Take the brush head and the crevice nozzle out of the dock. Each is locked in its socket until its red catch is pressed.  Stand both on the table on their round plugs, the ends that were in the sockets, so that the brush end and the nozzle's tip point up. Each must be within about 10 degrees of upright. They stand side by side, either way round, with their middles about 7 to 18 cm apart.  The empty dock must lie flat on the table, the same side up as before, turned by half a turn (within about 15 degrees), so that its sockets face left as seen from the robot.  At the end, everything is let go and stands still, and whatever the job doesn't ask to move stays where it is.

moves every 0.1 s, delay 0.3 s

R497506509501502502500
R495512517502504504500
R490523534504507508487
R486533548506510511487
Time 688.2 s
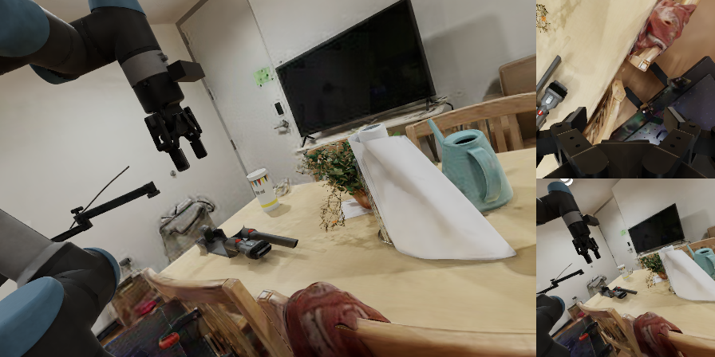C513 R460512389500600500484500401085

R481544564507514515475
R477553576509517518475
R474558584509518520474
R472562589510519521477
R471563591510520522475
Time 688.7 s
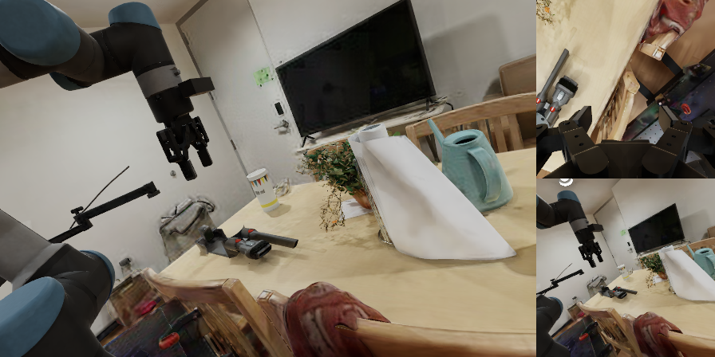C513 R457520402491599507474504403072

R471564592510520522478
R471564592510520522476
R470564593510520522477
R470564592510520523476
R470563592511520523477
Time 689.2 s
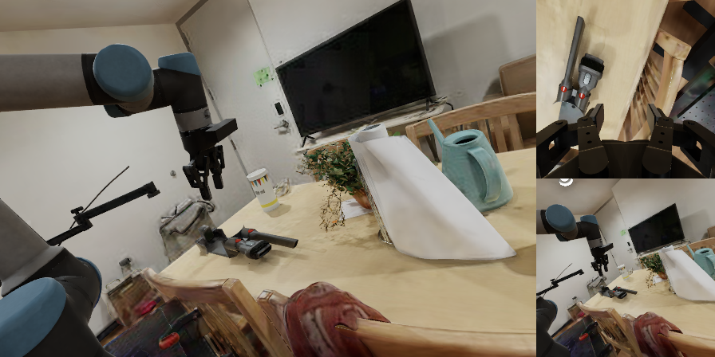C513 R450538429473594522454507411039

R471564590510520522476
R471566589510519522478
R475568574508516518483
R479570559507513515485
R484563539504509510494
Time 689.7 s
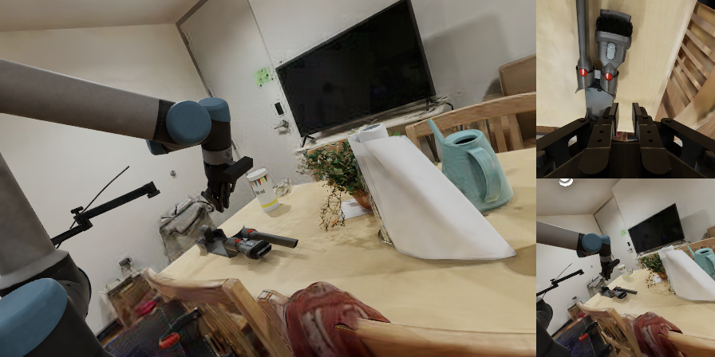C513 R443557457460583539435505424015

R488555523503505507500
R492539511501503504500
R494525505
R496515501
R496508500
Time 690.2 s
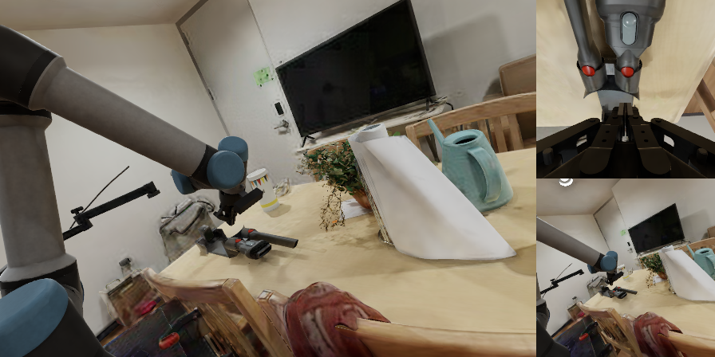C513 R439575472455575549427501432001

R497505499
R497504499
R497503499
R498502499
hold
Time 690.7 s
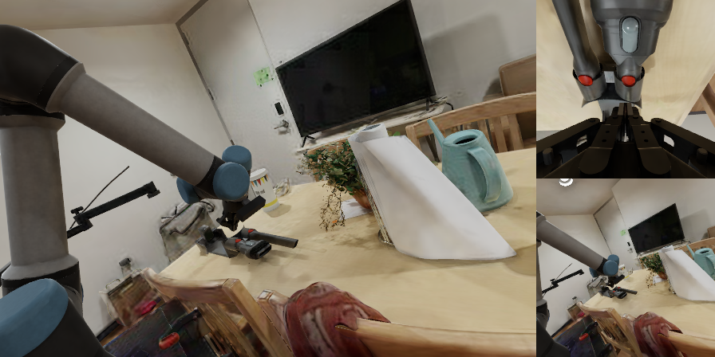C513 R438578473455575549427500432001

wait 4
R500504501
R499509501500501500499
R499514501
R499518501
R500519500
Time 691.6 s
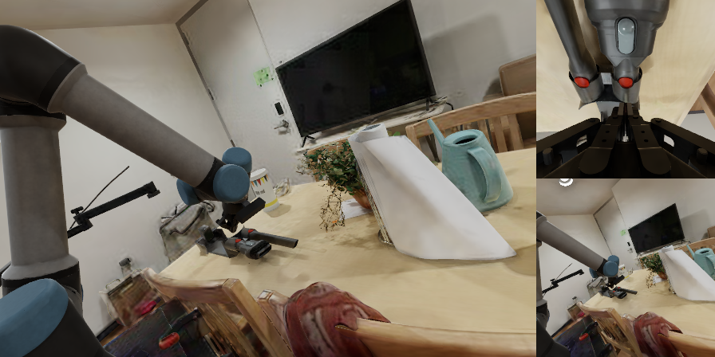C513 R438579472455575549427500432001

R500518500
R500516500
R500514500
R500512500
R500510500
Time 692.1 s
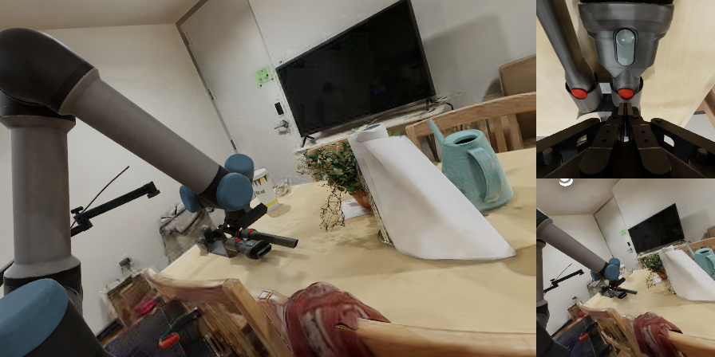C513 R437584473455575549426500433001

R501507500
R501505500
R502503498
R504502496
R505502495
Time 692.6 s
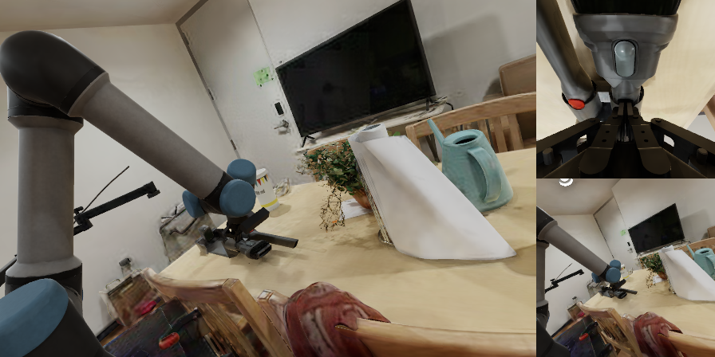C513 R437587473455574549426500433001

R506502494
R505498494
R504494495
R503487496
R503481496
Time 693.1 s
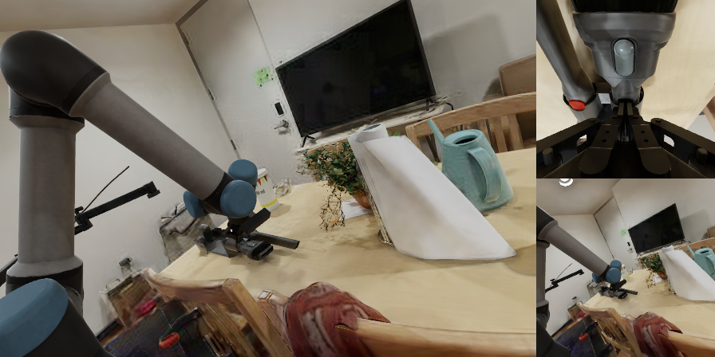C513 R438588472455574549426500433001

R505485491498501494518
R508489487497502487518
R510495483495502481540
R512499480494502476540
R512500479494502475540
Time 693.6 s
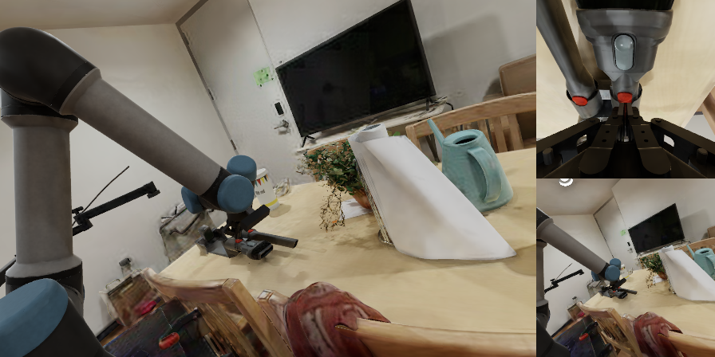C513 R439584470456576549426501433001

R512501480494502475539
R510500482495502478536
R509500485495502481526
R506499490497502486516
R504499494498501491510
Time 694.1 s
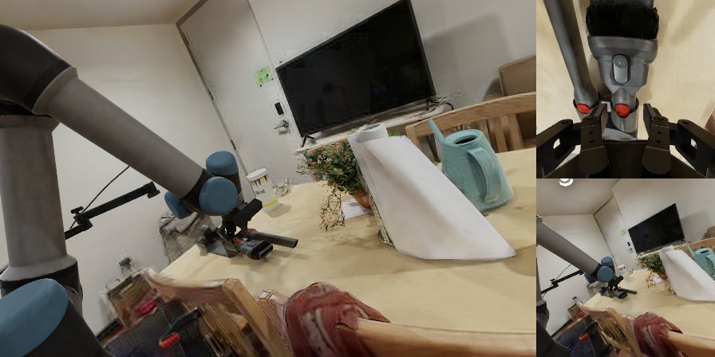C513 R442584464477587544426514434050

R503498497499501495500
R502498499
R502498499
R501498500
hold
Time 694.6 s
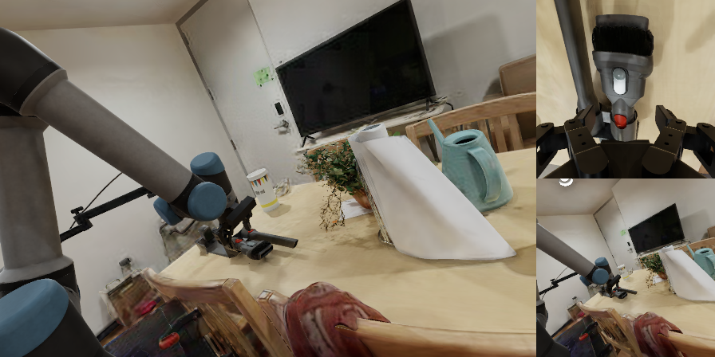C513 R443585461487590541427520434067

hold
hold
hold
hold
hold
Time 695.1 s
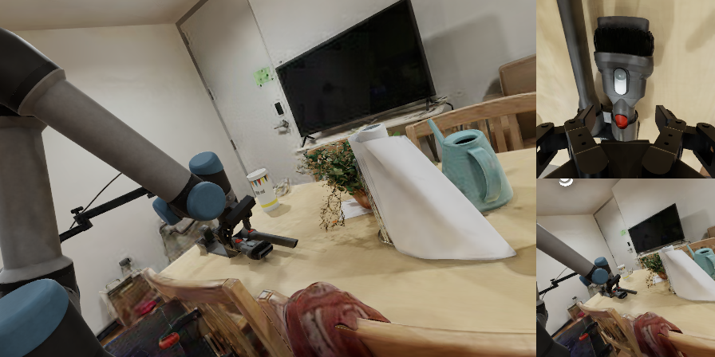C513 R444584461488590542427521434067

R503515502
R506528504500500499500
R507538506
R508543507
R507536506
R505526504
R503517502
R502510501
R501506501
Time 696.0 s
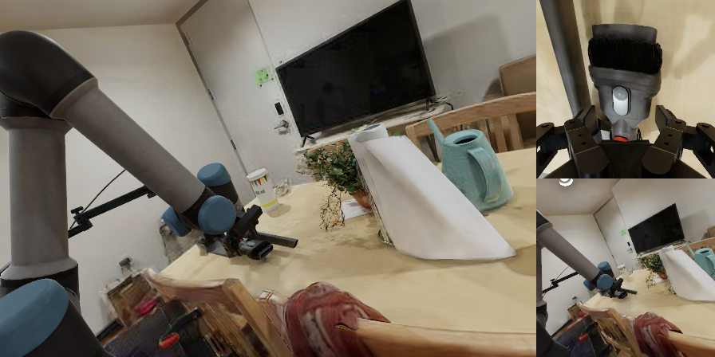C513 R446595463489590542428521434067

R501504501
R501502501500500500460
R501501501500500500460
R501500500500500500460
hold
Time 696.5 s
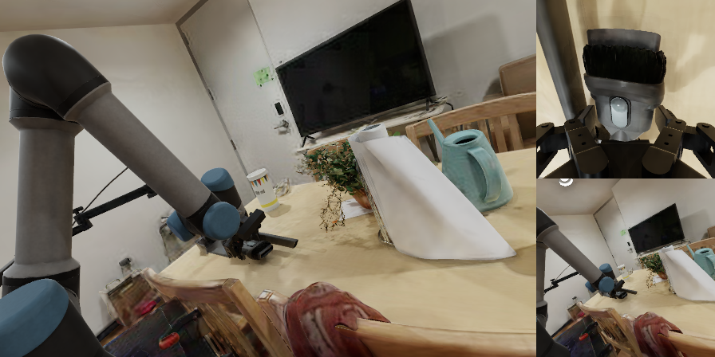C513 R446597463489590542428521434067

R500499500500500500460
R500499500500500500460
R500499500500500500460
hold
R504500496
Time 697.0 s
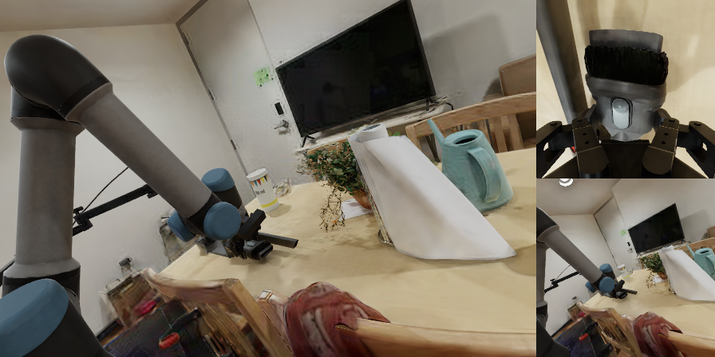C513 R446597463489590542428521434056

R508500492
R514501485
R519501480
R520496478
R520490478
R515478482
R511468486
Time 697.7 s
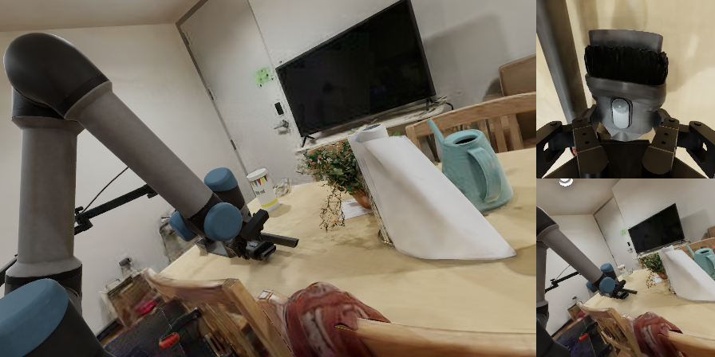C513 R450597460489590542428521434056

R507472491
R503479494
R501487497
R500493498
R500496499
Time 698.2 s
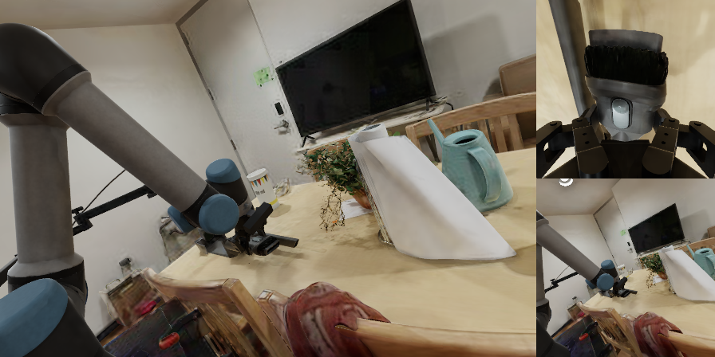C513 R454590456489590542428521434056

R500498499
hold
hold
hold
hold
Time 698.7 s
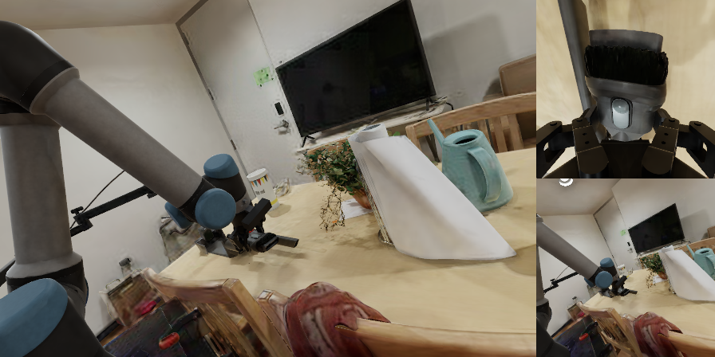C513 R454589455489590542428521434056

hold
R505497494496501498490
R511493487491503496490
R520487475483505492490
R528481466476507488490
R536475456469509485490
R541470448464511482490
R545467443460512480490
R548466439458513479490
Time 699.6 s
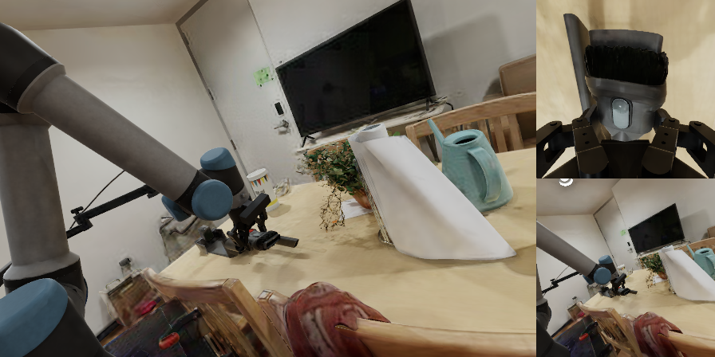C513 R459586448497596528426516435056

R550469437457513479490
R551472436457513478490
R551478436456513478490
R552483435456513478490
R552487435456513479490
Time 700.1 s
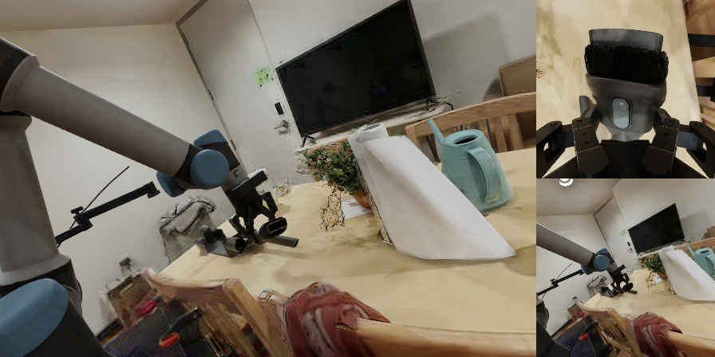C513 R472578430517597484420504441056

R552489435456513479490
R552491435456512479490
R552491436456512479490
R549496440459511480490
R546501445462510481490
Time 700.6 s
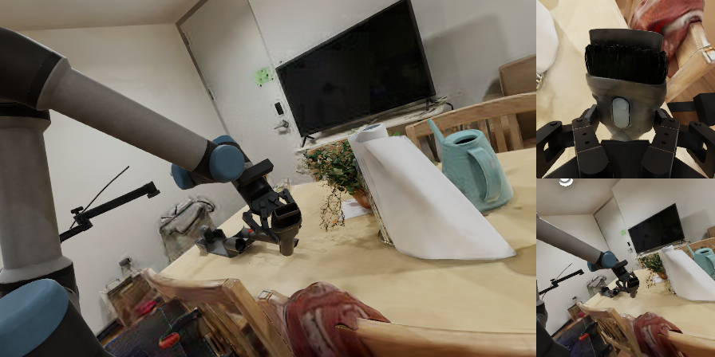C513 R487573409530574440412497453056

R537515458470508485490
R529527468477506489490
R519535480485503493490
R512540489491502496490
R507534494495501498490
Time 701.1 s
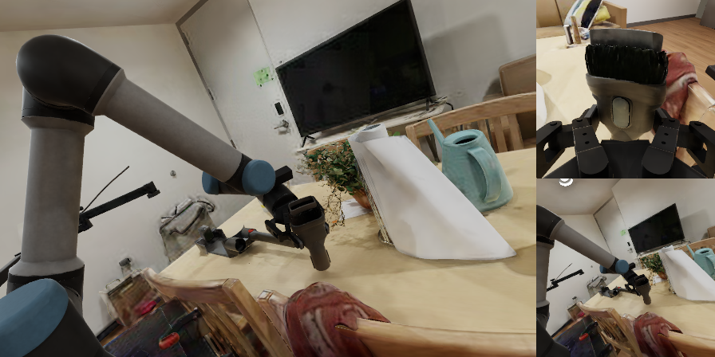C513 R500574392532539414407497464056

R504528498
R502520499
R502514500
R501509501
R502506501
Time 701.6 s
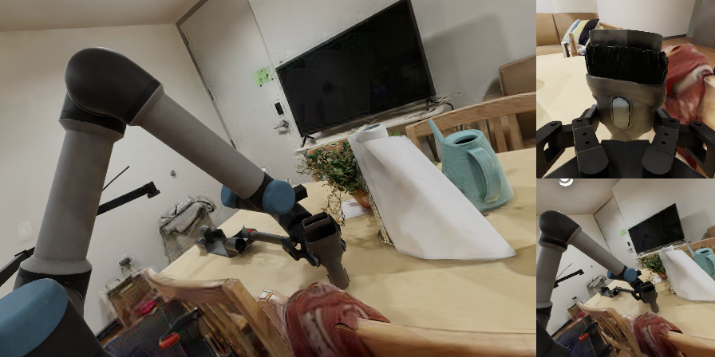C513 R502584389531531410406497466056

R502503501
R501502501
R501502501500500499527
R501501501500500499527
R501501501500500499527
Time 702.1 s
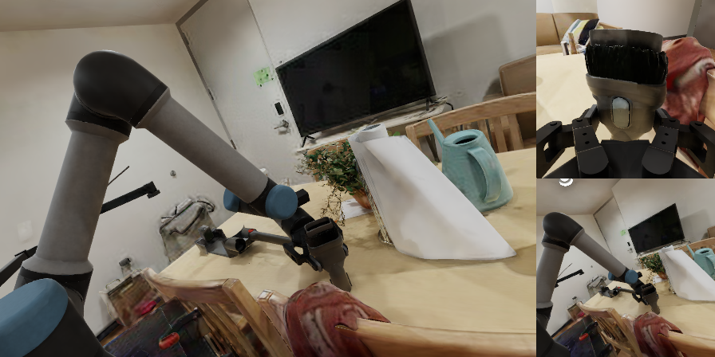C513 R503586389531531410406497466056

R501501501500500500527
R500501501500500500524
R500501501500500500509
hold
hold
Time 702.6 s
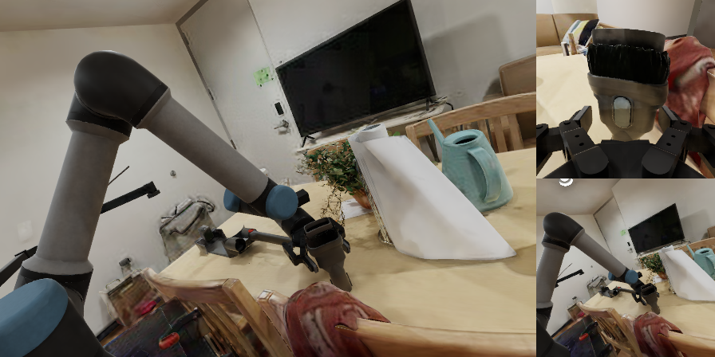C513 R503586389531531410406498466083

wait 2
R497495508
R494491517
R488483533501499501500
R483477546503499501500
R475476558511498506492
R468476566520497511492
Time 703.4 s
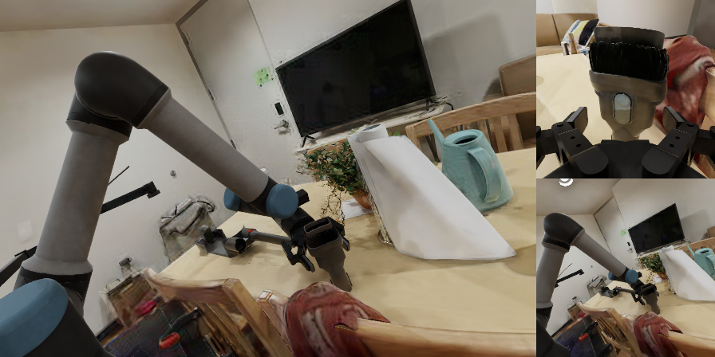C513 R502585392531531410406498466083

R463480569529496517483
R459483570535495521483
R458486571539494523481
R457488571542493525482
R457488571543493525481
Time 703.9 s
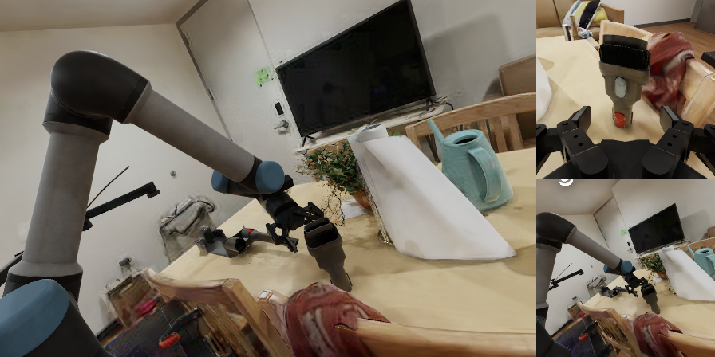C513 R494580408530545416407495464076

R457488571544493525482
R456487571544493525481
R456487571544493525482
R456486570544493525481
R456486570544493526482
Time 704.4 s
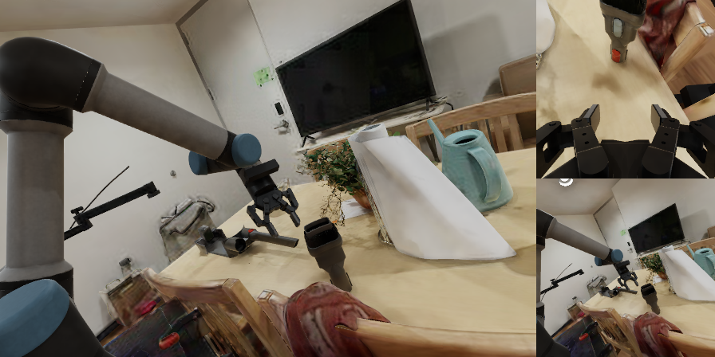C513 R480577431515585449412488455050

R456485570544494526481
R457484569543494526482
R457484569543494525481
R457483569543494525482
R457484568543494525481
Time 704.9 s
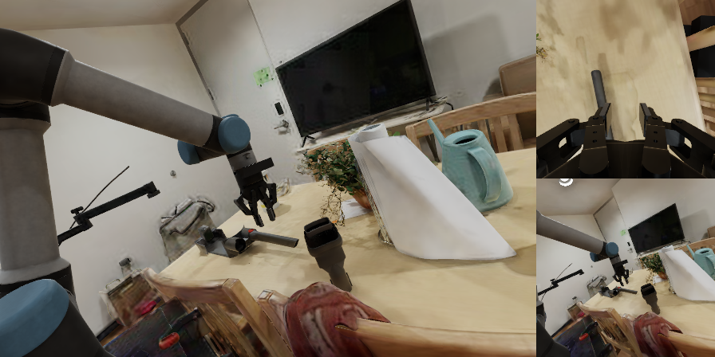C513 R467574452491599493418489444031

R458485567543494525482
R463501558538495522485
R469516549533496519487
R479526534523498513494
R486532521515499508500
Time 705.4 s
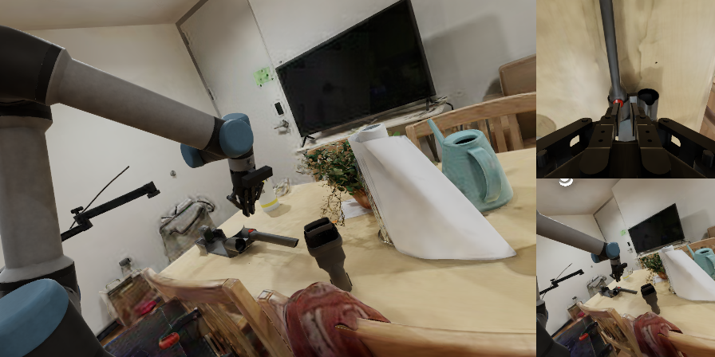C513 R454570473465587534424495435006

R493525511508499504500
R496518504504500502500
R498510501
R499506499
R500503499
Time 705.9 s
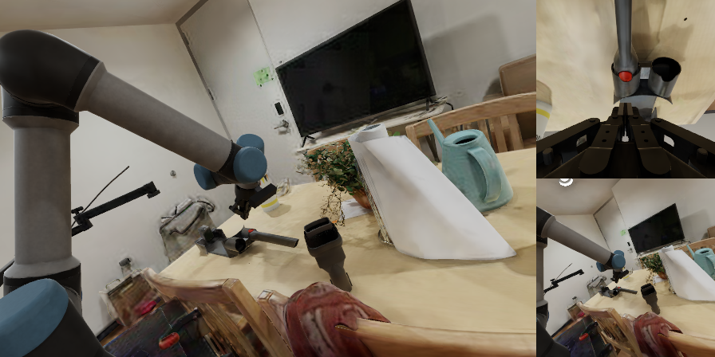C513 R449577482455575549426500433001

R500502499
hold
hold
hold
hold
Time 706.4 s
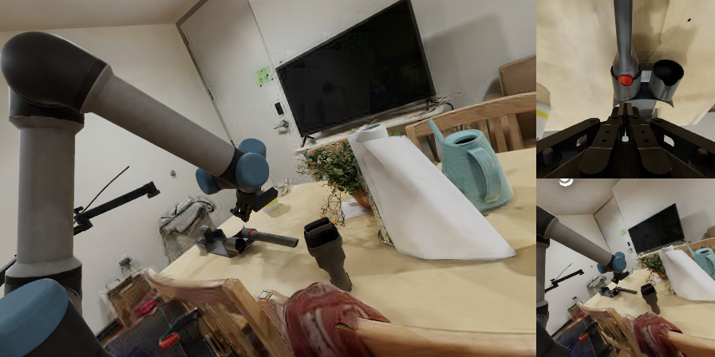C513 R448578482455574550426500433001

hold
R500505501500499500499
R500511501500498500499
R500516501
R500519501
R501519502
R501518502
R500515501
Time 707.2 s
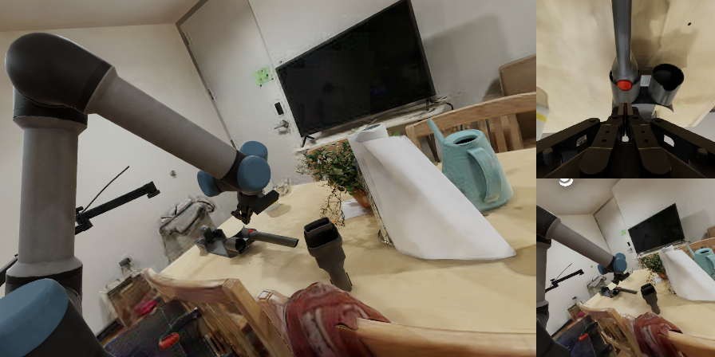C513 R448581482454574549426500432001

R500513501
R500511501
R500510501
R500507500
R500505500
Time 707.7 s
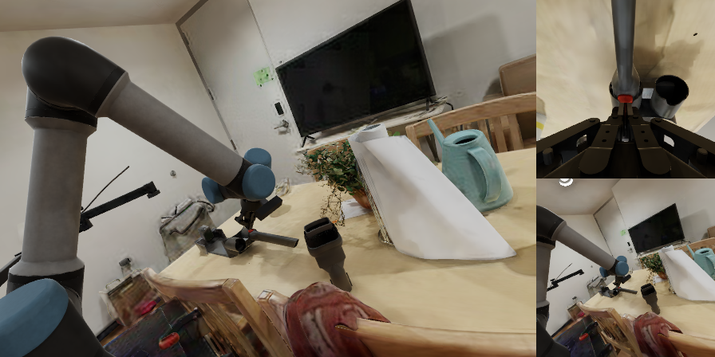C513 R449586482454574549427500432001

R501503498
R502502497
R504502495
R504502494
R504498495
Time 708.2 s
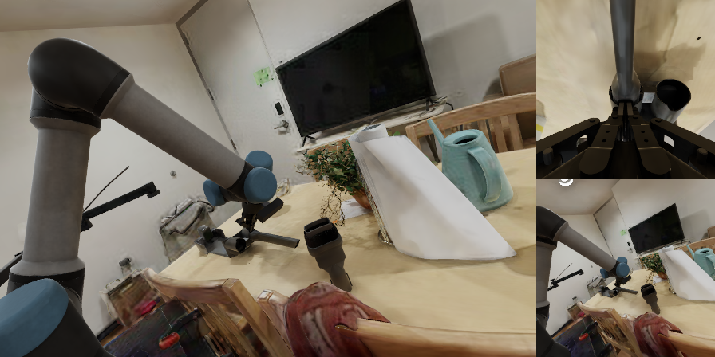C513 R449587482455574550427500432001

R503494496
R502487496
R502482496
R508484491494499495516
R514489486489499489516
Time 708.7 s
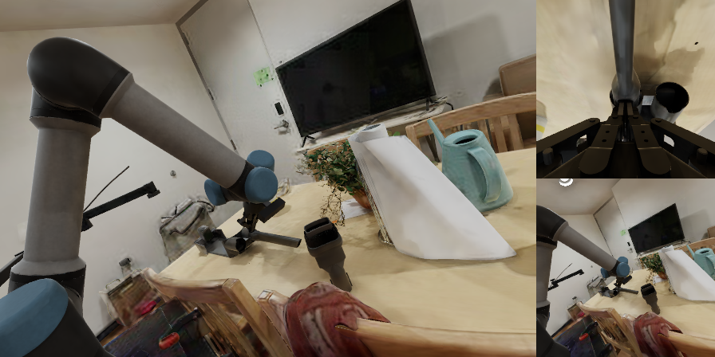C513 R450587481454574549427500432001

R518494482485499485531
R521497480482500483531
R519498482483500483528
R518498484485500485523
R513497490490500489512
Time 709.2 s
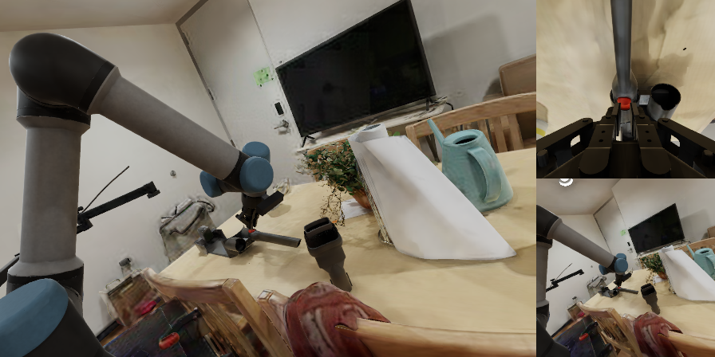C513 R453584477460582542427500432017

R509497494494500493508
R505496498497500496500
R503496500
R502496501
R501496502
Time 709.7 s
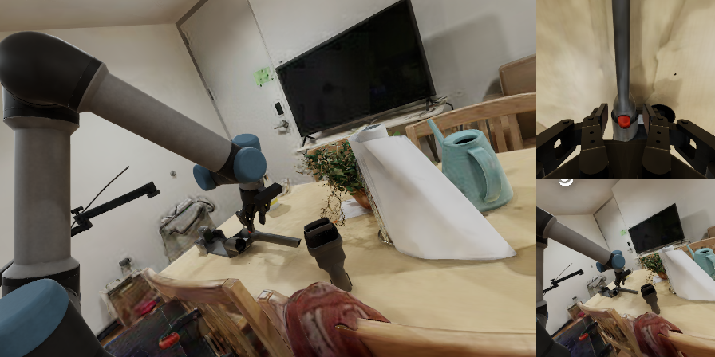C513 R457585473470590531427499432040

R501497502
R500498502
hold
hold
hold
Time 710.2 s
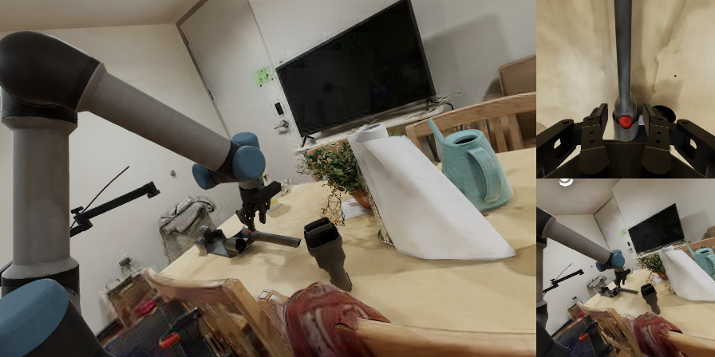C513 R457584473472591530427500432040

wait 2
R500515500
R500530501
R500541501
R499548500
R499540499
R498530499
R498519499
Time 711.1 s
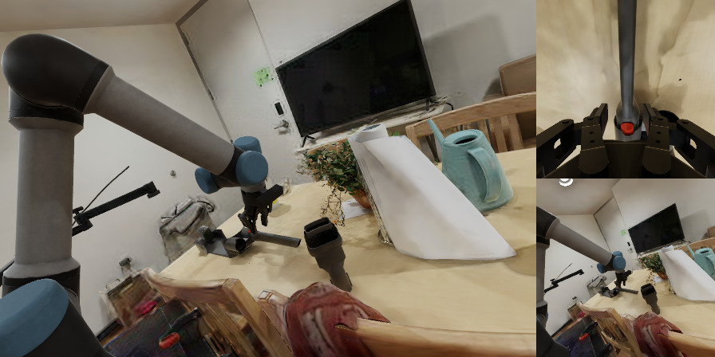C513 R458590474472591531427501432040

R498512499
R498508499
R498506498
R498504498499499500460
R499501499499499500460
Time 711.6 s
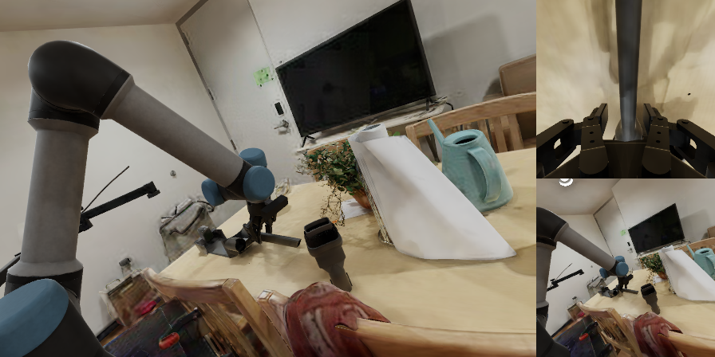C513 R458596474472591531427501432040

R499500499499499500460
hold
R500498500500500500472
R501498500500500500483
R501498500500500500483
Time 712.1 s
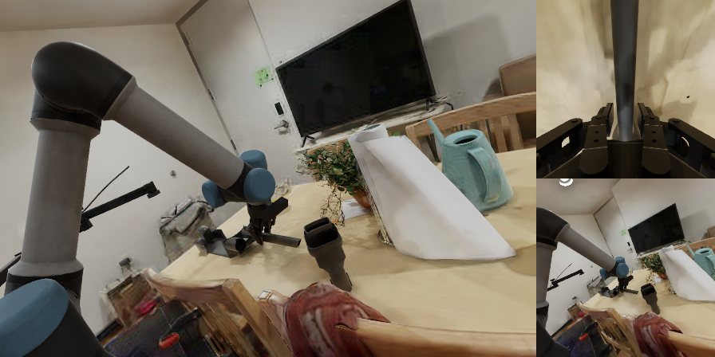C513 R457598473471591530427500431017

R501498500500500500483
R501498501
R501498501
R501498501
R501499501
hold
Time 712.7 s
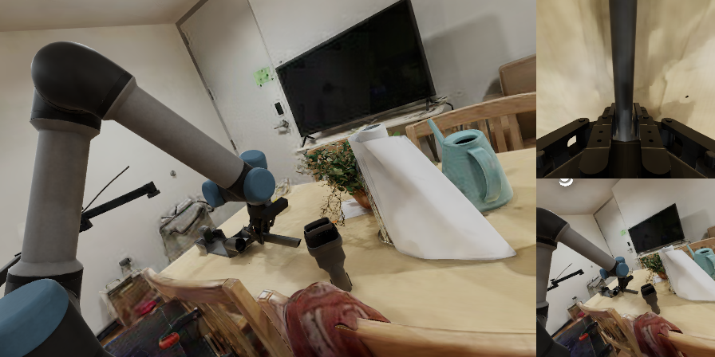C513 R457598473471591529428499431017

hold
R504501496
R508502491
R514502485
R518502479
R519497477
R520492477
R515480481
R511470485
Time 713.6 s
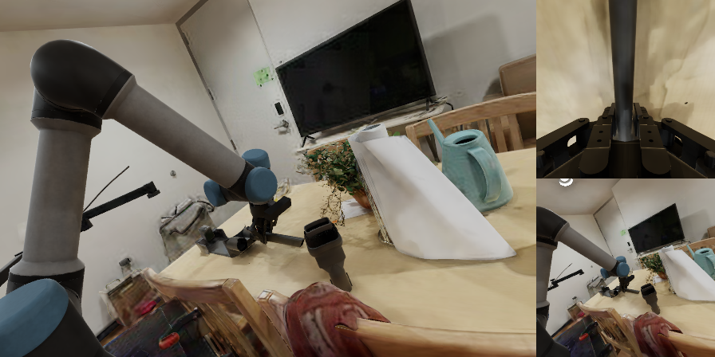C513 R461597470472591530427500431017

R506473490
R503480493
R502488496
R501494497
R501498498
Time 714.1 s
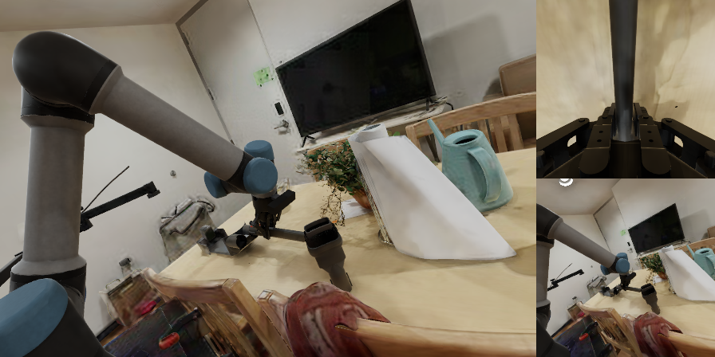C513 R465591465471591530427500431017

hold
hold
hold
hold
hold
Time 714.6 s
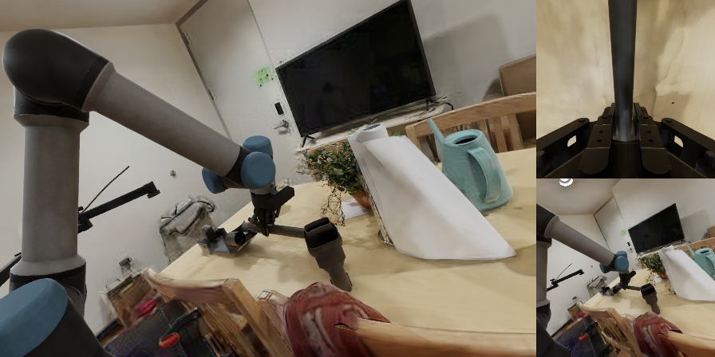C513 R465589465471591530427500431017

hold
R500506500
R500512500
R500518500
R500523499
R499524499
R499524498
R501519496
R504514493
R507509490
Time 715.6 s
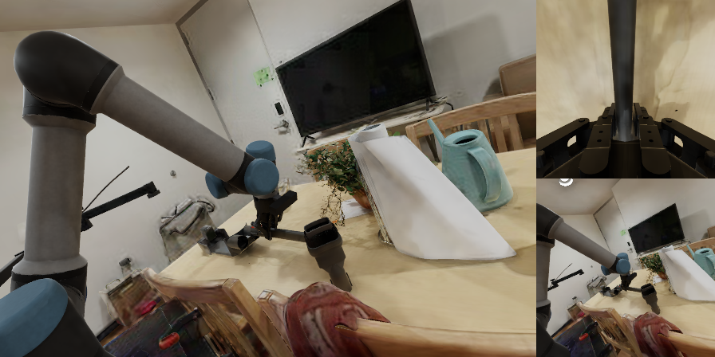C513 R466594465472591530427500431017

R510506487
R511505485
R512504484
R508504488
R505503491
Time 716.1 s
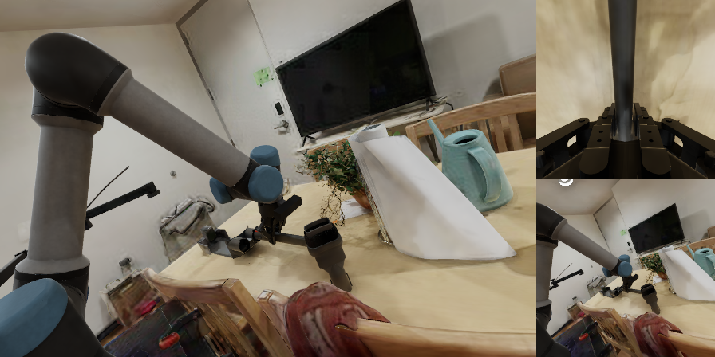C513 R468597463472591530427500431017

R502503495
R500503497
R499502498
R498502498
R498502499
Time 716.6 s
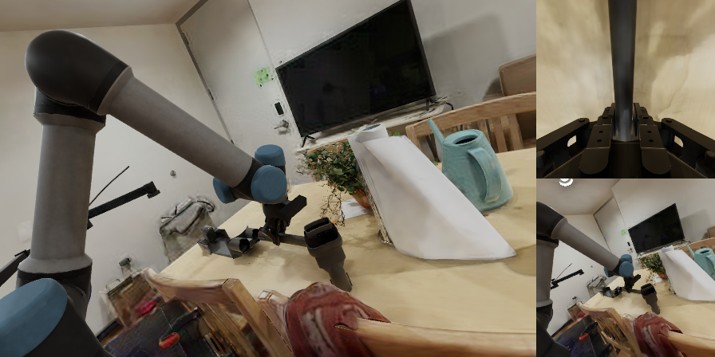C513 R470597460472591530427500431017

R498502499
R498502499
hold
hold
hold
hold
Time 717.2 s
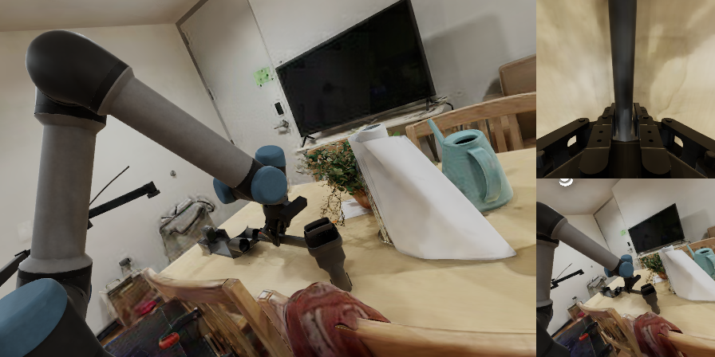C513 R470598459471591530427500431017

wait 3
R503494496496500496490
R505489491492500493490
R510480483485500487490
R513472475480500482490
R516463468474501476490
R519456462470501472490
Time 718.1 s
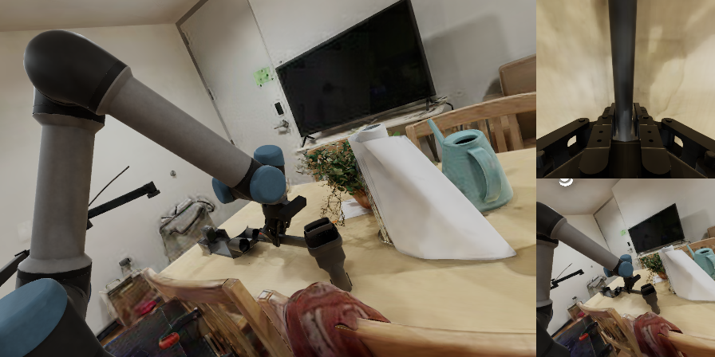C513 R471597458474593526427499431017

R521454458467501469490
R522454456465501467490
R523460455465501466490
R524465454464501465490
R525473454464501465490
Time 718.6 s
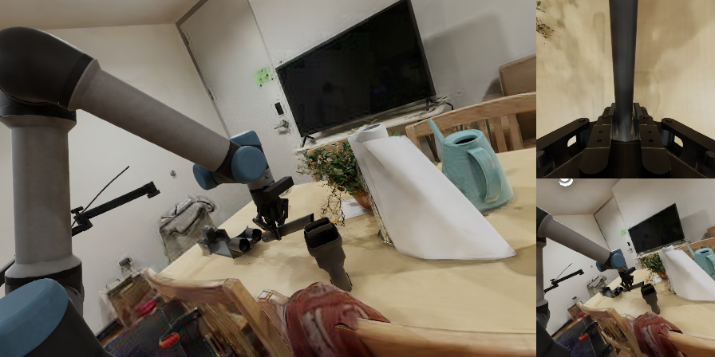C513 R476587447500600496427497432017

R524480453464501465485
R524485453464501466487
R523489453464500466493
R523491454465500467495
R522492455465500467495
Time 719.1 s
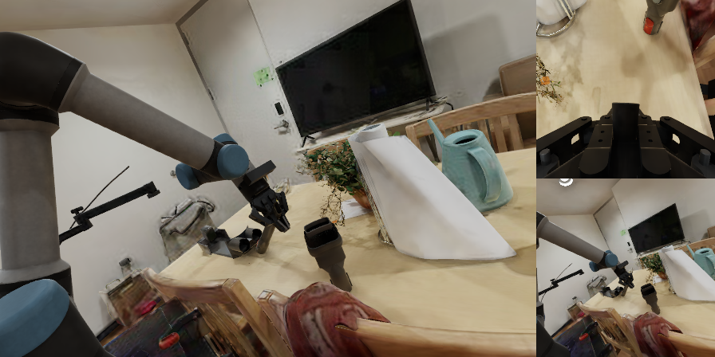C513 R483579432533585459425498434005

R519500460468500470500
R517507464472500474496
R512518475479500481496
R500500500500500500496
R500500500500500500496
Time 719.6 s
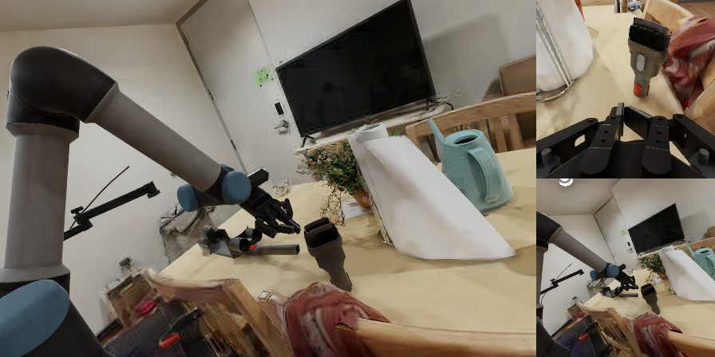C513 R490577418556550434424499435004

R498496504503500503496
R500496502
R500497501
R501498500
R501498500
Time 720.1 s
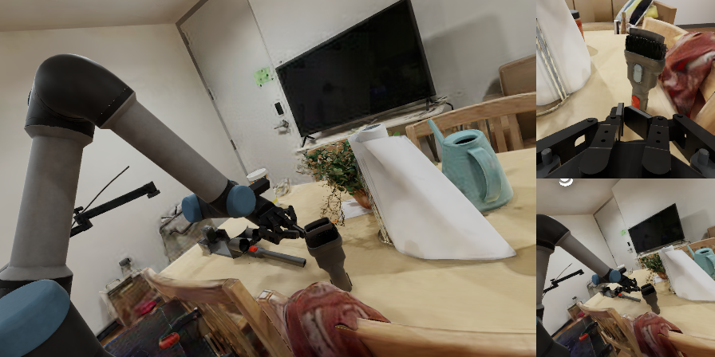C513 R490578416558544431424499435004

R494496508500500500540
R487493517500500500540
R474490532501500500540
R463486545501500500540
R453487557508500506532
R447488564515500512518
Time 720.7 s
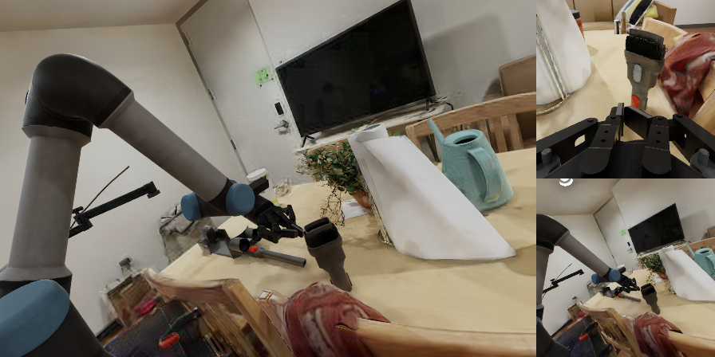C513 R489578418557544431424498435015

R452494557524500520506
R459499548531500526500
R467503539535500530500
R473506534538500532500
R476507531540499533500
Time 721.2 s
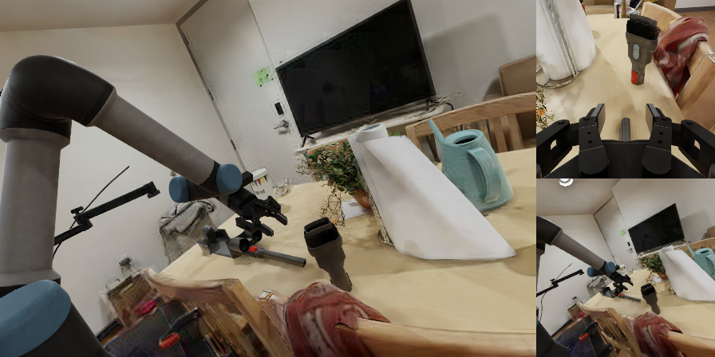C513 R475575434551559438424499435046

R477508530540499533500
R478507529541499534500
R478507529541499534500
R478506528541500534506
R479505528540500533506
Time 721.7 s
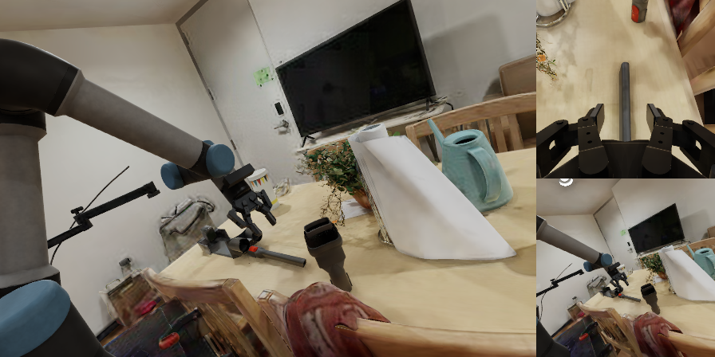C513 R467578444525592469424499435048

R481504525537500531507
R482503523534500528507
R486502519528500523500
R489501515523500518500
R493501510515500512500
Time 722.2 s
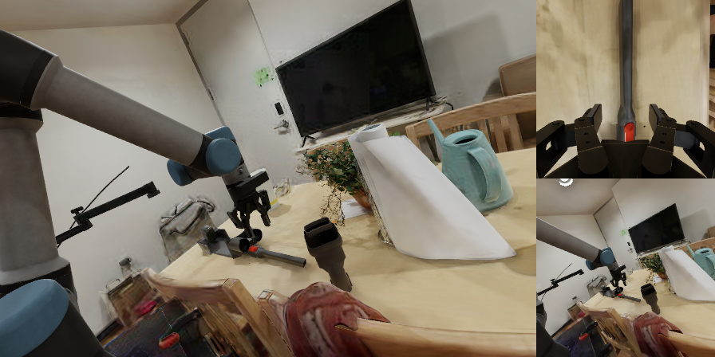C513 R461580452491599509424499435054

R495501506509500508500
R497501503505500504500
R498502501502501502500
R498502500
R499502499
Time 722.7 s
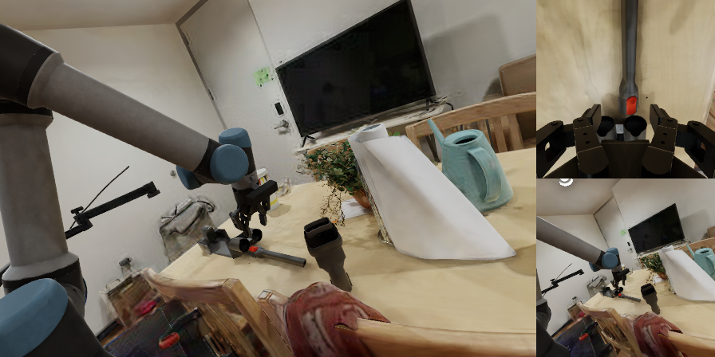C513 R458580456477593528424501434055

R499502499
hold
hold
hold
hold
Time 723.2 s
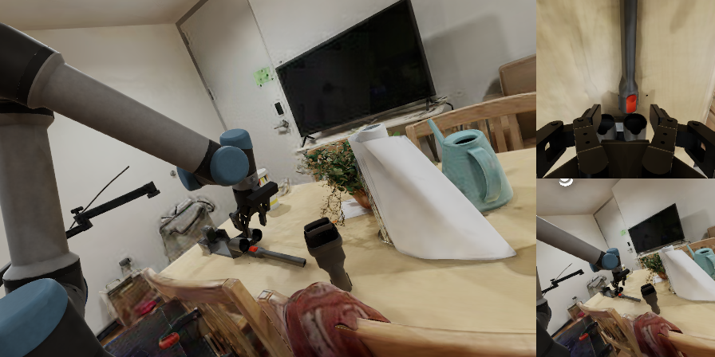C513 R458580456476593529424500435055

hold
R501511498500499500500
R502522496
R502535494500498501500
R502544493
R502548494
R501549496
R500545497
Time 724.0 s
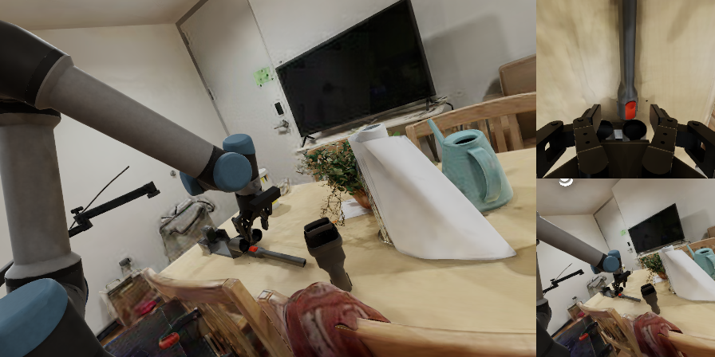C513 R458586455475593528424500435055

R500540499
R500529499
R500520500
R500512500
R500507500
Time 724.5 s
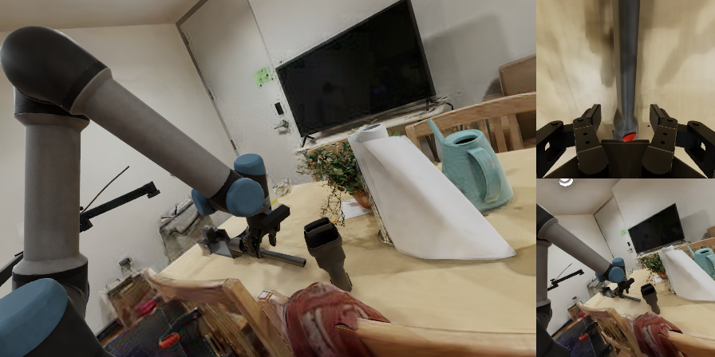C513 R459600454475593528425499434055

R500504500
R500502500
R500501500500499500460
R500499500500499500460
R500499500500499500460
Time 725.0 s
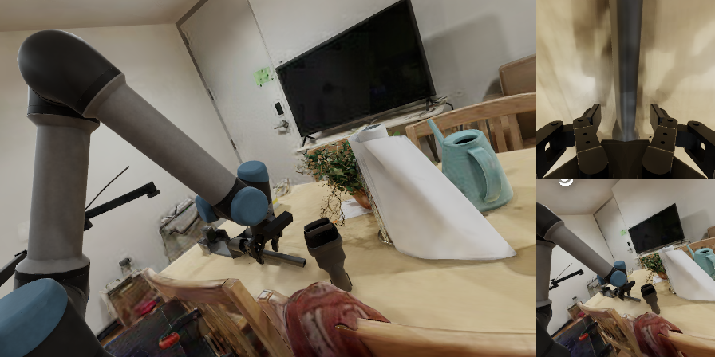C513 R459603454475593528425499434055

hold
R500499501500500500460
R501497501500500500471
R501496501499500500481
R502496501500500500482
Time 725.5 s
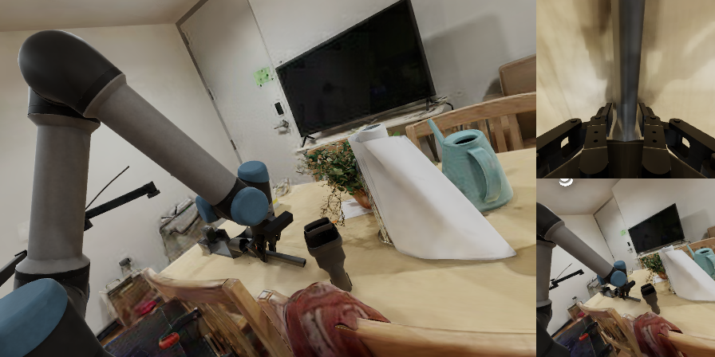C513 R459603454475593528425500433019

R502496501500500500482
R502497501500500499482
R501497501
R502497501
R501497501
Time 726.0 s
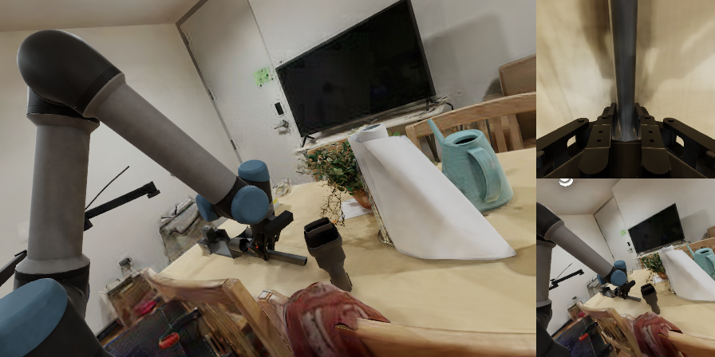C513 R459602454474593528425499433018

R501498501
R500498501
hold
hold
hold
hold
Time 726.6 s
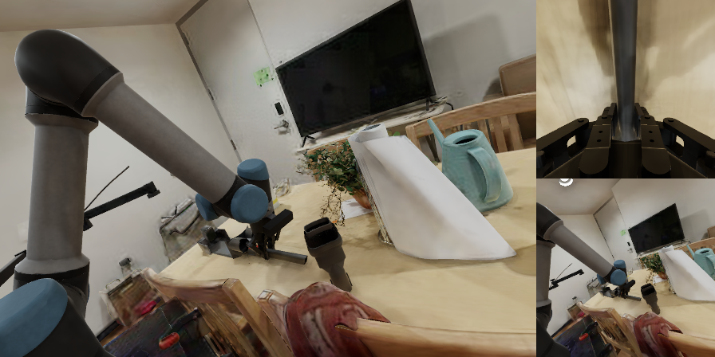C513 R459602454475593528425500433018

hold
R502490497
R505478495
R507465492
R510456490
R509463491
R507473494
R505484496
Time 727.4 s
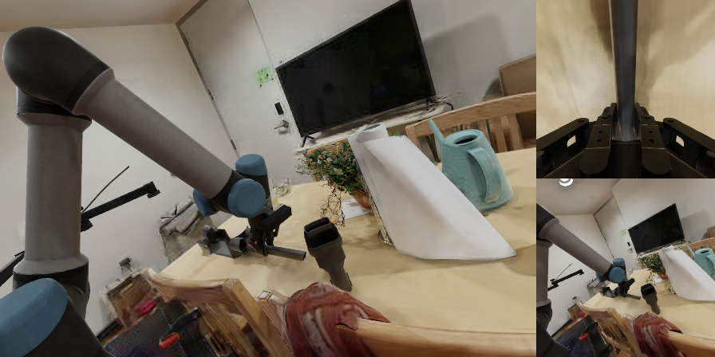C513 R460596453475593528425500433018

R503492498
R503496499
R502498499
R502499500
hold
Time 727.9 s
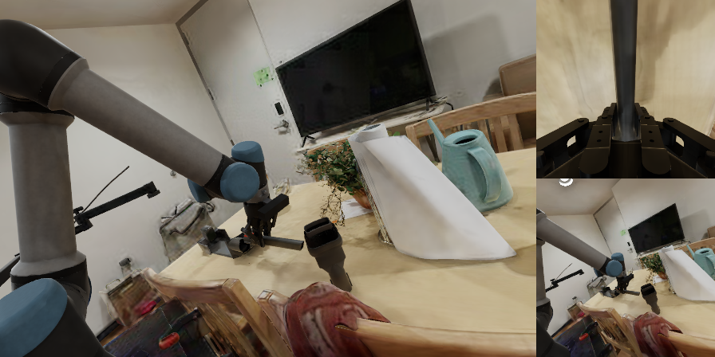C513 R461590451475593528425500433018

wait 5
R503497495496500497490
R507494491491500493490
R514487483483501485490
R519481477477501479490
R525475470470501473490
R529471466466501469490
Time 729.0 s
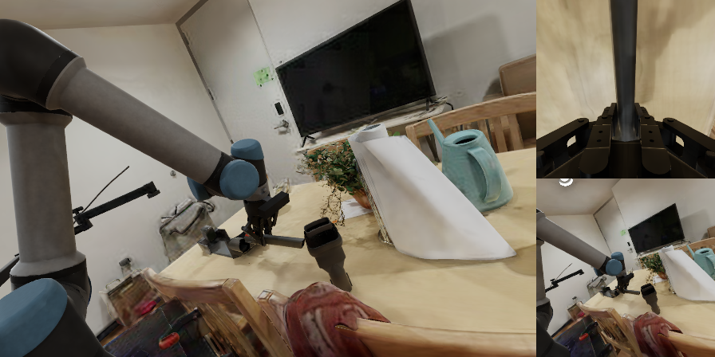C513 R463589450478595523425499433018

R532471462463501466490
R534471461462501465490
R535476460461501464490
R536480459461501463490
R536485459460500463490
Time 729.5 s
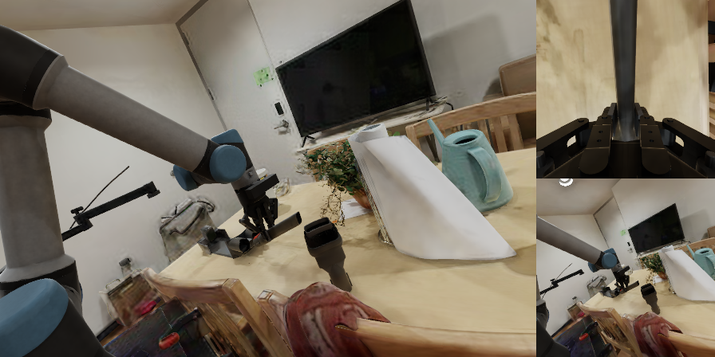C513 R471582439507599490425499434018

R536489459460500463490
R535491459460500464490
R534492460461500464490
R531498464464500467490
R528504468467500470490
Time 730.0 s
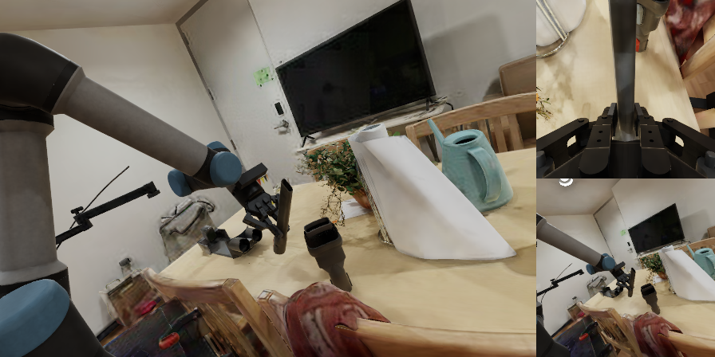C513 R482577426541577451424499436018

R520516477476500478490
R514527485483500484490
R508527492490499491490
R504525496494499495490
R501519498497499498490
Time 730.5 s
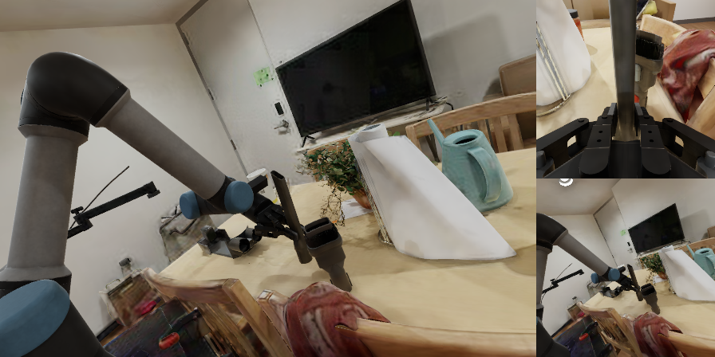C513 R490579416558541430423501436018

R500513499
R499509500
R499505500
R499503500
R499502501
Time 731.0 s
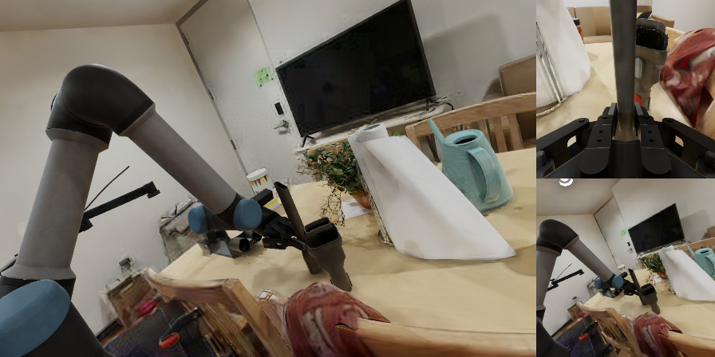C513 R492585415561535429424501436018

R499501501500500500528
R499500501500500500528
R499500500500500500528
R500500500500500500528
R500500500500500500521
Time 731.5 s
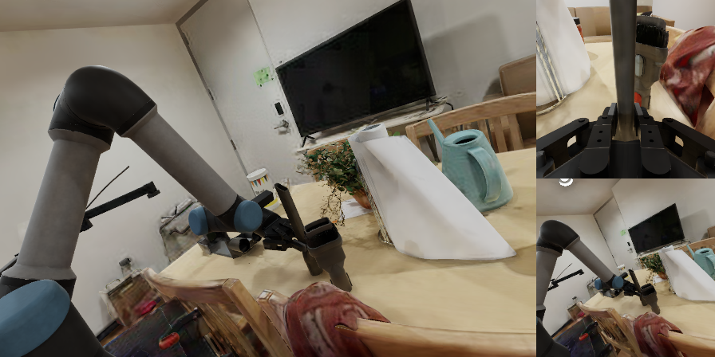C513 R491585415561535429424501435018

R500500500500500500507
hold
hold
R494495506
R488491513
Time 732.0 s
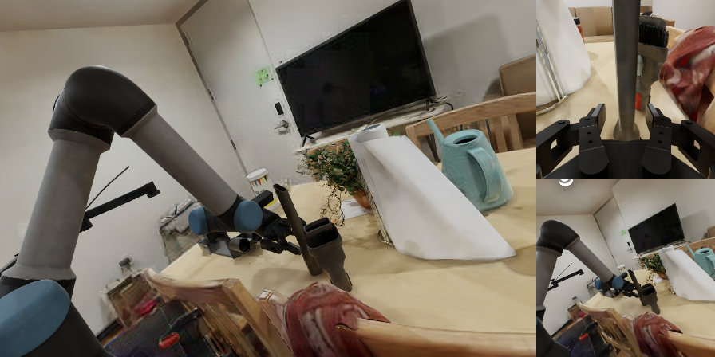C513 R491585415561535429424501435046

R478483526501501500500
R469475537502502500500
R458472551508508499500
R450470561514514499500
R443471570521522498500
R438472576527528498500
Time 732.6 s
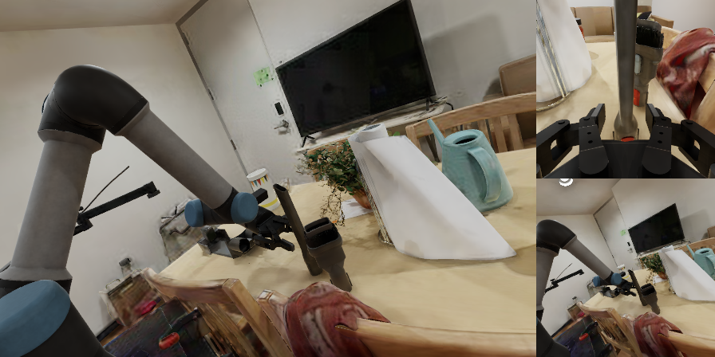C513 R486582422560536428423501436046

R435473579531532498500
R434474582533534498500
R438477577535536498500
R442480573535536498500
R452486562536536498508
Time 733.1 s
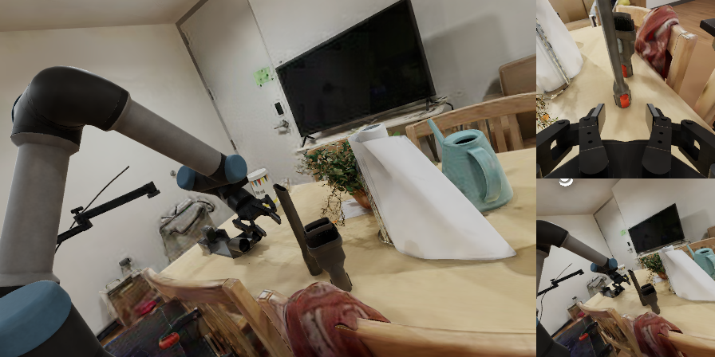C513 R469575444542554427410516460046

R460490552536536498508
R468495543536536498514
R475499536536536498514
R479501531536536498513
R482503528536536498512
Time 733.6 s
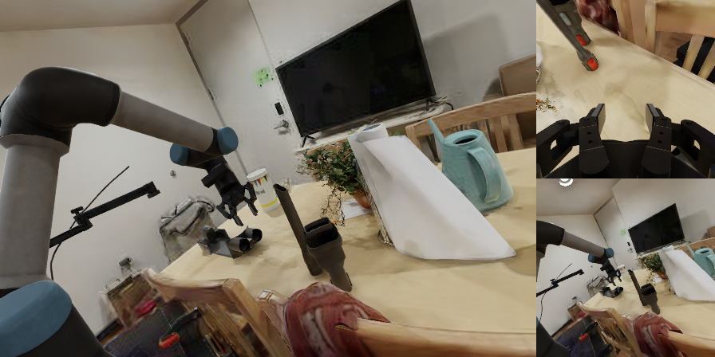C513 R453572463518578440403525503052

R483503526536536499512
R484503525536536499511
R486502523533533499510
R487502521531530499510
R490501517525524499506
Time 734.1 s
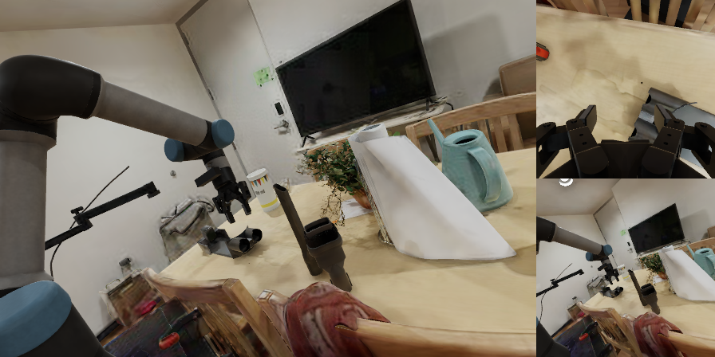C513 R447573472503595469414518547065

R492500513520520499506
R495499508513513499500
R498499505508508499500
R499498502504504499500
R500498501502502500500
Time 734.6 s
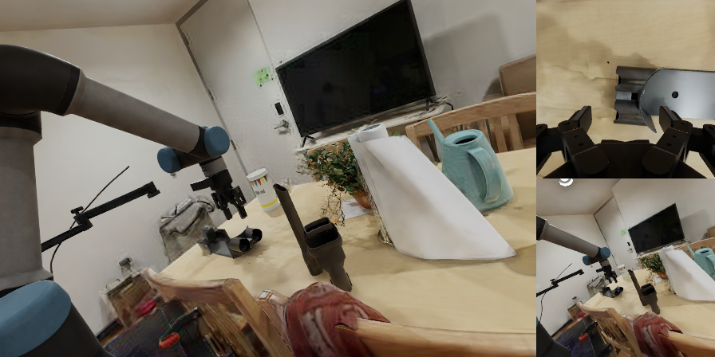C513 R443574478499600496430502571076

R501498500
R501498500
R501498499
hold
hold
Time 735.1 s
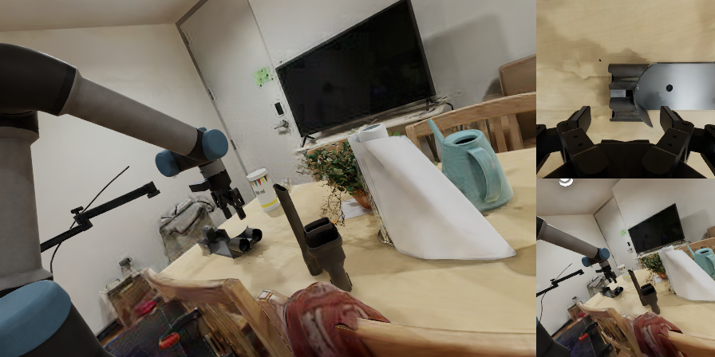C513 R443574478499600499432500574077

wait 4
R501512500
R501523499500499499500
R502536499
R502546498
R501551498
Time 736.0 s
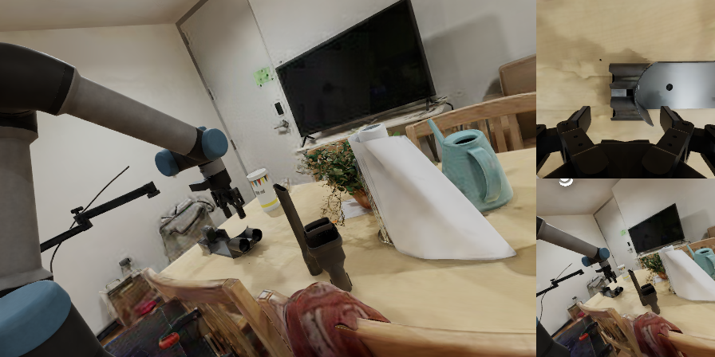C513 R443574478499600500433500574077

R501554498
R500549499
R500544499
R500533499
R500523499
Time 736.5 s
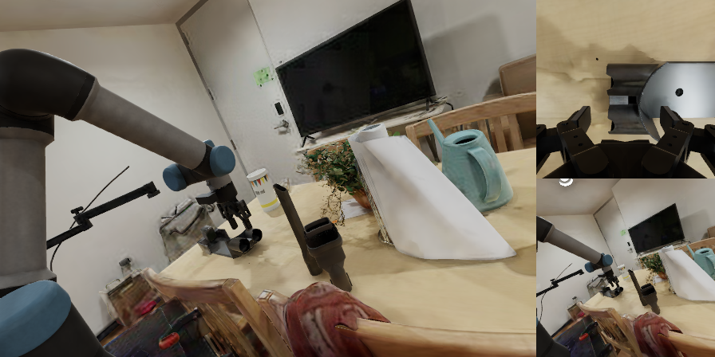C513 R444588478500600500432500573077

R499515499
R499510499
R499507499
R499505499
R500504499500499500460
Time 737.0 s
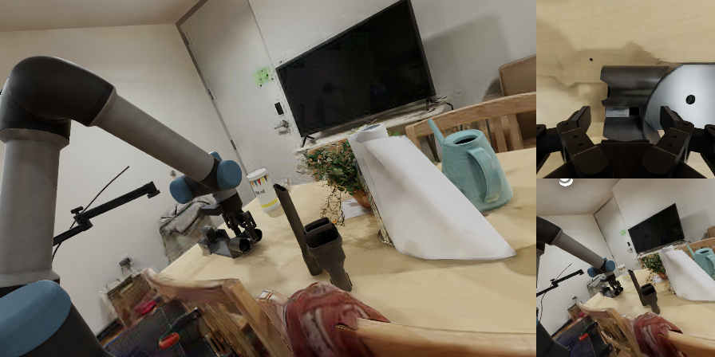C513 R444595478500600500432500573077

R500502499500499500460
R500502499500499500460
hold
R500501500500500500460
R500501500500500500460
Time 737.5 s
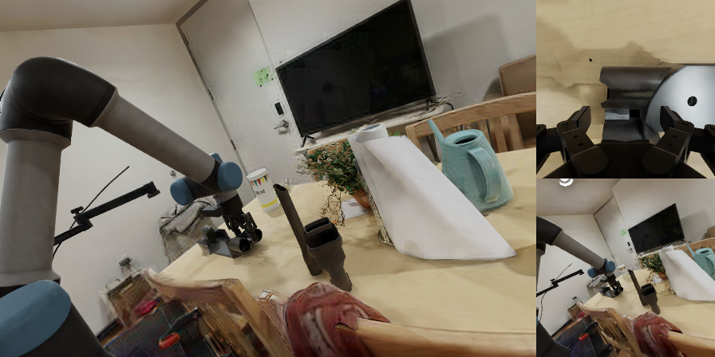C513 R444596478500600500432500573064

R500500500500500500460
R500500500500500500460
R504492502500496500460
R509483505500492500490
R524482513500480500490
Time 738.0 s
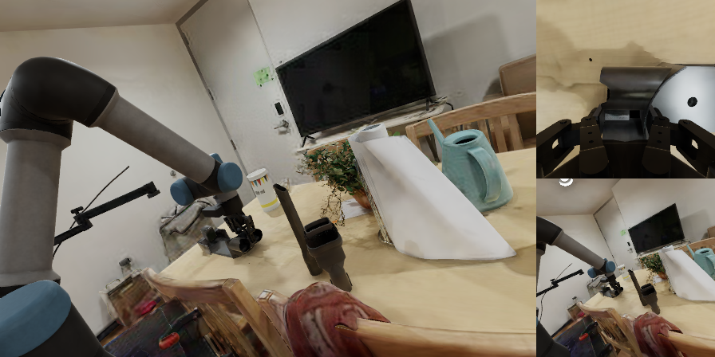C513 R444596478500600500431500573042

R537482521500468500490
R548485531500456500490
R554488538500448500490
R552491544500443500490
R549492548500440500490
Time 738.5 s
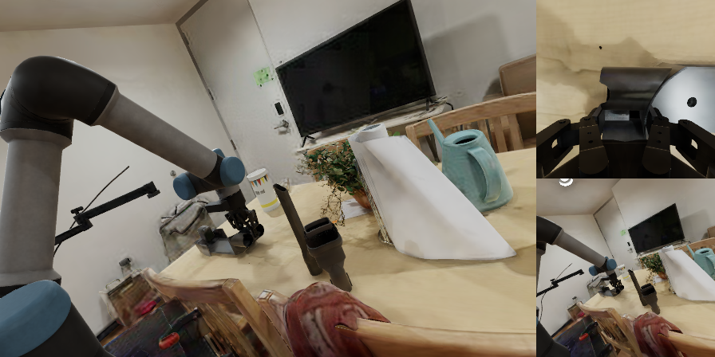C513 R450593481500600500419500559042

R541493550500438500490
R534494551501437500490
R524494550501437500490
R516495549501437500490
R506496547500437500490
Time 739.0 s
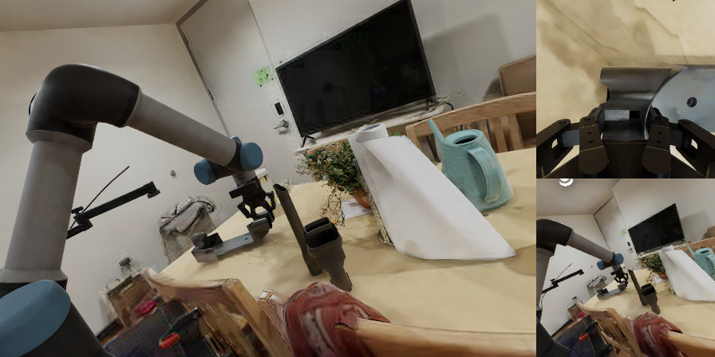C513 R464591494500600499400500502042

R498496544500437500490
R490497539500437500490
R484497534500437500490
R478498527500437500490
R473498520501437500490
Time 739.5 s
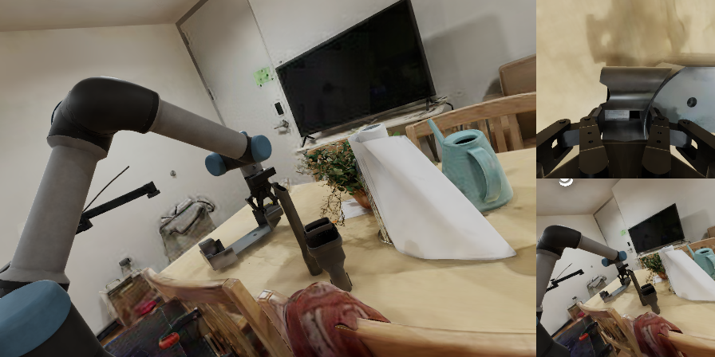C513 R468591506500600500416500445042

R469499511501437500490
R467499504501437500490
R465500494500437500490
R464499486500437500490
R465499477500438500490
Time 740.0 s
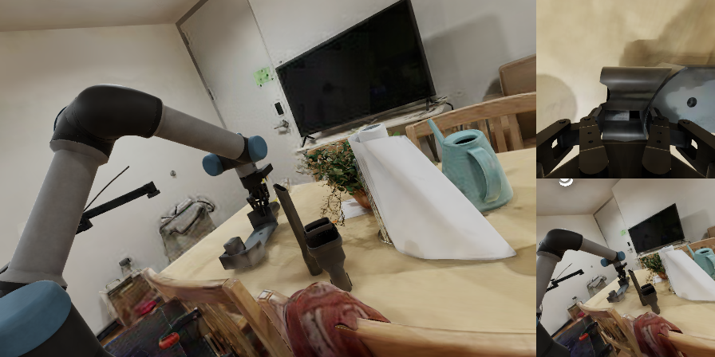C513 R460591513500600500473500404042

R466499470501439500490
R471498468501446500490
R475498469501453500490
R481503476501465500490
R487508483501475500490
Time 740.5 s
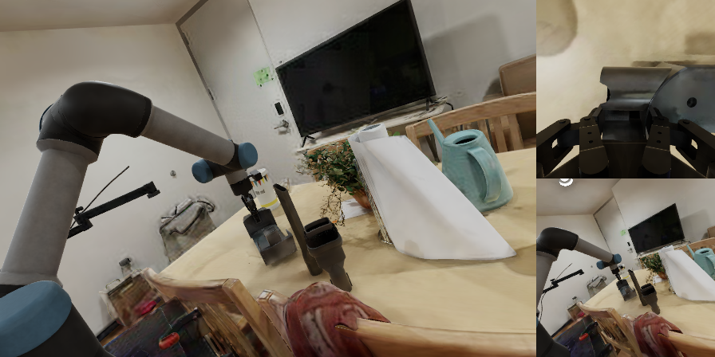C513 R450593507500600499537499407042

R492509490501484500490
R495508495501491499490
R497506499501495499490
R498504500
R499503501
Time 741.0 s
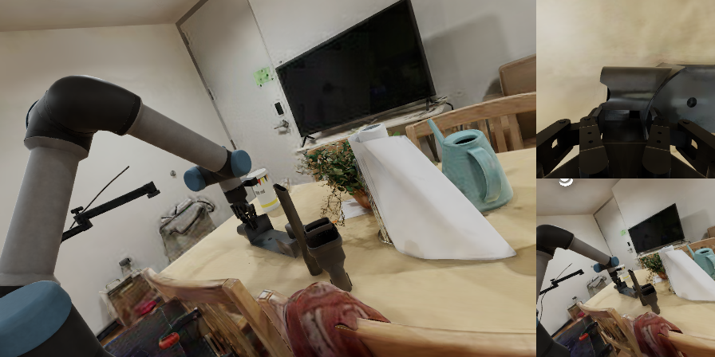C513 R446595500499600499563500422042

R499502501
hold
hold
R499500501500500500526
R498500500500500500526
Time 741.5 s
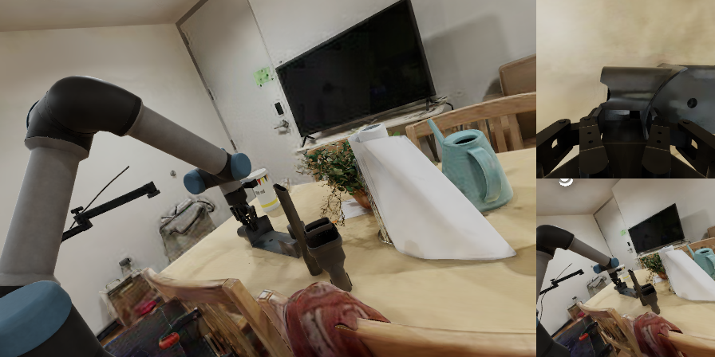C513 R446596500500600500564500423042

R498500500500500500526
R498500500500500500526
R499500500500500500523
R499499501500500500508
hold
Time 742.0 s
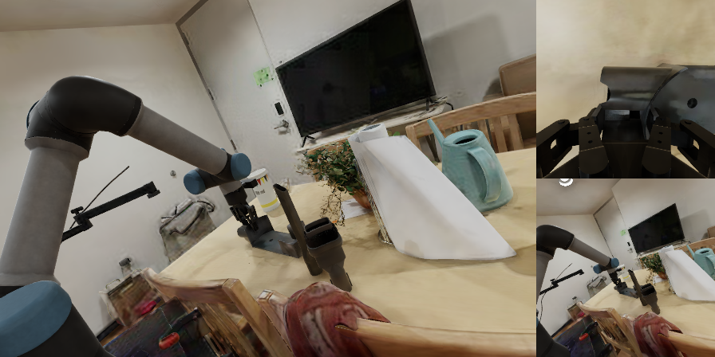C513 R446596500500600500564500423059

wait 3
R501489501
R501479501
R502461499
R504444498
R508435494501500500513
R512430491501500500513
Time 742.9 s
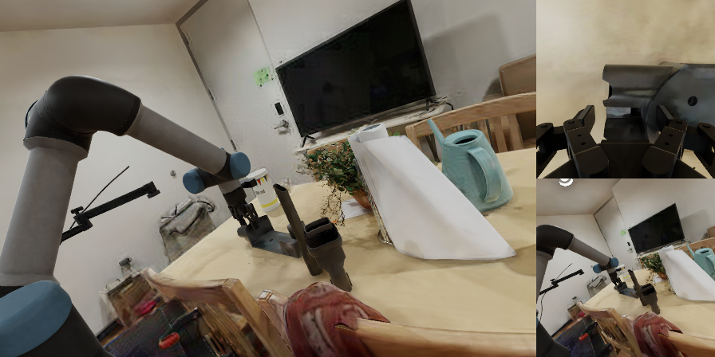C513 R445594500500600499564500423068

R513438490501500500517
R513446490501500500517
R510462493500500500507
R507475495
R505485497
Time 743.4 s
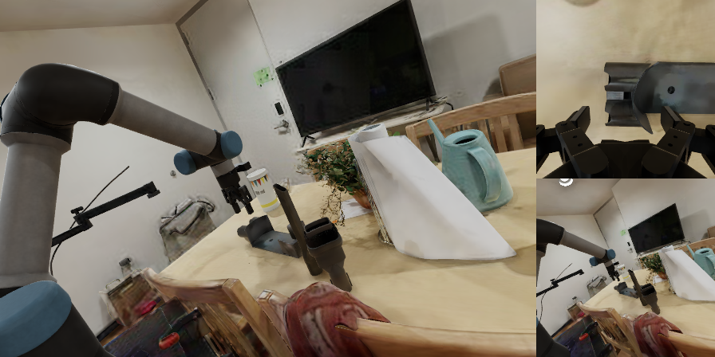C513 R447576498500600500564500424081

R503491499
R503494500
R502495500
R502496500
R502497500
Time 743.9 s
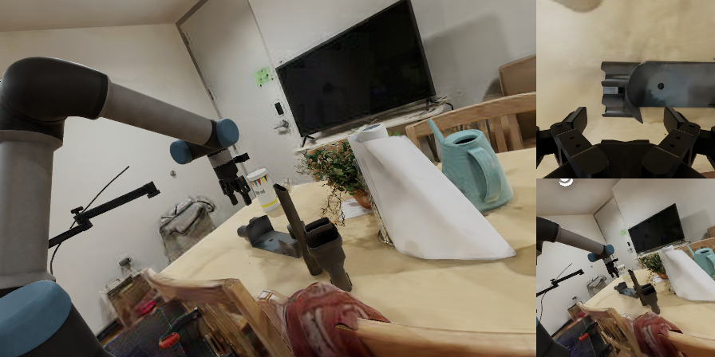C513 R448571497500600499564500424085

hold
hold
hold
hold
hold
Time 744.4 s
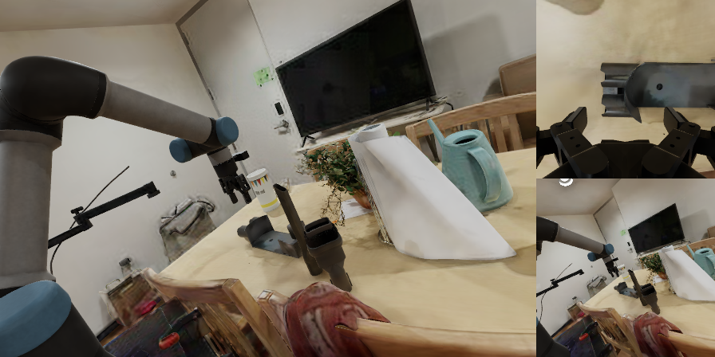C513 R449570497500600500564500423085

hold
hold
hold
hold
hold
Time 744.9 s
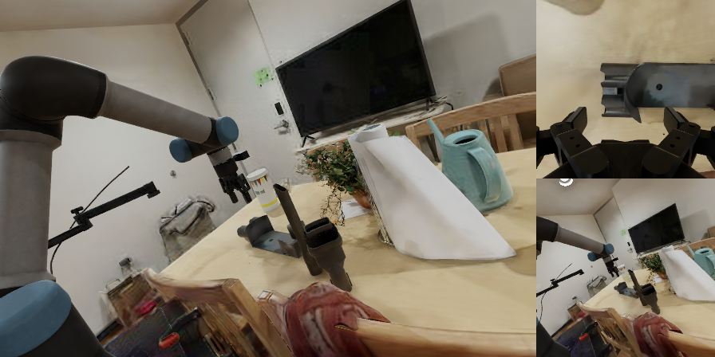C513 R449570497500600500564500423085

hold
hold
hold
hold
hold
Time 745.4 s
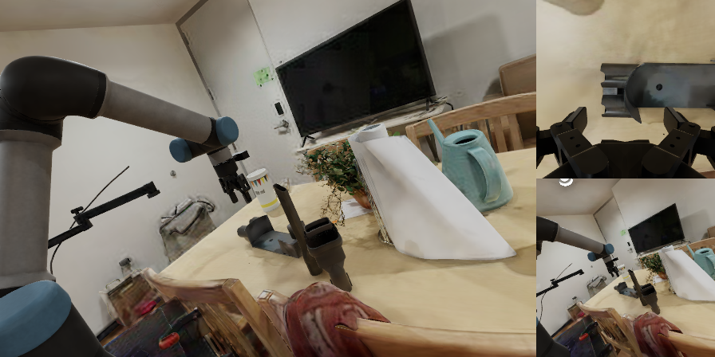C513 R449570497500600500564500423085

done
